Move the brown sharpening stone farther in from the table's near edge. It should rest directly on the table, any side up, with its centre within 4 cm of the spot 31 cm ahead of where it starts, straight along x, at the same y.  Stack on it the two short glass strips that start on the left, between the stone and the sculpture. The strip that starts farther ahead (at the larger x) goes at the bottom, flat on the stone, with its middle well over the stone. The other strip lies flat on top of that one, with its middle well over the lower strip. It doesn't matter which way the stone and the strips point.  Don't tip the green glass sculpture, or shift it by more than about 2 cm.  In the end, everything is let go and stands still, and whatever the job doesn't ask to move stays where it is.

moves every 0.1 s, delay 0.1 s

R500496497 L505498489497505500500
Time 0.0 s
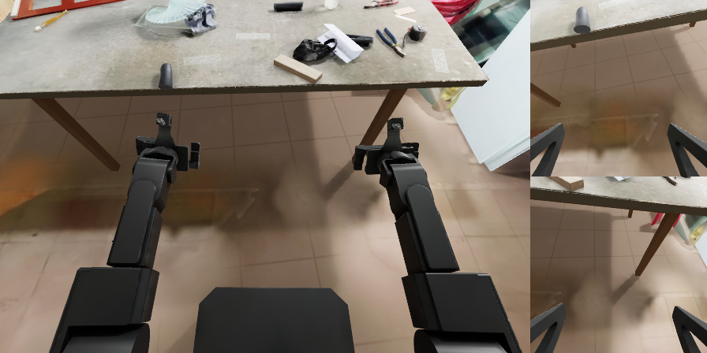C560 R575632349510554584599487496099e580607232 L438630353491553585598518499099e429606234

R501491494 L510496477494511501500
R501482491 L511490463491521504500
R500478487 L514488455487529506500
R500473484 L512485457487531509500
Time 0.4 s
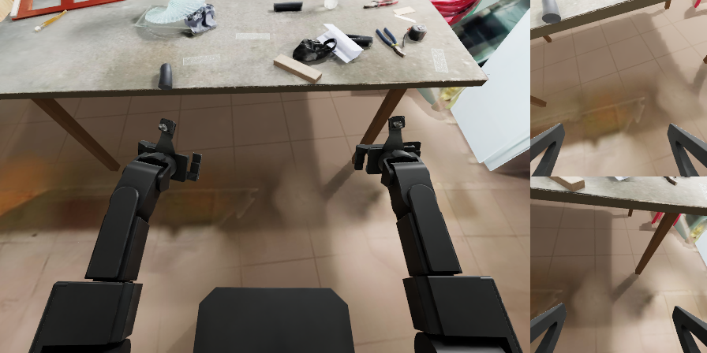C560 R574629347510555583599487497099e580607230 L444629339513567573594516469099e420603230

R503468482 L514485462487532509500
R504462481 L515489464487532509500
R505460480 L513492466488531511500
R505458480503500499500 L512491469489531512500
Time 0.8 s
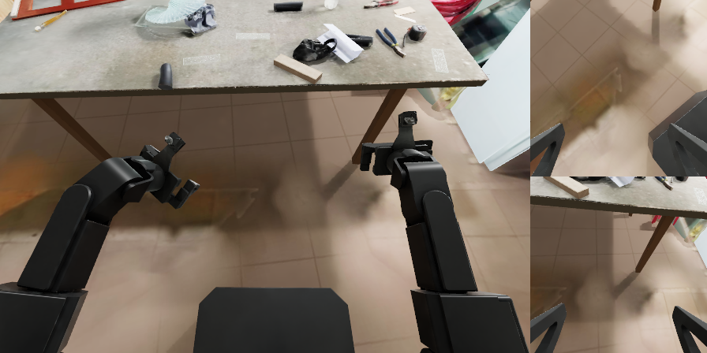C560 R574618340510556582599488497099e581607225 L449627322531583546568514428099e403593230

R504459479503500499500 L514492470490531513500
R505459479503500499500 L513496469491530515500
R503460479 L515498467491530514500
R504462481503500498500 L516500464492530515500
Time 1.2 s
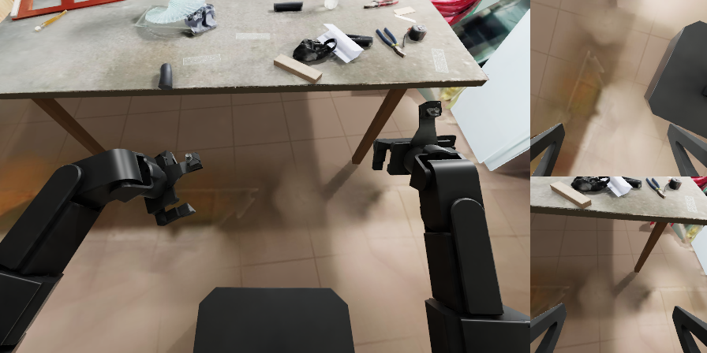C560 R574604332510556582599488497099e582606221 L455626308528595517528509404099e394584241

R503464482503500499500 L515501463493530517500e485475536
R503471484 L519501458494529515500e489476535
R504474486 L515501455496529517500
R503482488 L517502461498521511500
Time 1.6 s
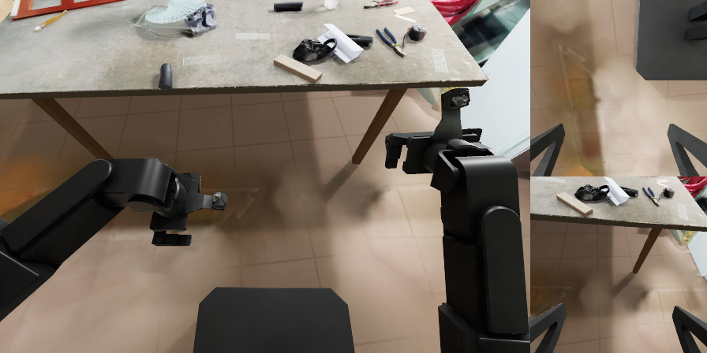C560 R574594327509555583599488497099e584606220 L460627292506600501489502401099e391577252

R503485491 L515501469499515506500
R503492494 L503499485500508503500e495486516
R504495496 L498498496501504502500e496490509
R504497497 L497499501
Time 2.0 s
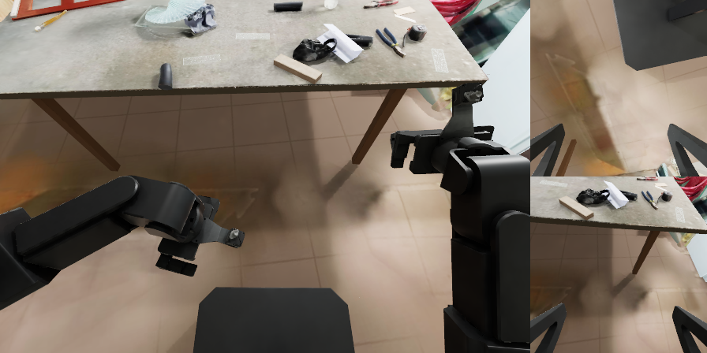C560 R574591325509554583599488497099e584606219 L464627284501600499476499403099e391574259

R504497497
R503497497
R503497497
R503498497
R503498497
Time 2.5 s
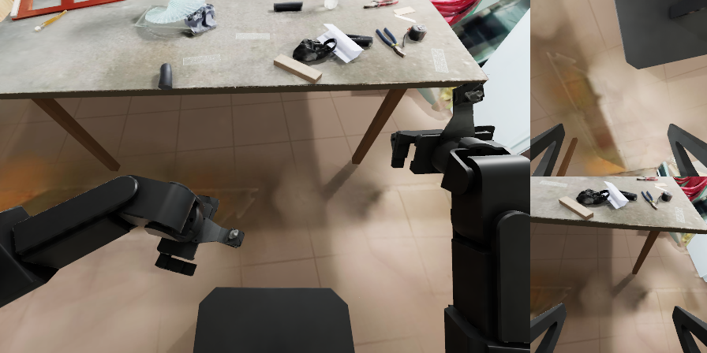C560 R574591325509554583599488497099e585606219 L464627284501600499476499403099e391574259

R503498497
R503498497
R503498497
R503498498
R502499499
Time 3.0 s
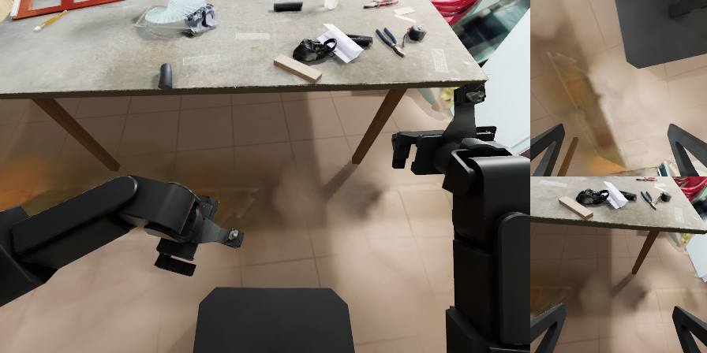C560 R575591325510554584599487497099e585606219 L464627284501600500475500403099e391573260

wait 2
B505500499
B510501497
B515501495
B519501495
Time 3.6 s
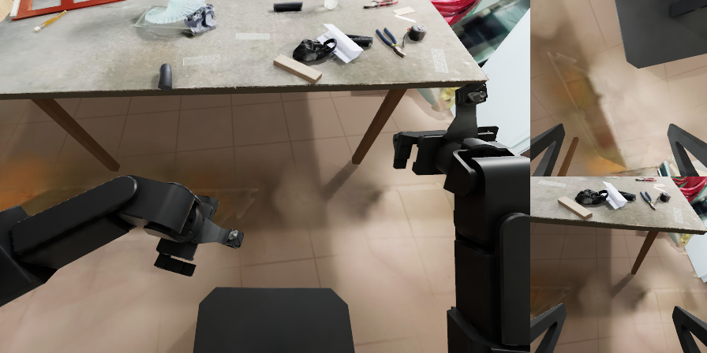C560 R575590324510554584599487497099e585605219 L464627284501600500475500403099e391573260

B520501494
B520501494
B520501494
B520501494
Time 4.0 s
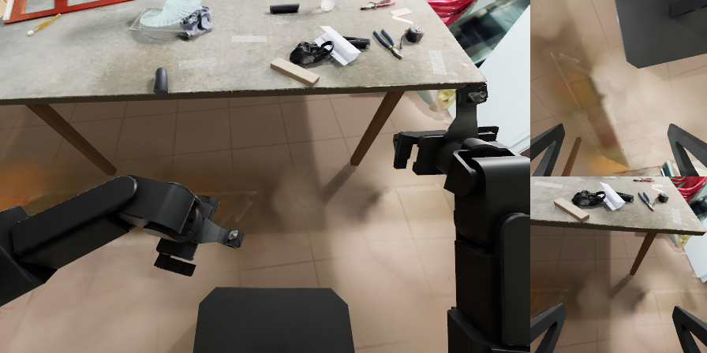C560 R575590324510554584599487497099e585605219 L464627284501600500475500403099e391573259

B520501494
B520501494
B520501493
B520501493
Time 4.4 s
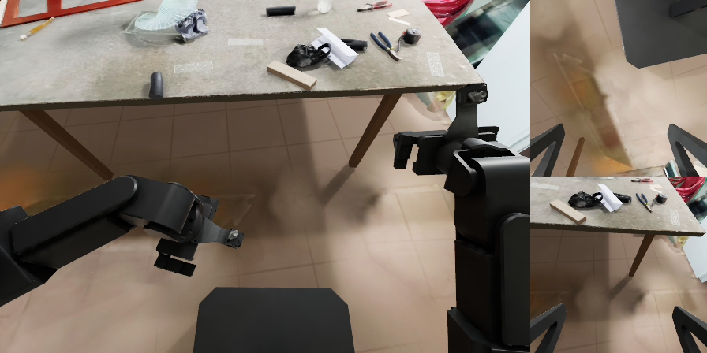C560 R575590324510554584599487497099e585605219 L464627284501600500475500403099e391573259

B520501494
B521502494
B521501494
B521501494
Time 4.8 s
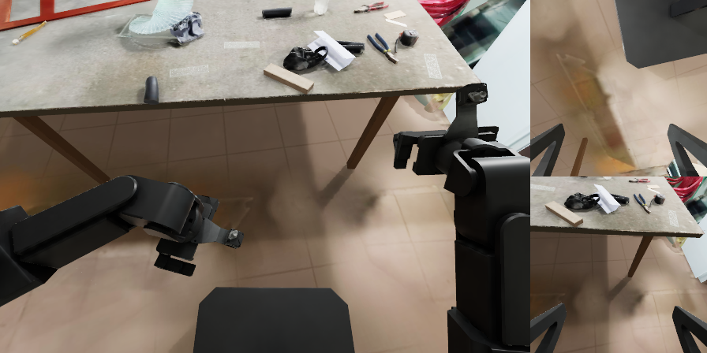C560 R575590324510554584599487497099e585605219 L464627284501600500475500403099e391573259

B520501494
B520501494
B520501494
B520501493
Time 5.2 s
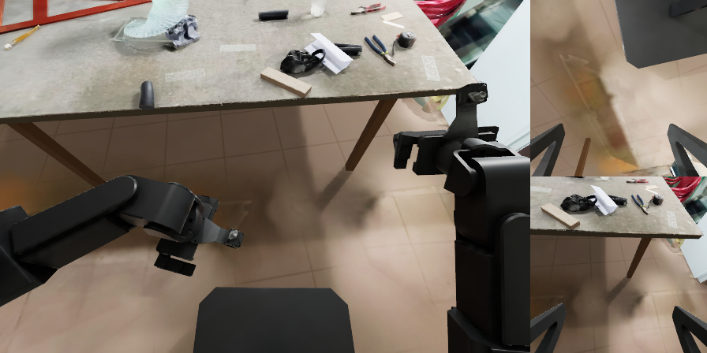C560 R575590324510554584599487497099e585605219 L464627284501600500475500403099e391573260

B520501493
B520501494
B520501494
B520501494
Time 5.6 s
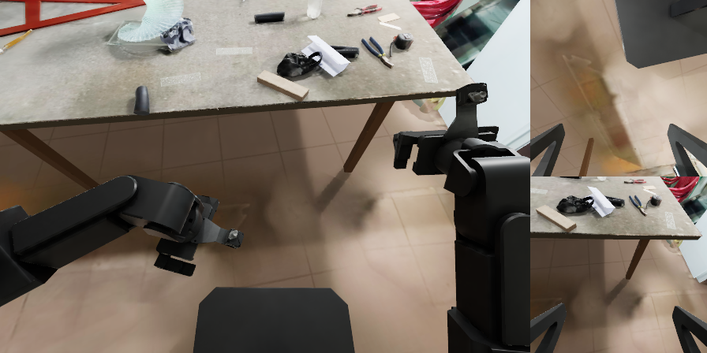C560 R575590324510554584599487497099e585605219 L464627284501600500475500403099e391573259

B520501494
B520500494
B520500494
B521500493
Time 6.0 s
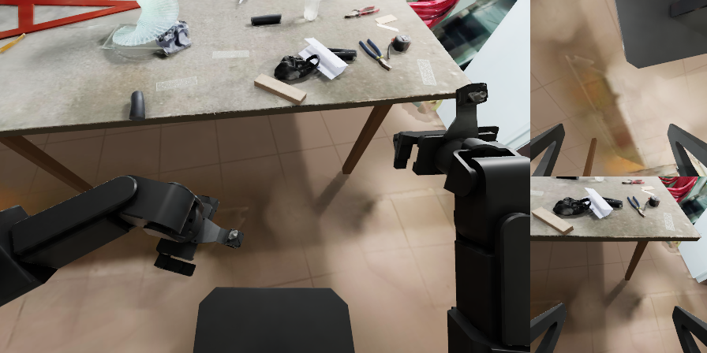C560 R575590324510554584599487497099e585605219 L464627284501600500475500403099e391573260

B521500494
B521500494
B520500493
B520500494
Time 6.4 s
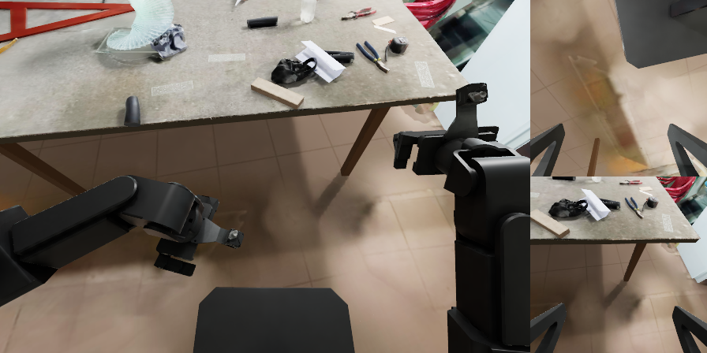C560 R575590324510554584599487497099e585605219 L464627284501600500475500403099e391573259

B520500494
B520500494
B520499494
B520499493
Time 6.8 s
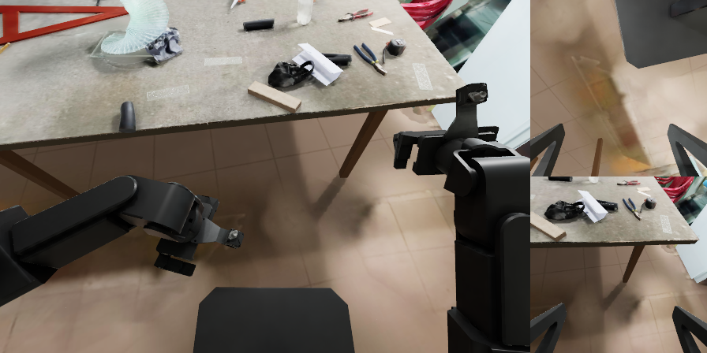C560 R575590324510554584599487497099e585605219 L464627284501600500475500403099e391573259

B520499493
B520500494
B521500494
B521500494
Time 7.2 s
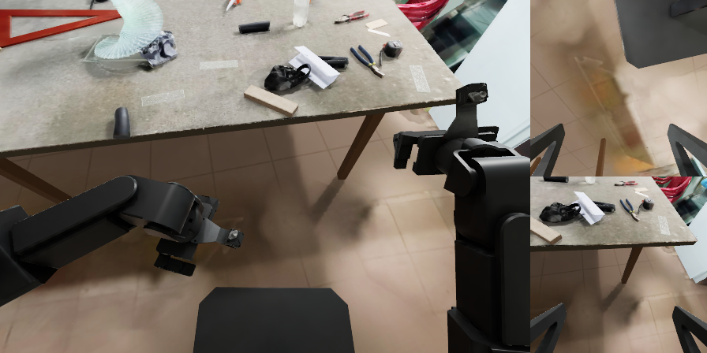C560 R575590324510554584599487497099e585605219 L464627284501600500475500403099e391573260

B521500494
B520500494
B520500494
B520500493
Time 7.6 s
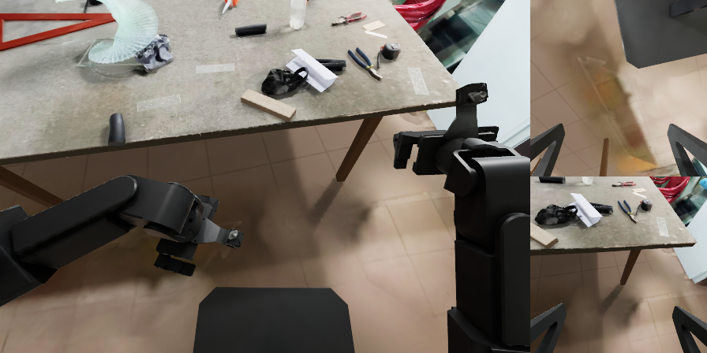C560 R575590324510554584599487497099e585605219 L464627284501600500475500403099e391573259

B520500494
B520499494
B520499494
B520499493
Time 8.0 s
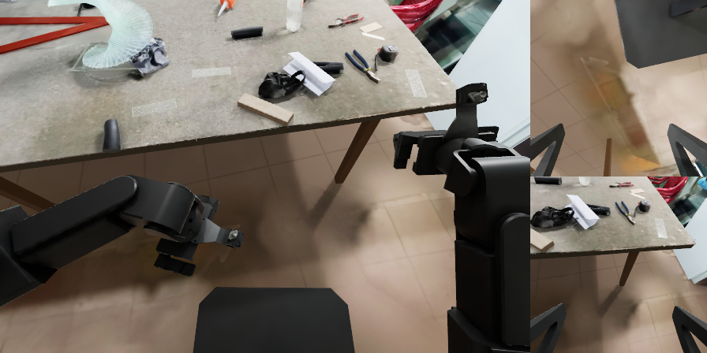C560 R575590324510554584599487497099e585605219 L464627284501600500475500403099e391573260

B521500493
B521500493
B521500494
B521500494
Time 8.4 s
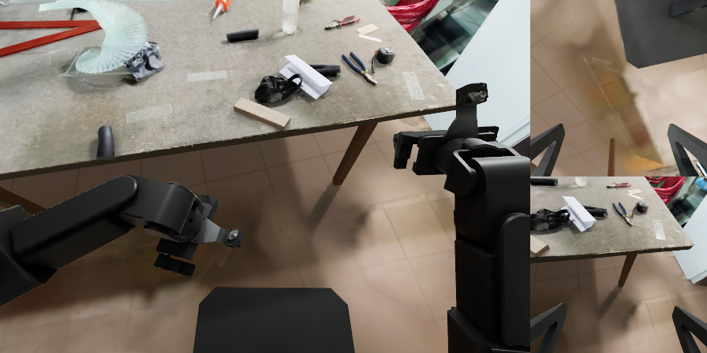C560 R575590324510554584599487497099e585605219 L464627284501600500475500403099e391573259

B520500494
B520500494
B520500494
B520500494
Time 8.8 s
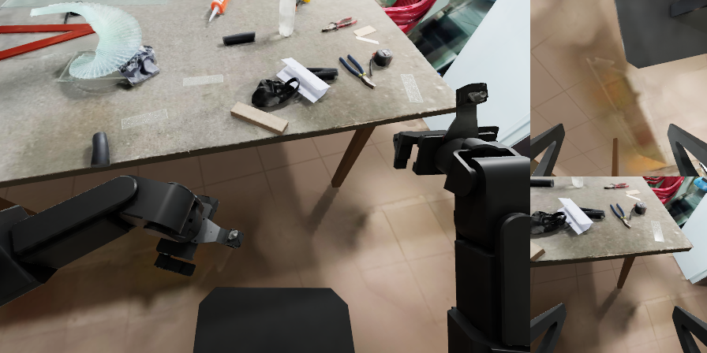C560 R575590324510554584599487497099e585605219 L464627284501600500475500403099e391573259

B520500494
B520500494
B521500493
B521499493
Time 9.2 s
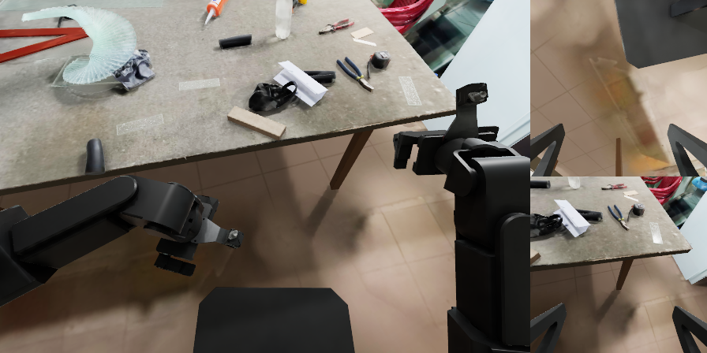C560 R575590324510554584599487497099e585605219 L464627284501600500475500403099e391573260

B521499494
B520499494
B520500494
B520500494
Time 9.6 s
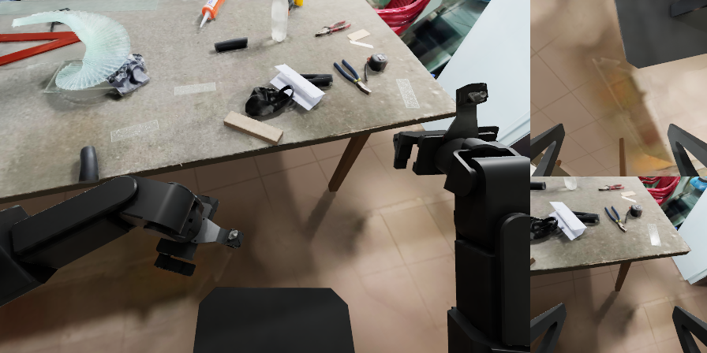C560 R575590324510554584599487497099e585605219 L464627284501600500475500403099e391573259

B520500494
B520500494
B521500494
B521500494
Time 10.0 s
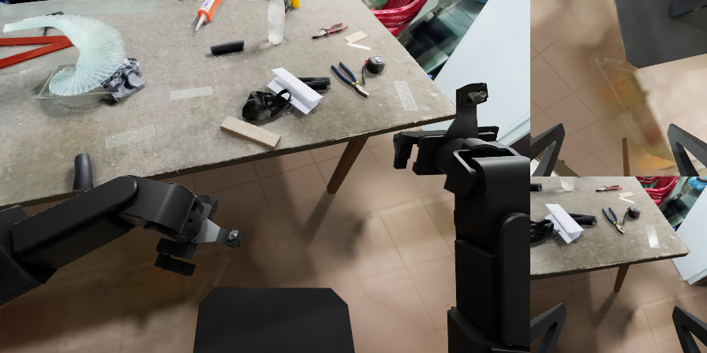C560 R575590324510554584599487497099e585605219 L464627284501600500475500403099e391573260

B521500493
B521500493
B520500493
B520500494
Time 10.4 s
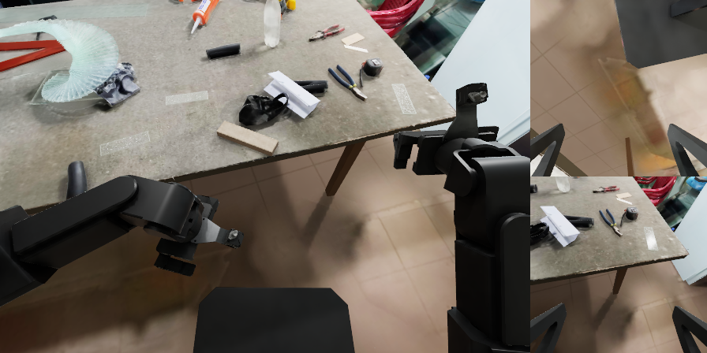C560 R575590324510554584599487497099e585605219 L464627284501600500475500403099e391573259

B520500494
B520500494
B520500494
B520499494
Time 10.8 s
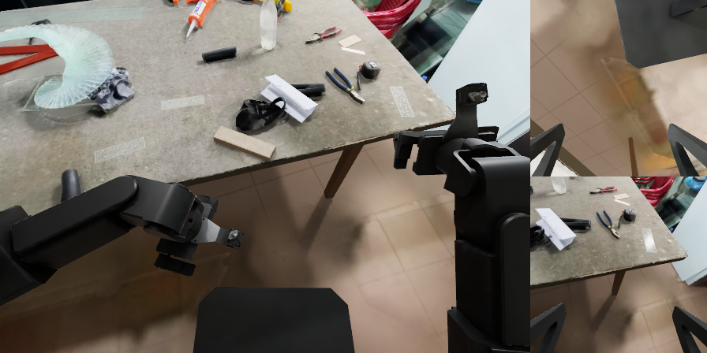C560 R575590324510554584599487497099e585605219 L464627284501600500475500403099e391573259

B520499494
B521499494
B521500494
B521500493
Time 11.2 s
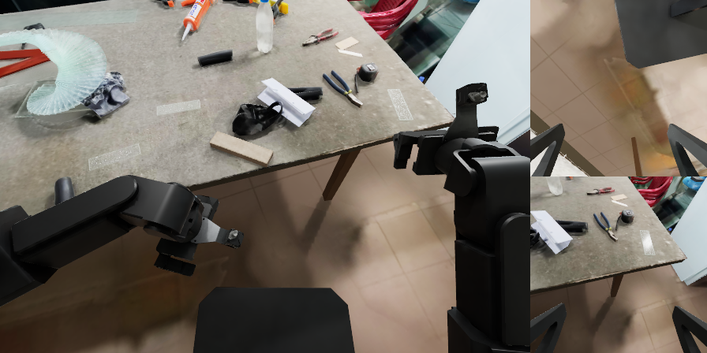C560 R575590324510554584599487497099e585605219 L464627284501600500475500403099e391573259

B521500494
B520500493
B520500493
B520500494
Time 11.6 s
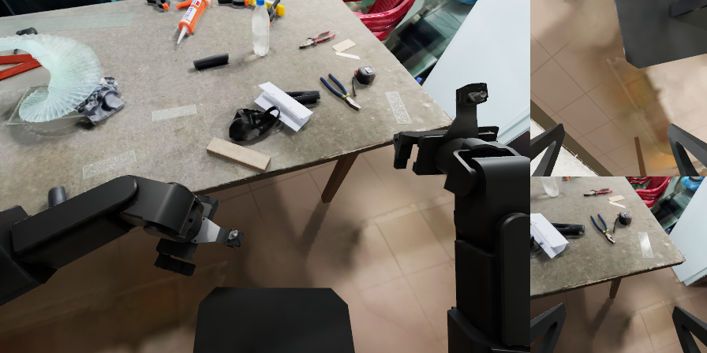C560 R575590324510554584599487497099e585605219 L464627284501600500475500403099e391573259

B520500494
B521500494
B521500494
B521500494
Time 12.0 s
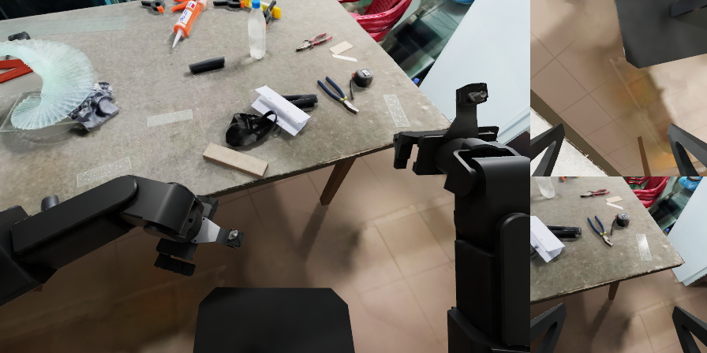C560 R575590324510554584599487497099e585605219 L464627284501600500475500403099e391573259

B521500494
B520500494
B520500494
B520500494
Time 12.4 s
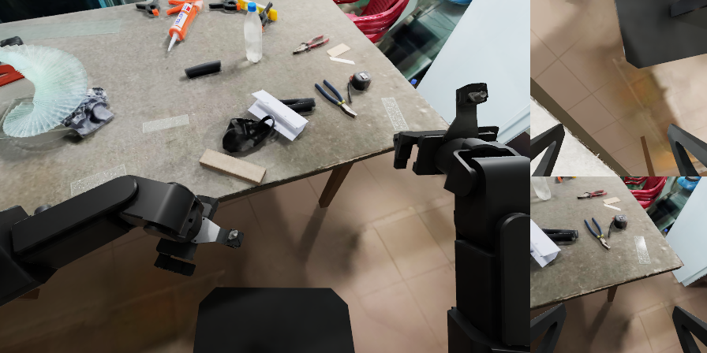C560 R575590324510554584599487497099e585605219 L464627284501600500475500403099e391573259

B520500493
B520500493
B520500493
B521500494
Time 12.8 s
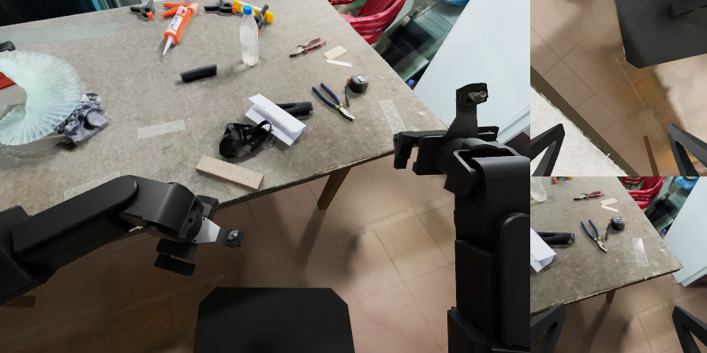C560 R575590324510554584599487497099e585605219 L464627284501600500475500403099e391573259

B521500494
B521500494
B521500494
B520500494
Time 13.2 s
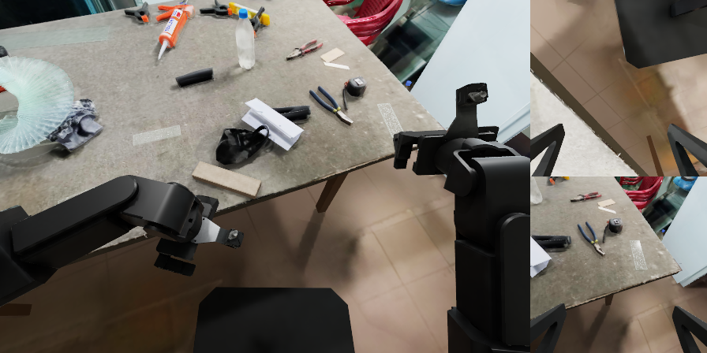C560 R575590324510554584599487497099e585605219 L464627284501600500475500403099e391573259

B520500494
B520500494
B520500494
B521499493
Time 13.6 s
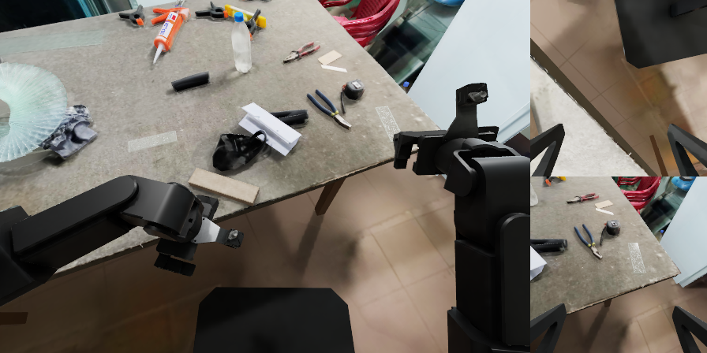C560 R575590324510554584599487497099e585605219 L464627284501600500475500403099e391573260

B521499493
B521500493
B521500494
B520500494
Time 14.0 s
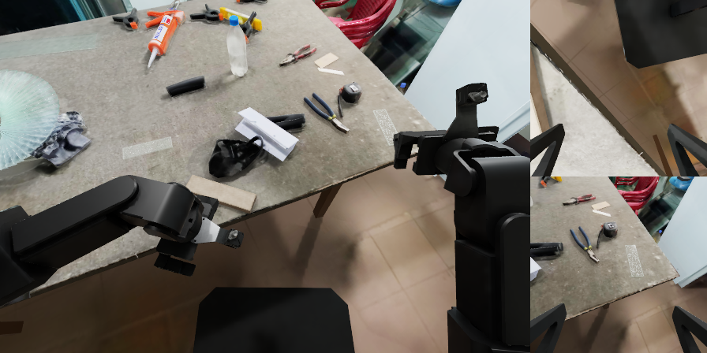C560 R575590324510554584599487497099e585605219 L464627284501600500475500403099e391573259

B520500494
B520500494
B520500494
B520500494
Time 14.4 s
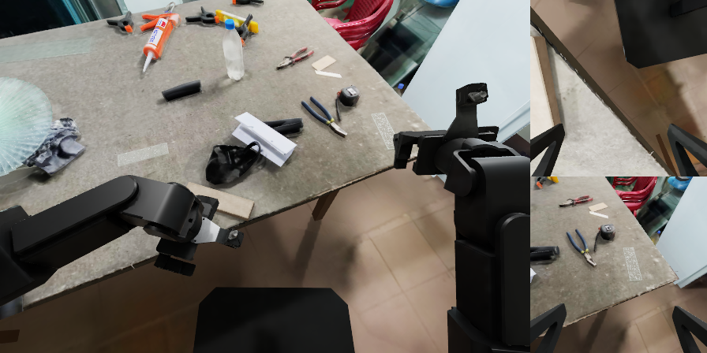C560 R575590324510554584599487497099e585605219 L464627284501600500475500403099e391573259

B521500494
B521500494
B521500494
B521500494
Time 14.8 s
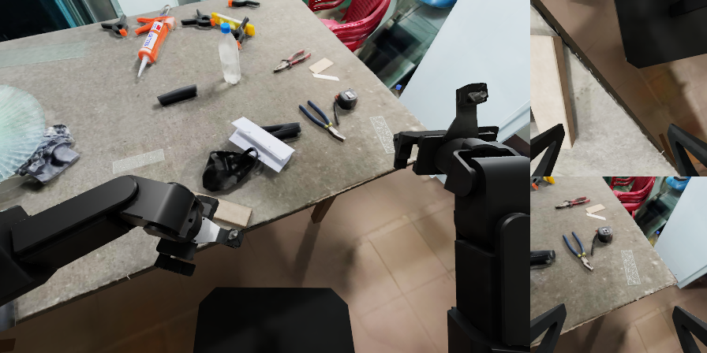C560 R575590324510554584599487497099e585605219 L464627284501600500475500403099e391573259

B520500493
B520500493
B520500493
B520500494
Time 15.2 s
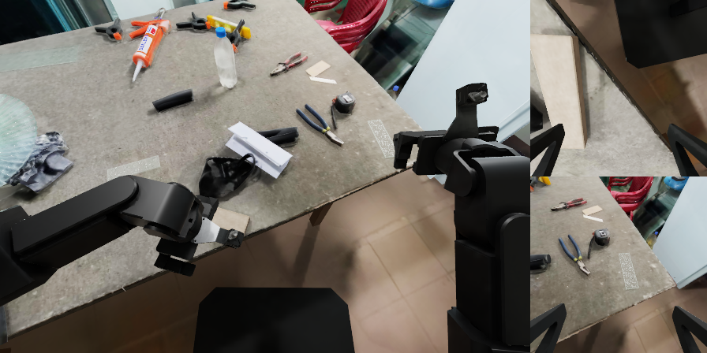C560 R575590324510554584599487497099e585605219 L464627284501600500475500403099e391573259

B521500494
B521500494
B521500494
B521500494
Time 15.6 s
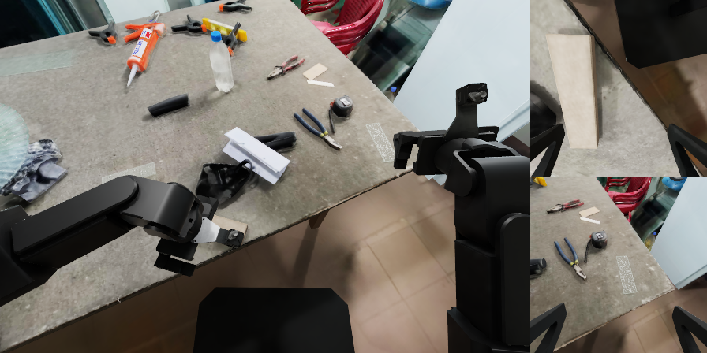C560 R575590324510554584599487497099e585605219 L464627284501600500475500403099e391573259

B520500494
B520500494
B520500494
B520500493
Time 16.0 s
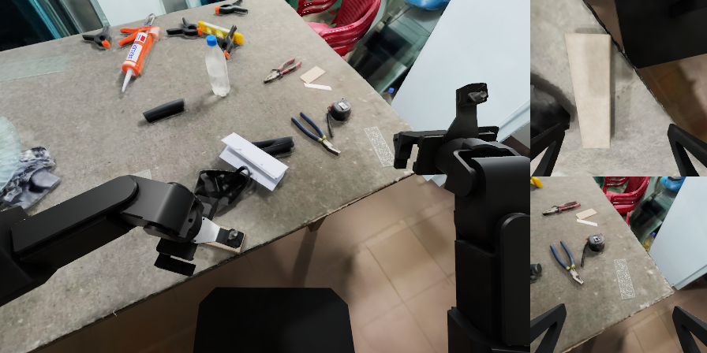C560 R575590324510554584599487497099e585605219 L464627284501600500475500403099e391573260

B521500493
B521500493
B521500494
B516500496
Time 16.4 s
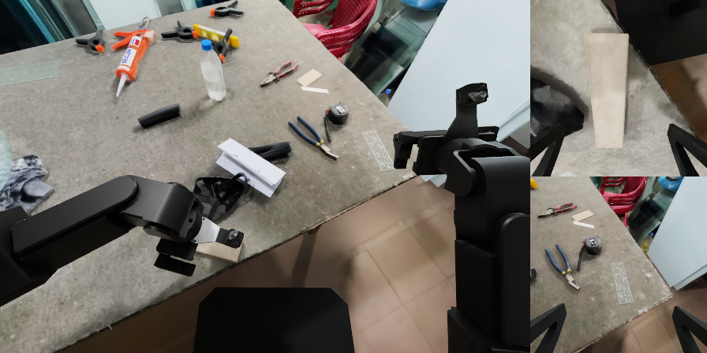C560 R575590324510554584599487497099e585605218 L464627284501600500475500403099e391573259

B510500498
B506500499
hold
hold
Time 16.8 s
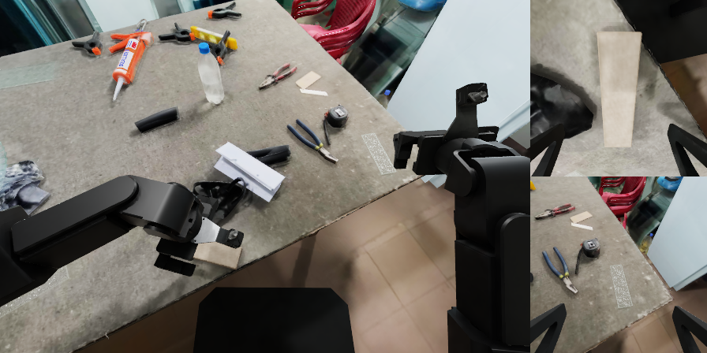C560 R575590324510554584599487497099e585605219 L464627284501600500475500403099e391573259

hold
hold
L500508498500500499469
L499517496500500499469
L498529493498499501482e500500501
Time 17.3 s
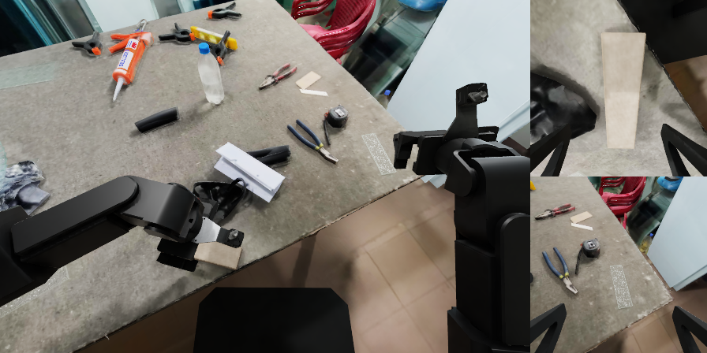C560 R575590324510554584599487497099e585605219 L464629284502600502474502403067e391573259

L496538491497498502500e502501503
L495536493498501503500
L496530499
L497523497
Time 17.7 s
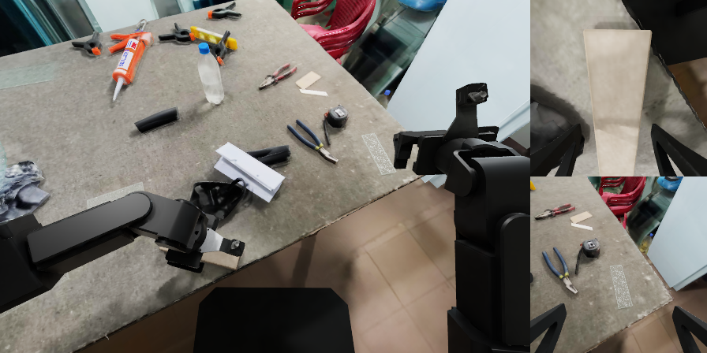C560 R575590324510554584599487497099e585605219 L463641284501600503476503403067e391574259

L500518492
L501511494498500500460e502501503
L500506496498500500460e501499504
L498504497499501501460
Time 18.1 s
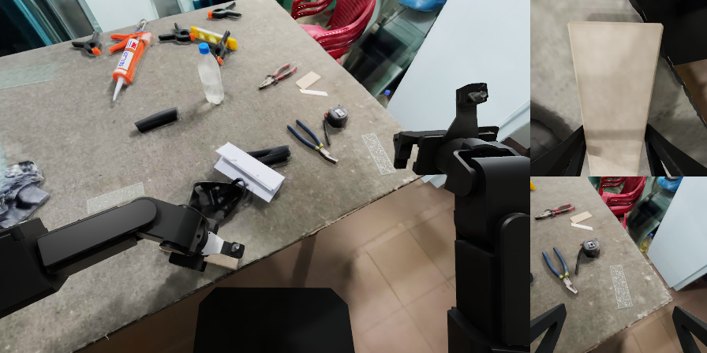C560 R575590324510554584599487497099e585605219 L463645283501600501476501403050e392575259

L498504497499500501460
L499503497499500501460
L499503497499500501460
L499493497
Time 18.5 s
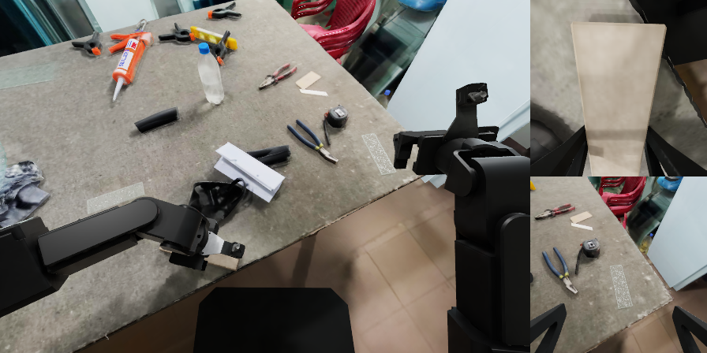C560 R575590324510554584599487497099e585605219 L463645283501600501476501403050e392575259

L498482497
L501463501
L502445508502501498490
L495445532504495498490e485462525
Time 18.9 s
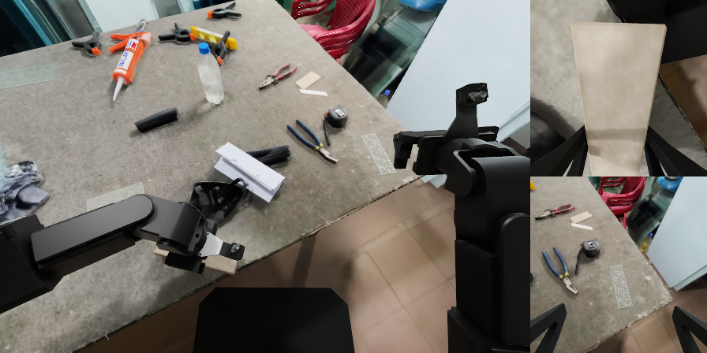C560 R575590324510554584599487497099e585605219 L462635280499600495477495403050e390571262

L489453550505489498490e486457529
L478472565505484501490
L475492565502480501490
L473501568500475502490
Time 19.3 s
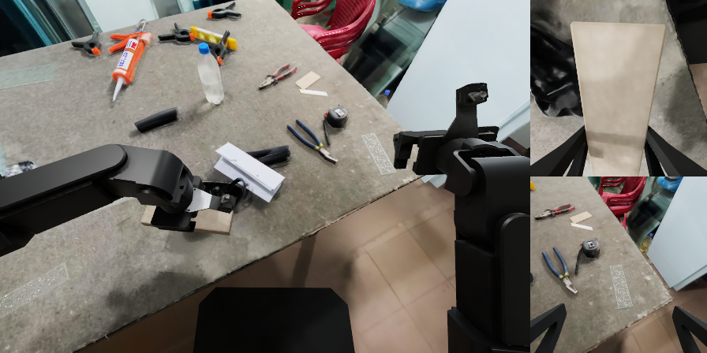C560 R575590324510554584599487497099e585605219 L457624300501600498496498400050e387559271

L474498573502473501490e505481524
L478495575503474500490e509480528
L476495572501476502490
L478499569500477500490
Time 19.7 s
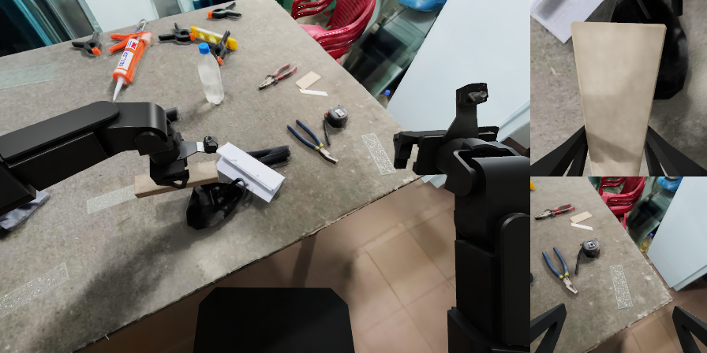C560 R575590324510554584599487497099e585605219 L447624327500600499532499405050e390554279

L478498570501479500490
L477502571502484500490e527488534
L478510569502488499490e535488539
L482527545500492501490
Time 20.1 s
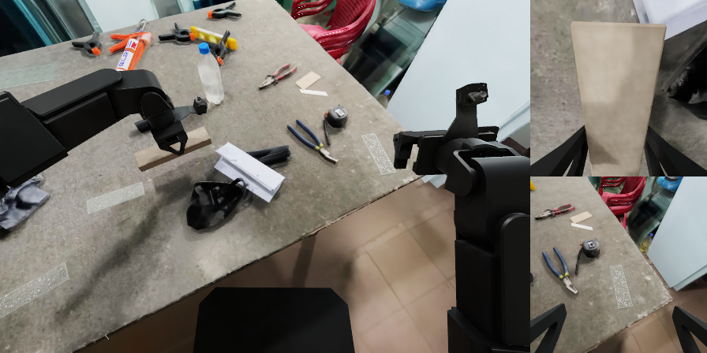C560 R575590325510554584599487497099e585605219 L440627352502600500550499413050e400553289

L486542523499495502490
L491537506498498502490
L494527502498497502490
L497512501
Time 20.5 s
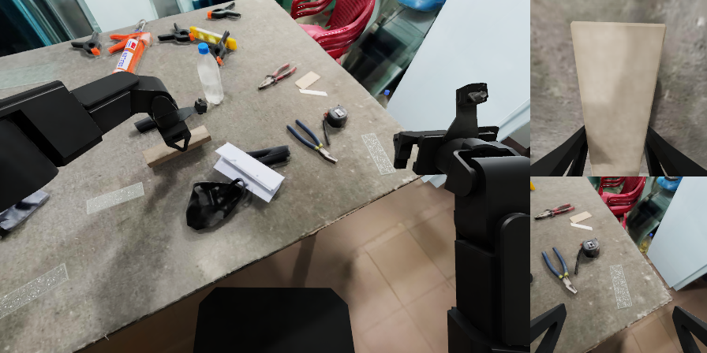C560 R575590325510554584599487497099e585605219 L437641357501600499553499415050e410554296

L499503502
L500499502
L501498502
L502498502
L502499502
L502498502
L501499502
L501505501
L500511500
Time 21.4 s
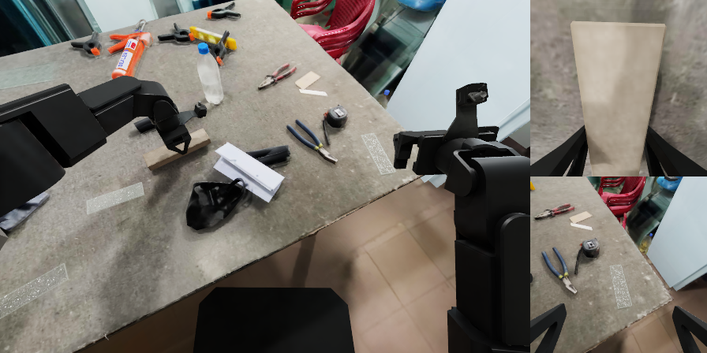C560 R575590325510554584599487497099e585605219 L437642358501600500554500416050e411555297

L500512499
L501510499
L501504501500500500521
L501503501500500500521
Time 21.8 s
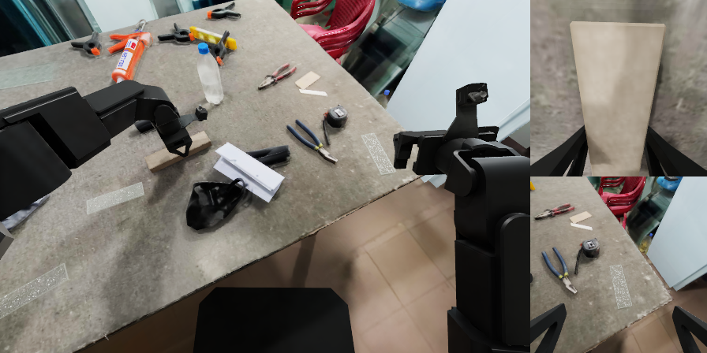C560 R575590325510554584599487497099e585605219 L437645357501600500553499415051e413556297

L500503501500500501519
L501502500
hold
L502502500
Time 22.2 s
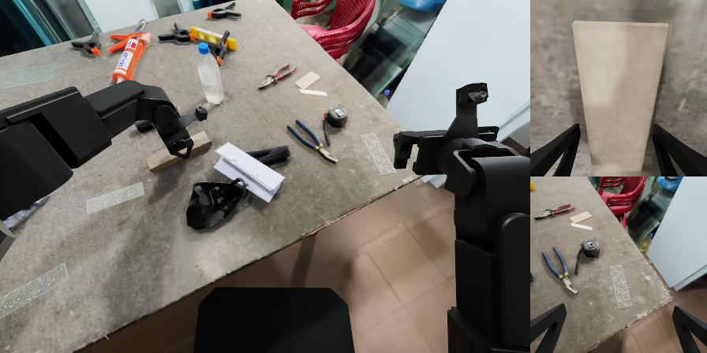C560 R575590325510554584599487497099e585605219 L437645358501600500554499416069e412556297

L502502500
L501490499
L501479499
L497464493501502497500
L481454486502502498500
L462466473503504499500
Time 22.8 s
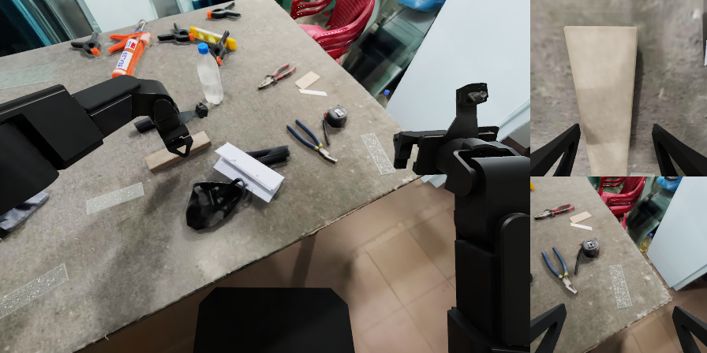C560 R575590325510554584599487497099e585605219 L434635354500600498552498415069e404553292

L459483462503507499500
L457496452500508500500
L456503447499508500500
L455502450500507500500e466491455
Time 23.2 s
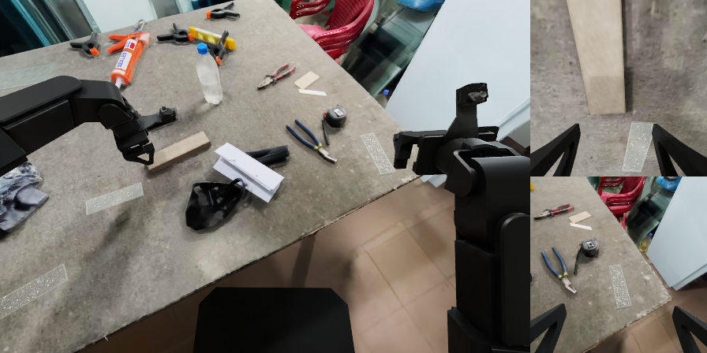C560 R575590325510554584599487497099e585605219 L416630338501600501545500410069e386547277

L454500451499506500500e469489456
L463510458499503499500
L467520466500502501500
L484525478
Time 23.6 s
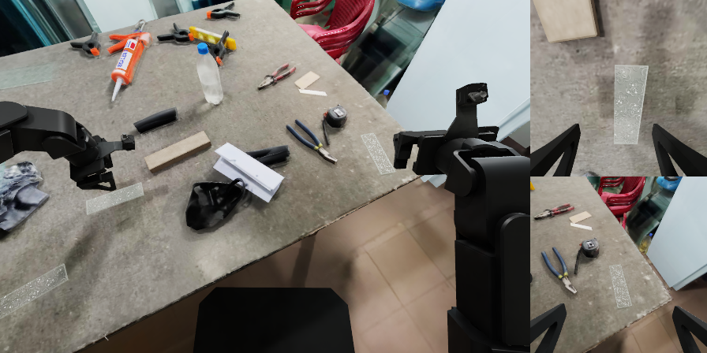C560 R575590325510554584599487497099e585605219 L398633323500600502539501408069e377544265

L495525489
L500516498
L502510497
L500505497
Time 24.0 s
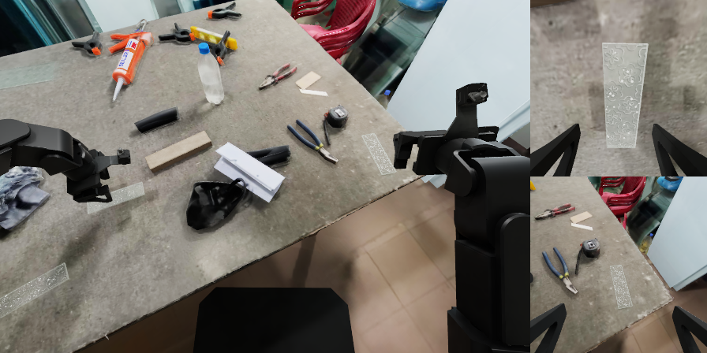C560 R575590325510554584599487497099e585605219 L397638321500600501539501408069e377545263

L499504496
L499504496
L499504496
L499504496
L499504496
L499503497
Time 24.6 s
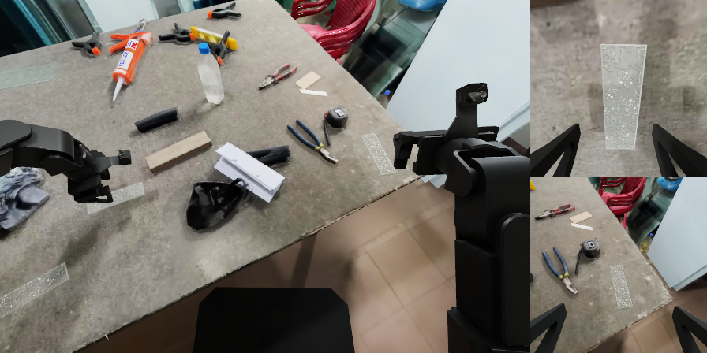C560 R575590325510554584599487497099e585605219 L397639320500600501539501408069e377545263

L499502499
hold
hold
hold
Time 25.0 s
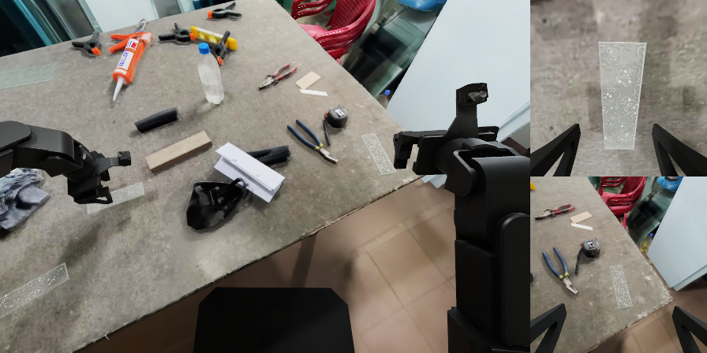C560 R575590325510554584599487497099e585605219 L396639320500600500539500408069e377545263

hold
L502504499
L503506498
L505508498
L506508498
L505508498
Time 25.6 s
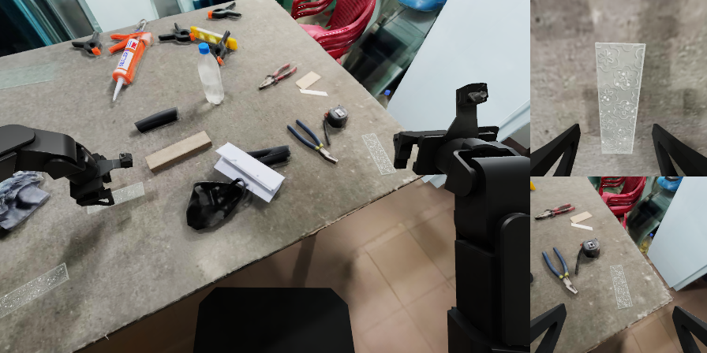C560 R575590325510554584599487497099e585605219 L398641320500600501540501408069e377546263

L503507497
L502507498
L502508500
L502507500
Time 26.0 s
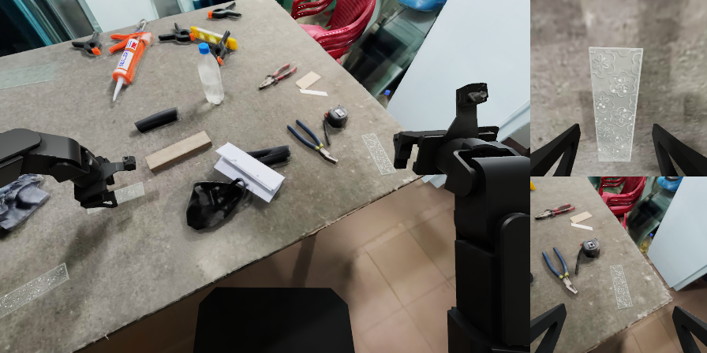C560 R575590325510554584599487497099e585605219 L398643319500600501539501408069e378548263

L501507499
L500506499
L500507499
L501507499
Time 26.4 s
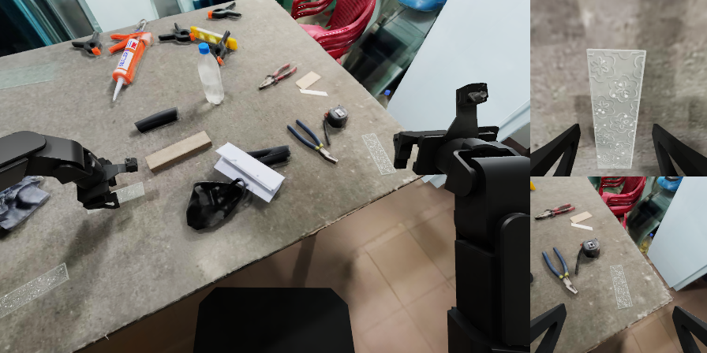C560 R575590325510554584599487497099e585605219 L398645319500600501540501408069e379549264

L502507499
L501507499
L501507499
L501506500
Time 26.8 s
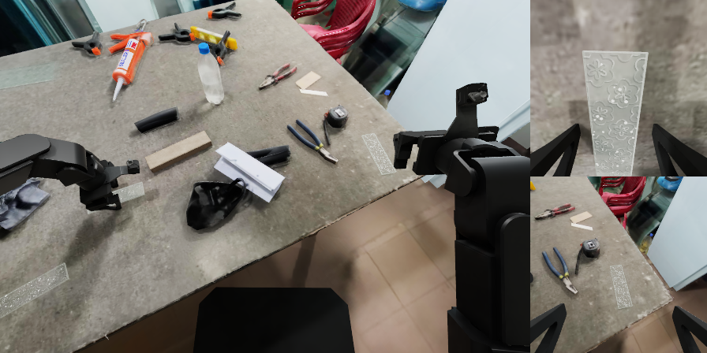C560 R575590325510554584599487497099e585605219 L398647319500600501539500408069e379550264

L500500500
hold
hold
hold
L501500501500500499460
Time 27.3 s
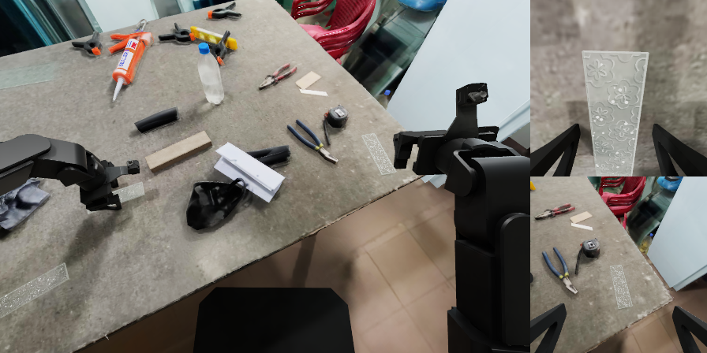C560 R575590325510554584599487497099e585605219 L398647319501600501539500408069e379550264

L501500501500500499460
L500501500500500500460
L501500500500500500460
L501500500500500500460
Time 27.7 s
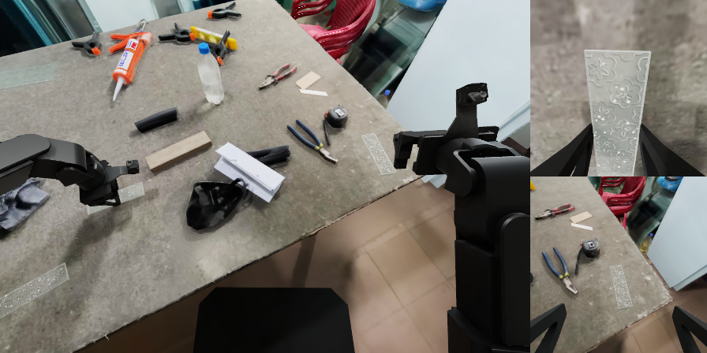C560 R575590325510554584599487497099e585605219 L398647319501600501540500408042e379550264

L501501500500500500460
L501484500
L501469500
L514455514502499499490
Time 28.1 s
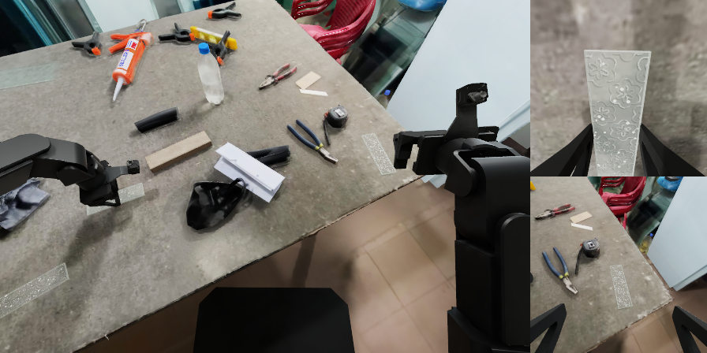C560 R575590325510554584599487497099e585605219 L399645317501600498540498408042e379548264

L519447528503497500490
L537461548506497498490
L547480552505497498490
L556494550502497497490
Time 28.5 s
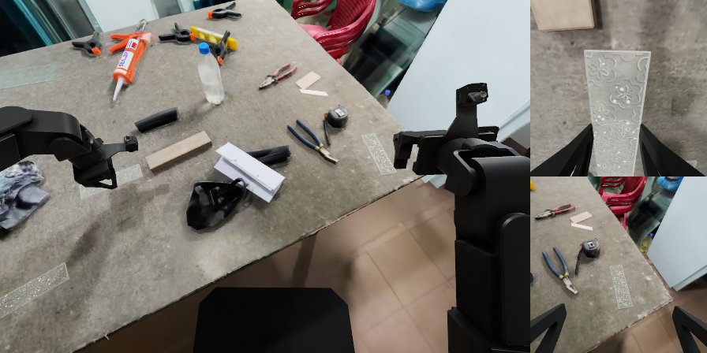C560 R575590325510554584599487497099e585605219 L407632328498600499547500412042e381547269

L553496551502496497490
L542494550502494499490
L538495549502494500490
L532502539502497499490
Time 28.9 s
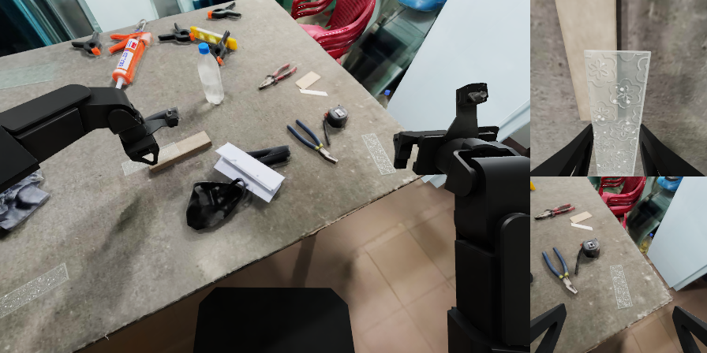C560 R575590325510554584599487497099e585605219 L427633346500600500552500415042e393553283

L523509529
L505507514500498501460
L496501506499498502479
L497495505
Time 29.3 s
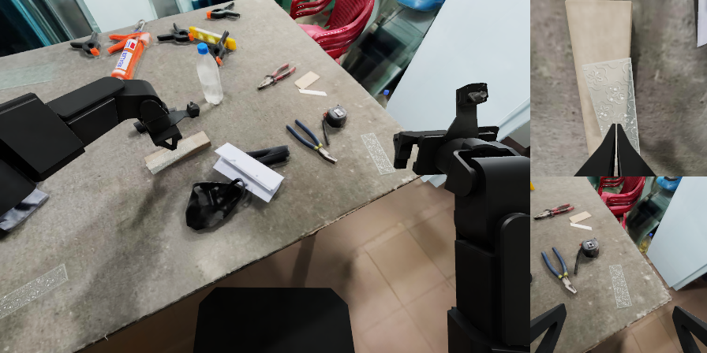C560 R575590325510554584599487497099e585605219 L434636352502600500553499415000e402556290

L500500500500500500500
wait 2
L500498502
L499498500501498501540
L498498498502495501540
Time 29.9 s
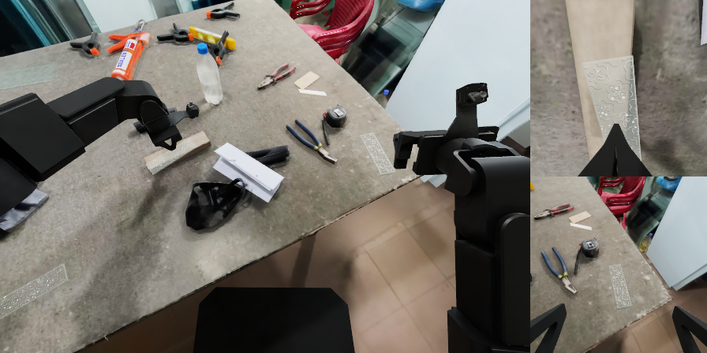C560 R575590325510554584599487497099e585605219 L433637352500600500556500417009e402556289

L501498495501494500540
L500498493500493499533
L500496496501494498520
L500495497501495498509
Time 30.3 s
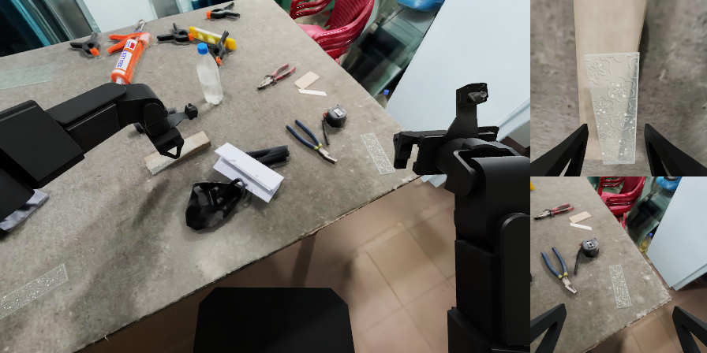C560 R575590325510554584599487497099e585605219 L433637351499600500563501422061e401557288

L501496498
L501496499
L501496501
L501496501
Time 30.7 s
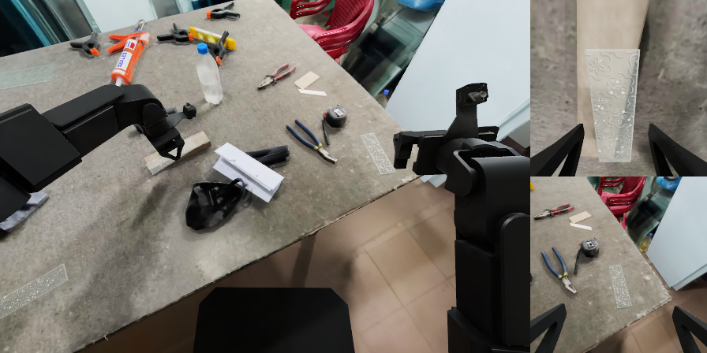C560 R575590325510554584599487497099e585605219 L433637350500600500565500424061e400558287

L500497501
L500497501
L500497501
L500496501
L500497501
L500497500
L500498500
L500498500
L500498500
L500498500
L500498500
hold
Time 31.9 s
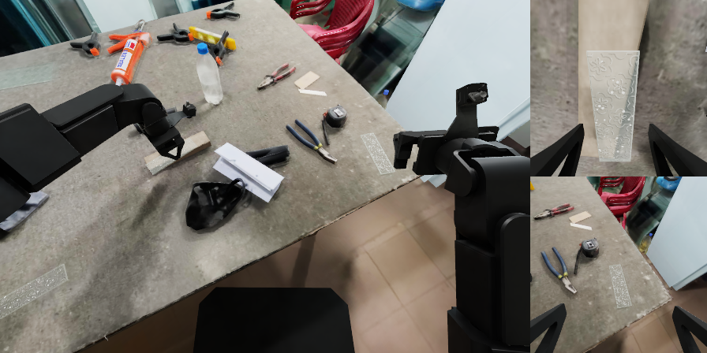C560 R575590325510554584599487497099e585605219 L433636350500600500565500424061e400558286

hold
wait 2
L498502499
L496505499
L496505498
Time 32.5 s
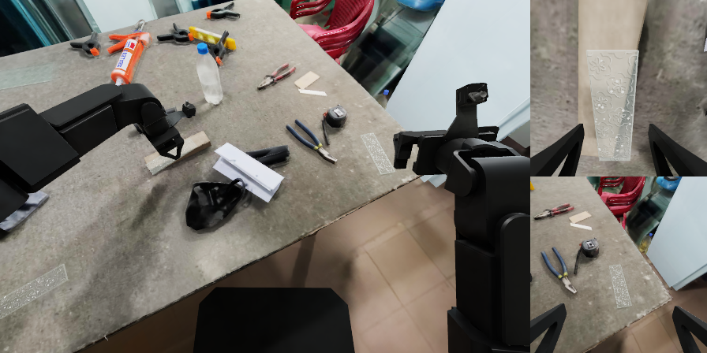C560 R575590325510554584599487497099e585605219 L433637350501600501565500424061e399558286

L496506499
L496507500
L496508500
L496509499
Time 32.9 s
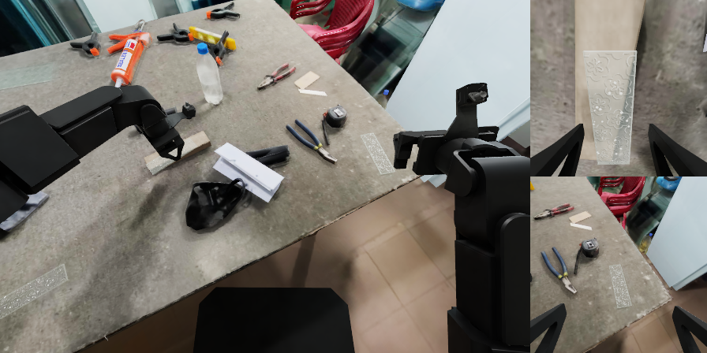C560 R575590325510554584599487497099e585605219 L433637350502600501565499424061e399558286

L497510499
L497510499
L497509499
L498510499
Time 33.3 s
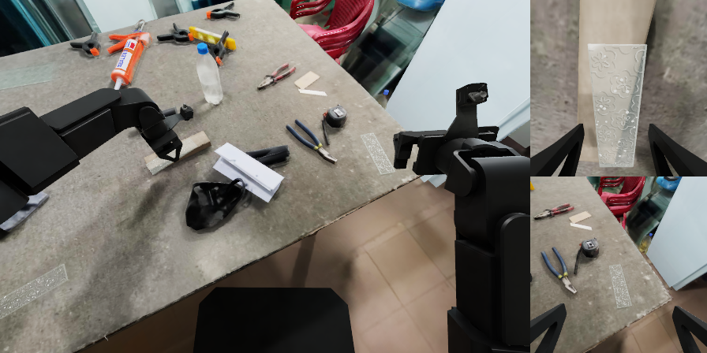C560 R575590325510554584599487497099e585605219 L431639350502600501566500425061e399558286

L499510500
L501511499
L502511499
L501511498
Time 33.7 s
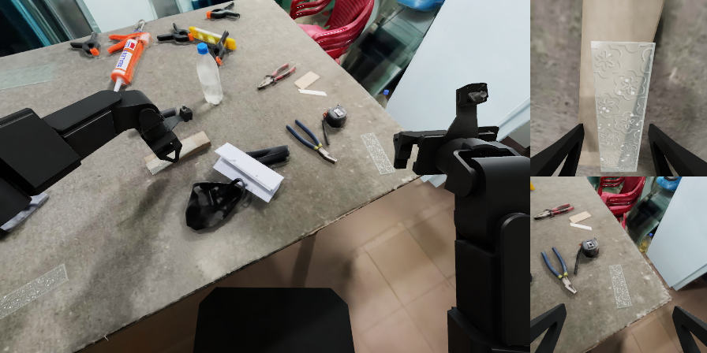C560 R575590325510554584599487497099e585605219 L431641350502600501566500425061e400559286

L501511498
L500511498
L500500500500500500500
hold
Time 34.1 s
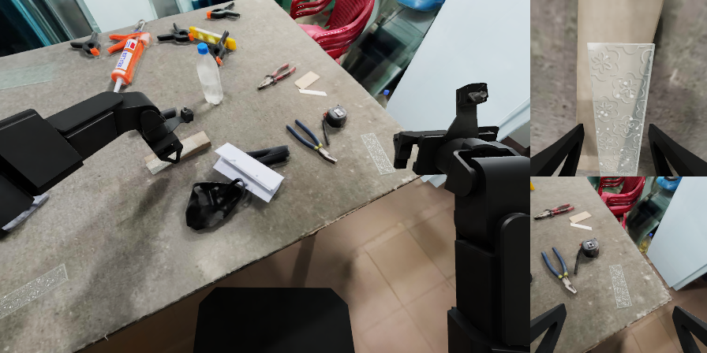C560 R575590325510554584599487497099e585605219 L431641350502600502566500425061e400559286

hold
L503502500
L503502500500501500460
L501502500500501500460
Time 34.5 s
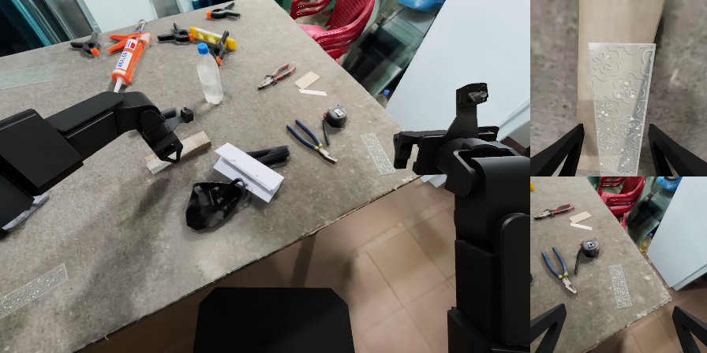C560 R575590325510554584599487497099e585605219 L431641350502600502566500425048e400559286

L500502500500500501460
L500501500500500501460
L501501500500501500460
L502502500500501500460
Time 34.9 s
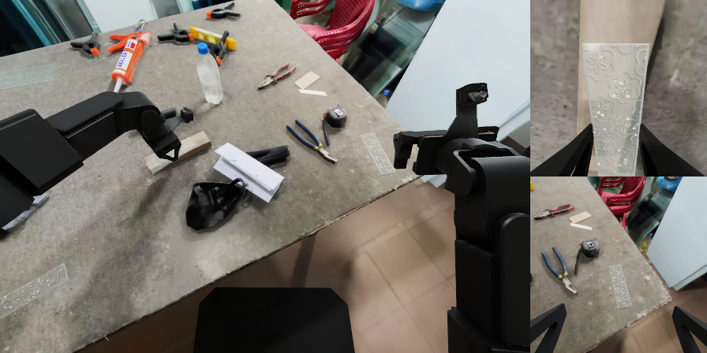C560 R575590325510554584599487497099e585605219 L431641350502600502566500425042e400559286

L501495500
L501489500
L506484505500507500490
L504481512501513500490
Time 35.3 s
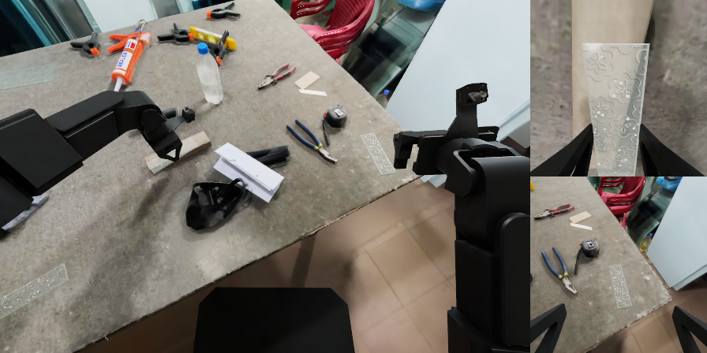C560 R575590325510554584599487497099e585605219 L433640348503600500562498422042e400558287

L502484519502511501490
L500489520502506502490
L500498510500503502490
L502500506
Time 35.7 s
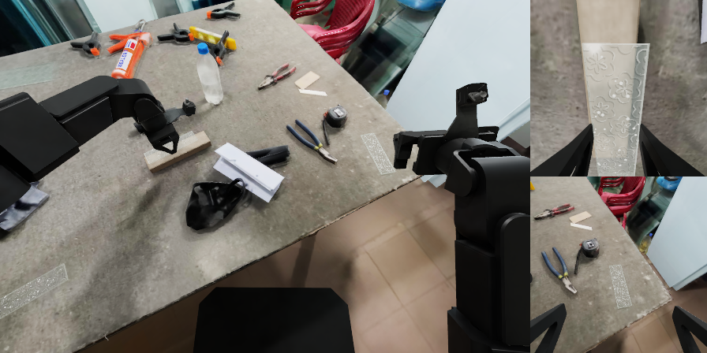C560 R575590325510554584599487497099e585605219 L433636352504600500553498416042e401555289

L500498506
L498497506
L499497506
L499497506
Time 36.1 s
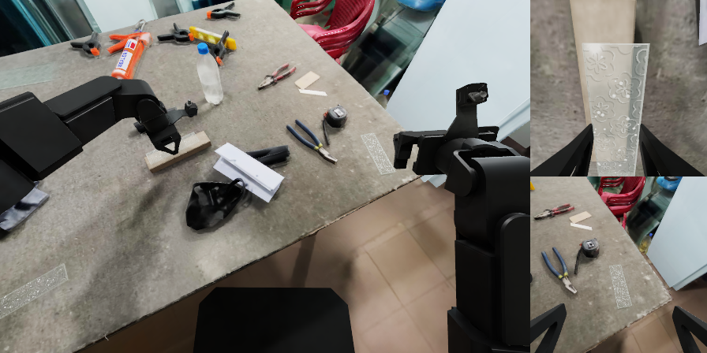C560 R575590325510554584599487497099e585605219 L434636352504600500553498415042e402555290

L499497506
L499497506
L499497506
L501498505
L501500502
hold
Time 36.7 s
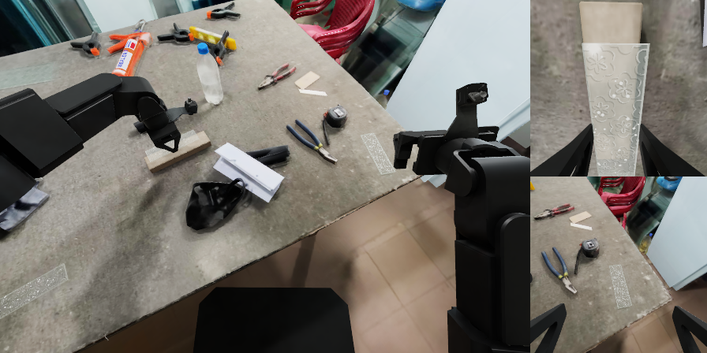C560 R575590325510554584599487497099e585605219 L433635354503600501553499415042e402555290

hold
hold
L502504502500500502490
L505508505
L508511505
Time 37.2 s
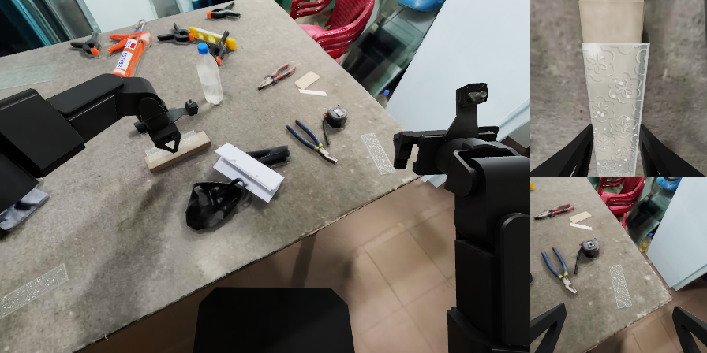C560 R575590325510554584599487497099e585605219 L434637354501600501553500415042e404555291

L506511505
L500509503
L497506501
L498502501499499501523
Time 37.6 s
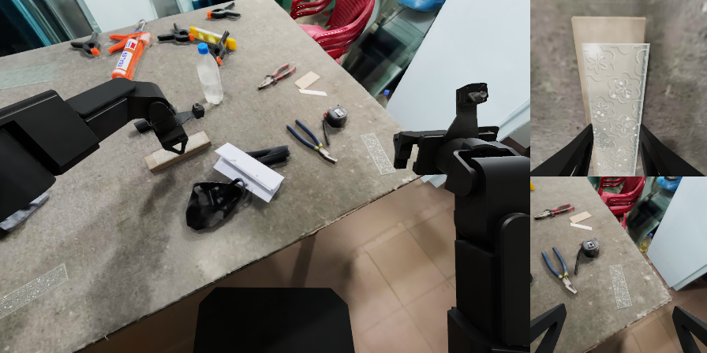C560 R575590325510554584599487497099e585605219 L436640356501600501553500415042e407556293

L500500501499500501523
L502500501500500500520
hold
hold
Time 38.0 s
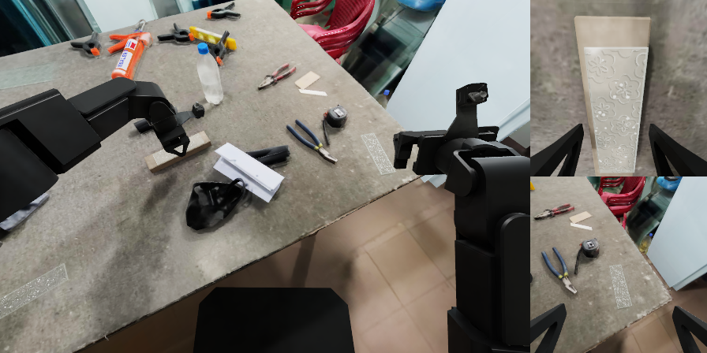C560 R575590325510554584599487497099e585605219 L436640356501600501553500415063e408556294

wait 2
L500489499500500500509
L499477498500500500509
L495465486501501498506
L478457476
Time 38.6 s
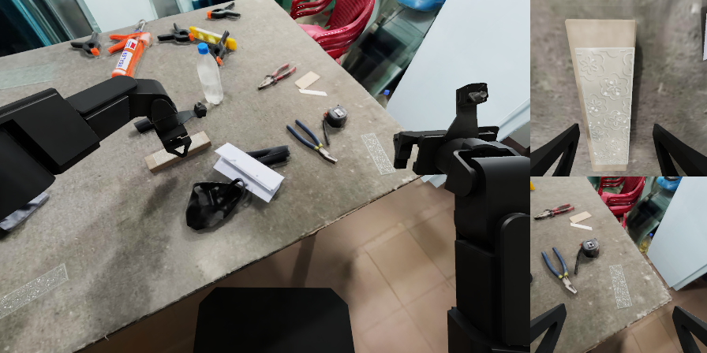C560 R575590325510554584599487497099e585605219 L436634353499600498553499415071e402555290

L464473458
L462494444
L464506435
L465503438
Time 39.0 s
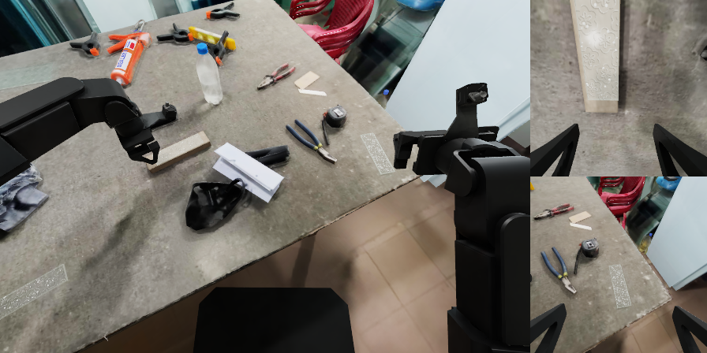C560 R575590325510554584599487497099e585605219 L420628335499600500553501415071e385549274

L464498442
L462498441
L461499440500500500500
L460499440
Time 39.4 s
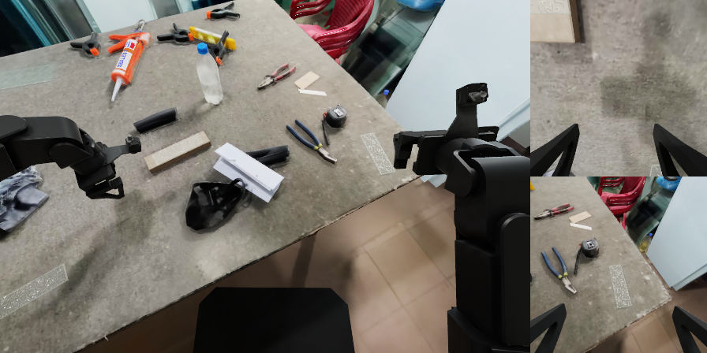C560 R575590325510554584599487497099e585605219 L404629313501600501554500416071e373540255

L459499440
L459499441
L459500439498499501500
L459502437497499501500
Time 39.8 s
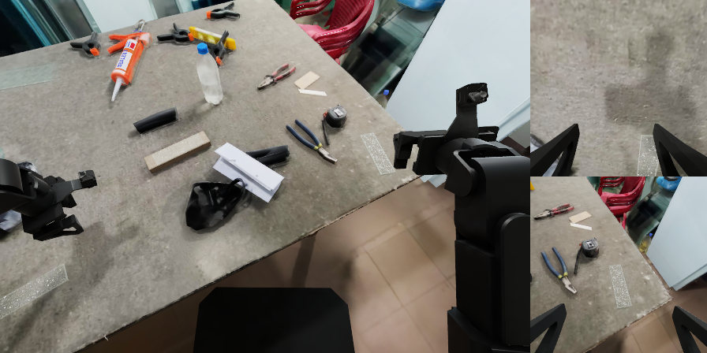C560 R575590324510554584599487497099e585605219 L388629293502600504555502416071e367526242

L459503434497500502500
L459502435497500502500
L465511442496500501500
L469522451497500501500
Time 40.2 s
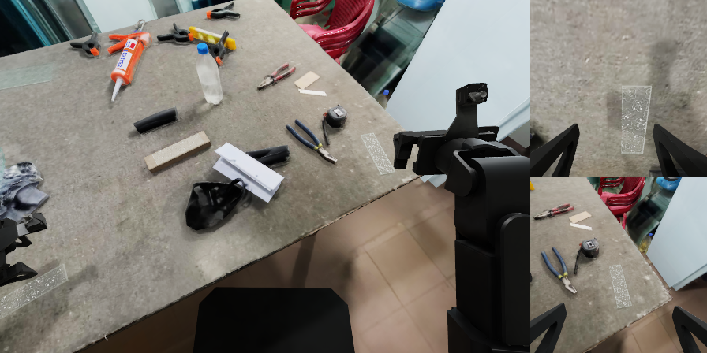C560 R575590324510554584599487497099e585605219 L372630270501600503554502416071e365516236

L479527471498499502500
L490527483496499502500
L500517497
L499508497
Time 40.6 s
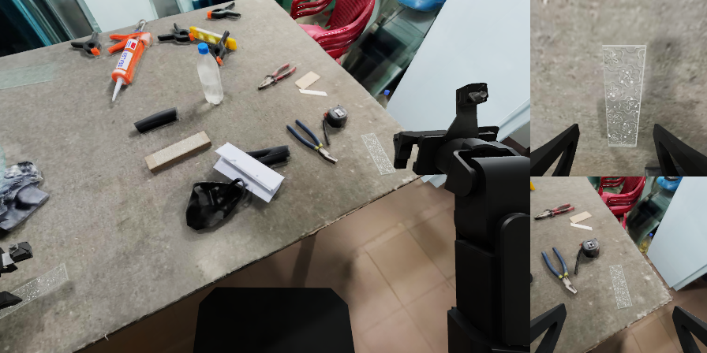C560 R575590324510554584599487497099e585605219 L368639264501600502554501416071e365517237

L495501495
L495501495
L495501495
L496501495
L496500495
L496500495
L497501495
L497501495
L497501495
L496501495
L496501495
L496500495
L496500495
L496501495
L497501495
L496500495
L496500495
L497501495
L497501495
L497501495
L497501495
L496500495
L497500496
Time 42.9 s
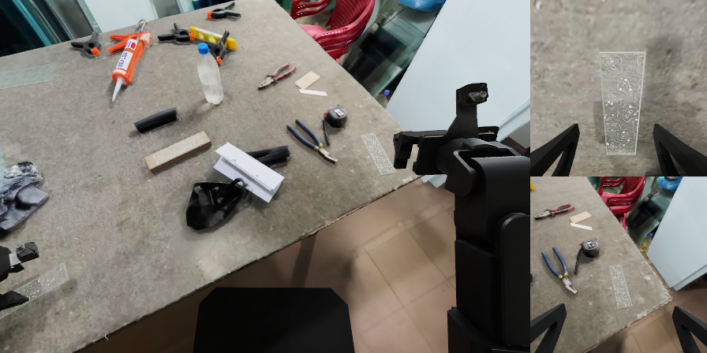C560 R575590324510554584599487497099e585605219 L368639264501600501555501416071e365519237

L498501498
L498501498
L499503497
L499505495
L500507494499499500500
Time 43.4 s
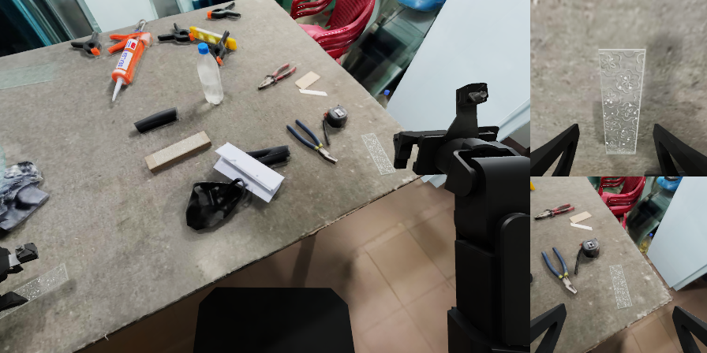C560 R575590324510554584599487497099e585605219 L367640263500600501555501416071e365519237

L500508494
L502509496
L504508496
L503508497
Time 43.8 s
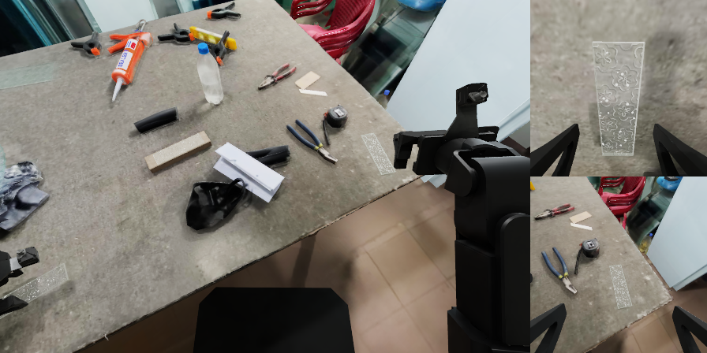C560 R575590324510554584599487497099e585605219 L367642262499600501555501417071e365520237

L501508498
L501508498
L501508499
L500507498
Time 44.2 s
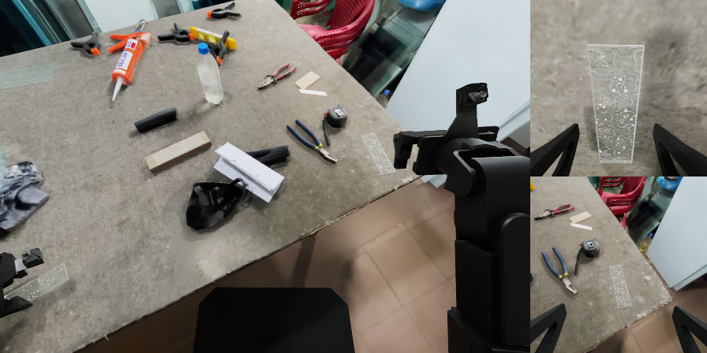C560 R575590324510554584599487497099e585605219 L368644262500600501555501417071e366522238

L500507498
L501507498
L501508499
L501508499
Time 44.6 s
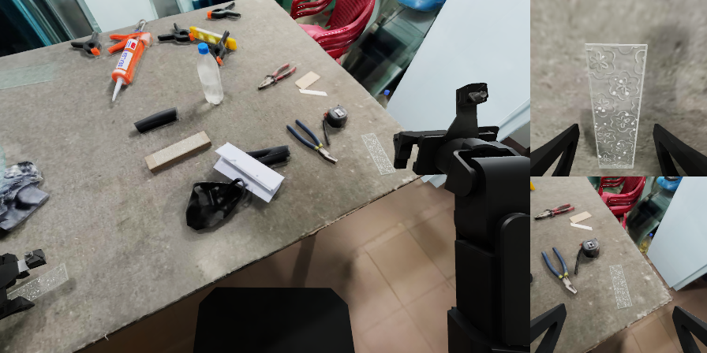C560 R575590324510554584599487497099e585605219 L367646262500600501555501417071e366524238

L501508498
L500507498
L500508498
L500500500
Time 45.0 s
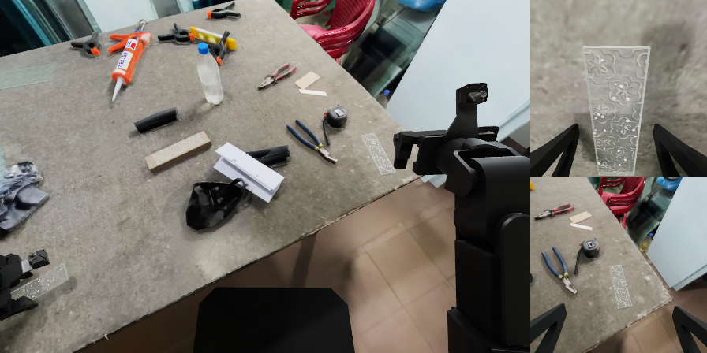C560 R575590324510554584599487497099e585605219 L368647262500600501555501417071e366525239

hold
hold
hold
L501500501501500500460
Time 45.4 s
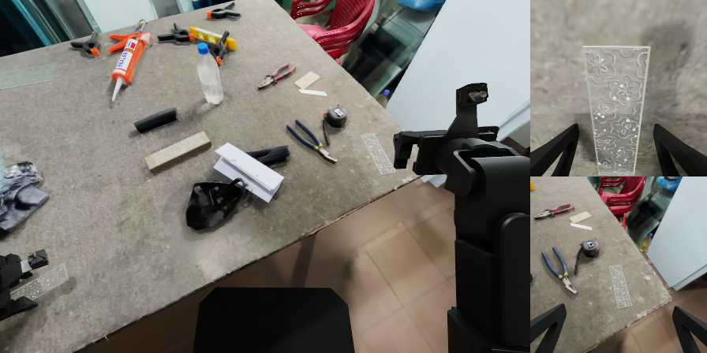C560 R575590324510554584599487497099e585605219 L367647262500600501555501417071e366525239

L501500501501500500460
L501500501500500499460
L500500502500500500460
L499500502501500500460
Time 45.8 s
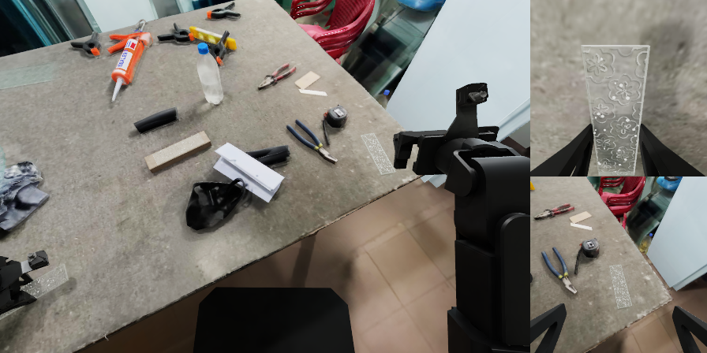C560 R575590324510554584599487497099e585605219 L368647261500600500555500417042e366525239

L500500502501500500460
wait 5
L501490501
L501481501
L506465505
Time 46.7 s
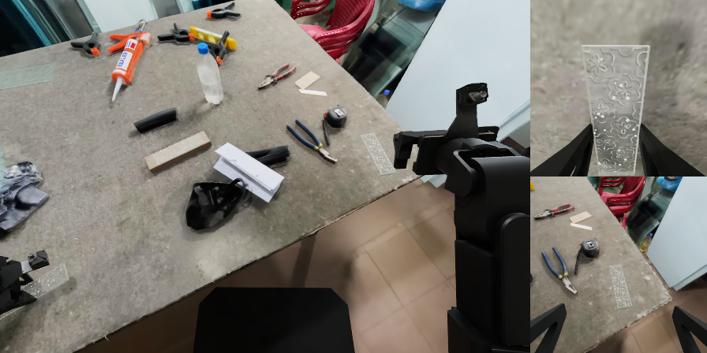C560 R575590324510554584599487497099e585605219 L369646261500600500555500416042e366522238

L504451509
L518457533503500499490
L532471549503500498490
L546489560504502496490
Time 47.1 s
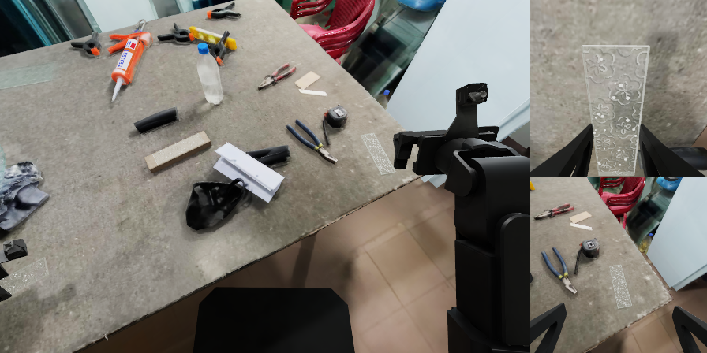C560 R575590324510554584599487497099e585605219 L369630267496600497556500417042e366515236

L551498561504503495490
L550500560503501495490
L544497560503501497490
L541497561504501498490
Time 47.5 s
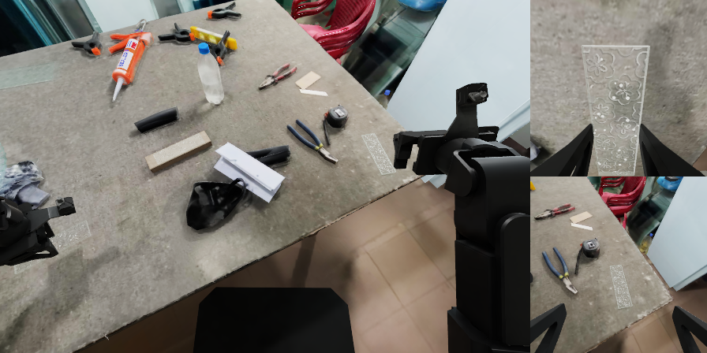C560 R575590324510554584599487497099e585605219 L388630288499600498554499416042e367526242

L537497560503500498490
L537497559502500498490
L536497560503499498490e517539531
L537497559503499498490e521537533
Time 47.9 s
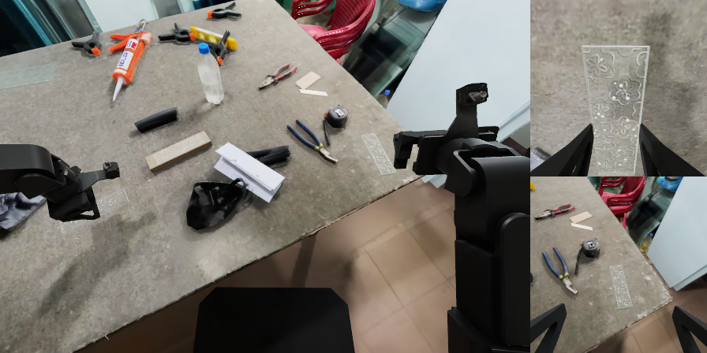C560 R575590324510554584599487497099e585605219 L402630309498600499552500415042e372540253

L538498558502499497490
L537496557
L535497557
L535498555
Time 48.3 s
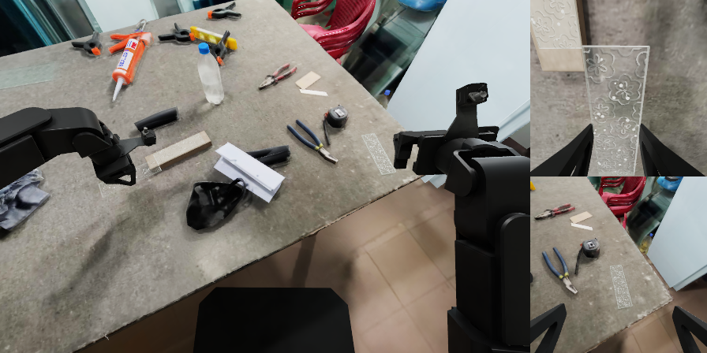C560 R575590325510554584599487497099e585605219 L418629331500600501552501415042e383551268

L535500553
L530501548
L525502542
L512507528
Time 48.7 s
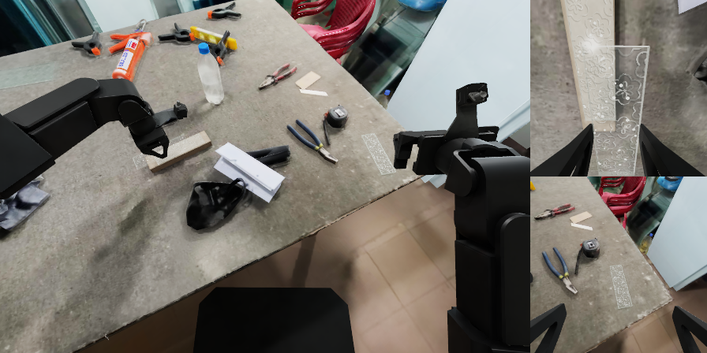C560 R575590325510554584599487497099e585605219 L432630349502600500552499415042e395556283

L505511516
L499508506
L496502503
L499498503
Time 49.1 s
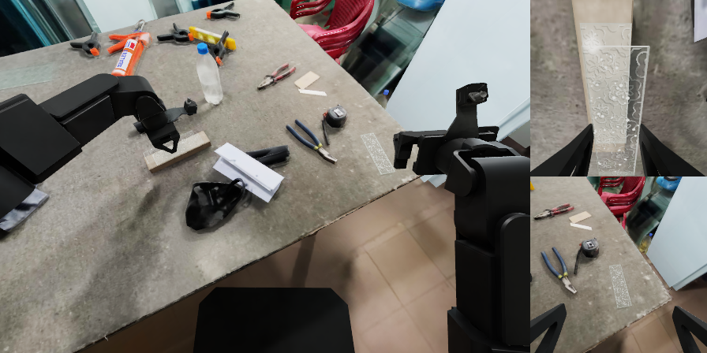C560 R575590325510554584599487497099e585605219 L433633352501600500553499415042e401557288

L500497504
L500497504
L500497503
L500497503
L500497503
L500497503
L500497503
L500498503
L500499502
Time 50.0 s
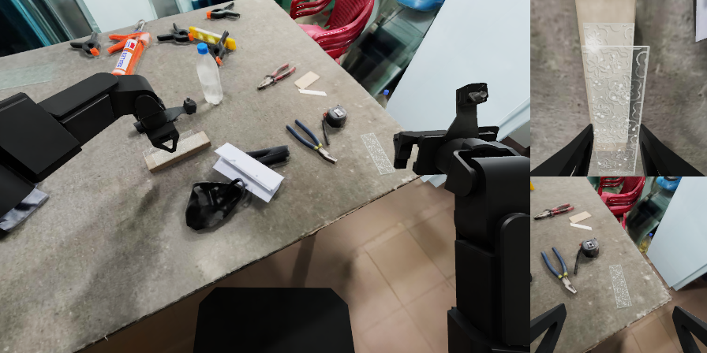C560 R575590325510554584599487497099e585605219 L433633352501600500553499415042e401556288

hold
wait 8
L502502502
L505505505
L507509507
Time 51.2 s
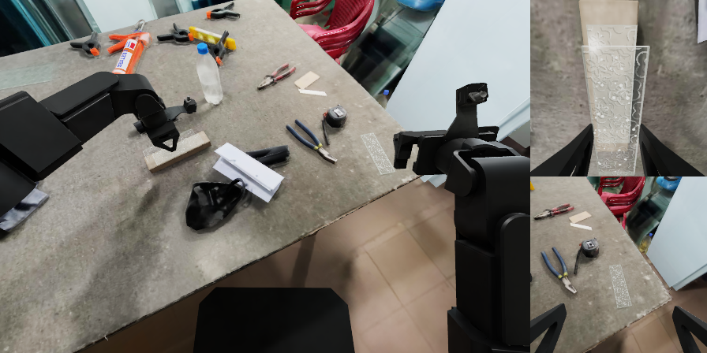C560 R575590325510554584599487497099e585605219 L433634354501600500553500415042e402557289

L508512507
L504512504
L501511502
L498508500
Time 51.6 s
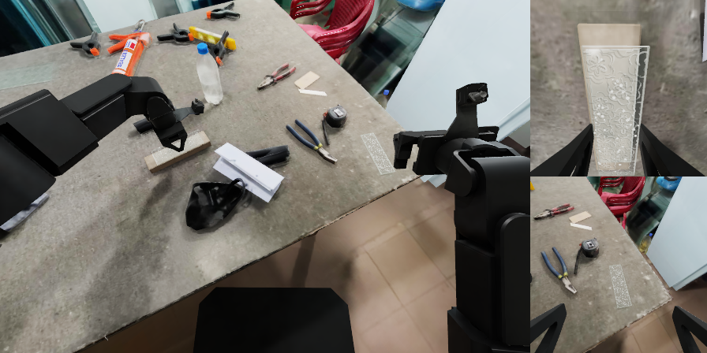C560 R575590325510554584599487497099e585605219 L436638356501600500553500415042e406558292

L498505500
L499502500500500500522
L500502499500500500522
L500501500500500500520
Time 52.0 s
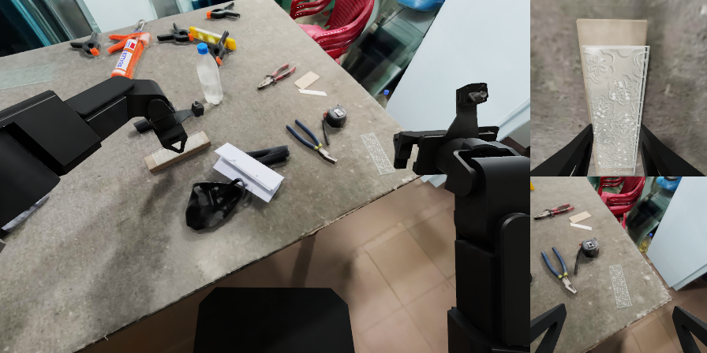C560 R575590325510554584599487497099e585605219 L436639356501600500553500415059e407558293

L500501500500500500505
L500501499
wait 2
L501488499
L501476499
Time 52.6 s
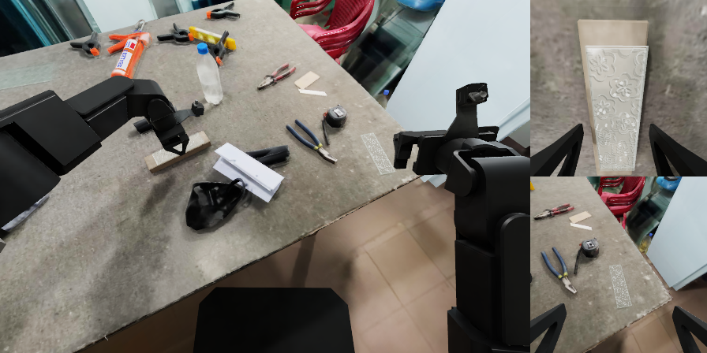C560 R575590325510554584599487497099e585605219 L435639355499600499553500415063e406557292

L508455496
L506440492503500499500
L514443478504501498500
L528454465503503497500
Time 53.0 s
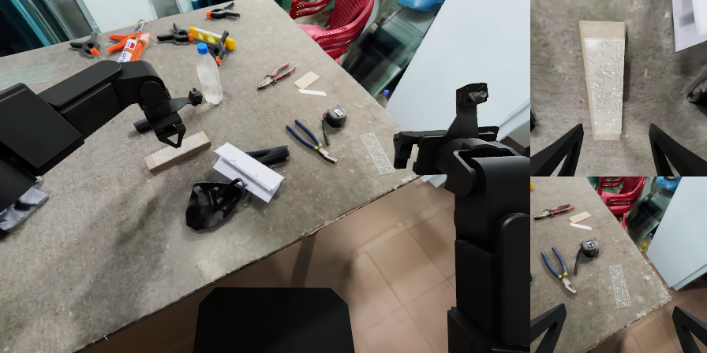C560 R575590325510554584599487497099e585605219 L438620352498600499556500417063e400554288

L532472462502505497500e479488486
L527488464501505497500e485486492
L508495477500504501500
L503494492
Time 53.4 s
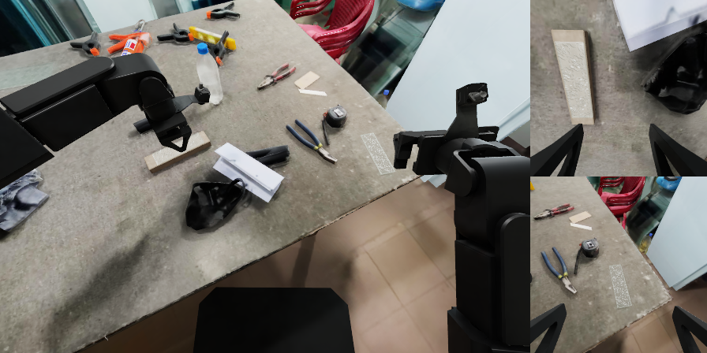C560 R575590325510554584599487497099e585605219 L447613340500600500552500415063e393551284

L500496498
L500497499
L500497498
L500497498
L500497498
L500497498
L500497499
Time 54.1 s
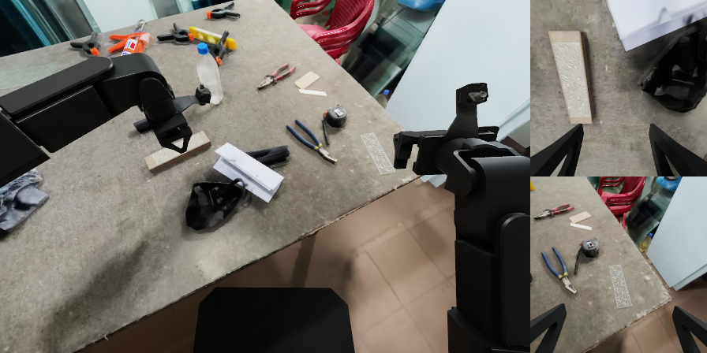C560 R575590325510554584599487497099e585605219 L447613339500600501552500415063e393550284

L499498499
L498499499
L498499499
hold
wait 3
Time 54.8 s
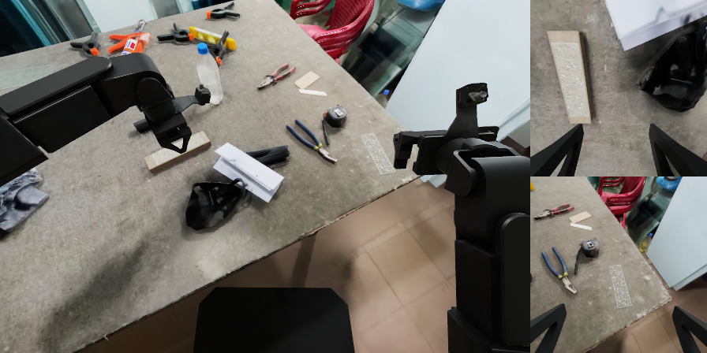C560 R575590325510554584599487497099e585605219 L447613339501600500552500415063e392550284

hold
hold
hold
hold
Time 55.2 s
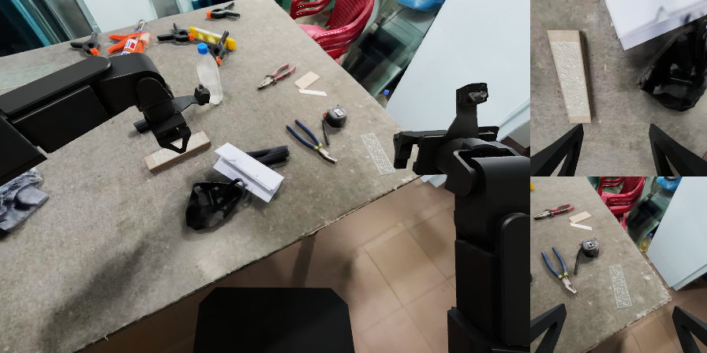C560 R575590325510554584599487497099e585605219 L447612339501600500552500415063e392550283

hold
hold
hold
hold
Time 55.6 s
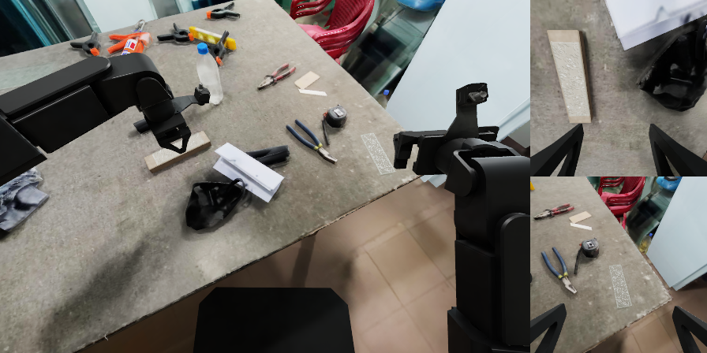C560 R575590325510554584599487497099e585605219 L447612339501600500552500415063e392550283

hold
hold
hold
hold
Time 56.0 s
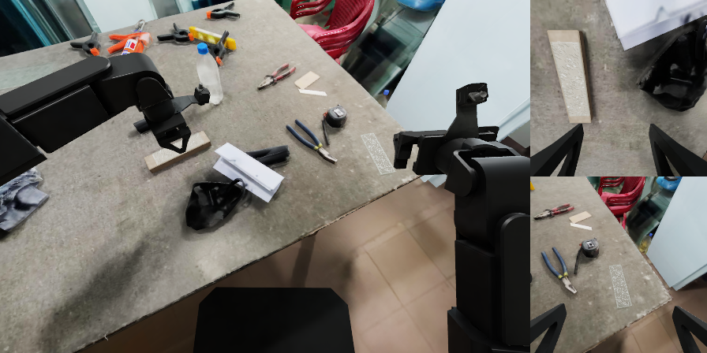C560 R575590325510554584599487497099e585605219 L447612339501600500552500415063e392550283

done
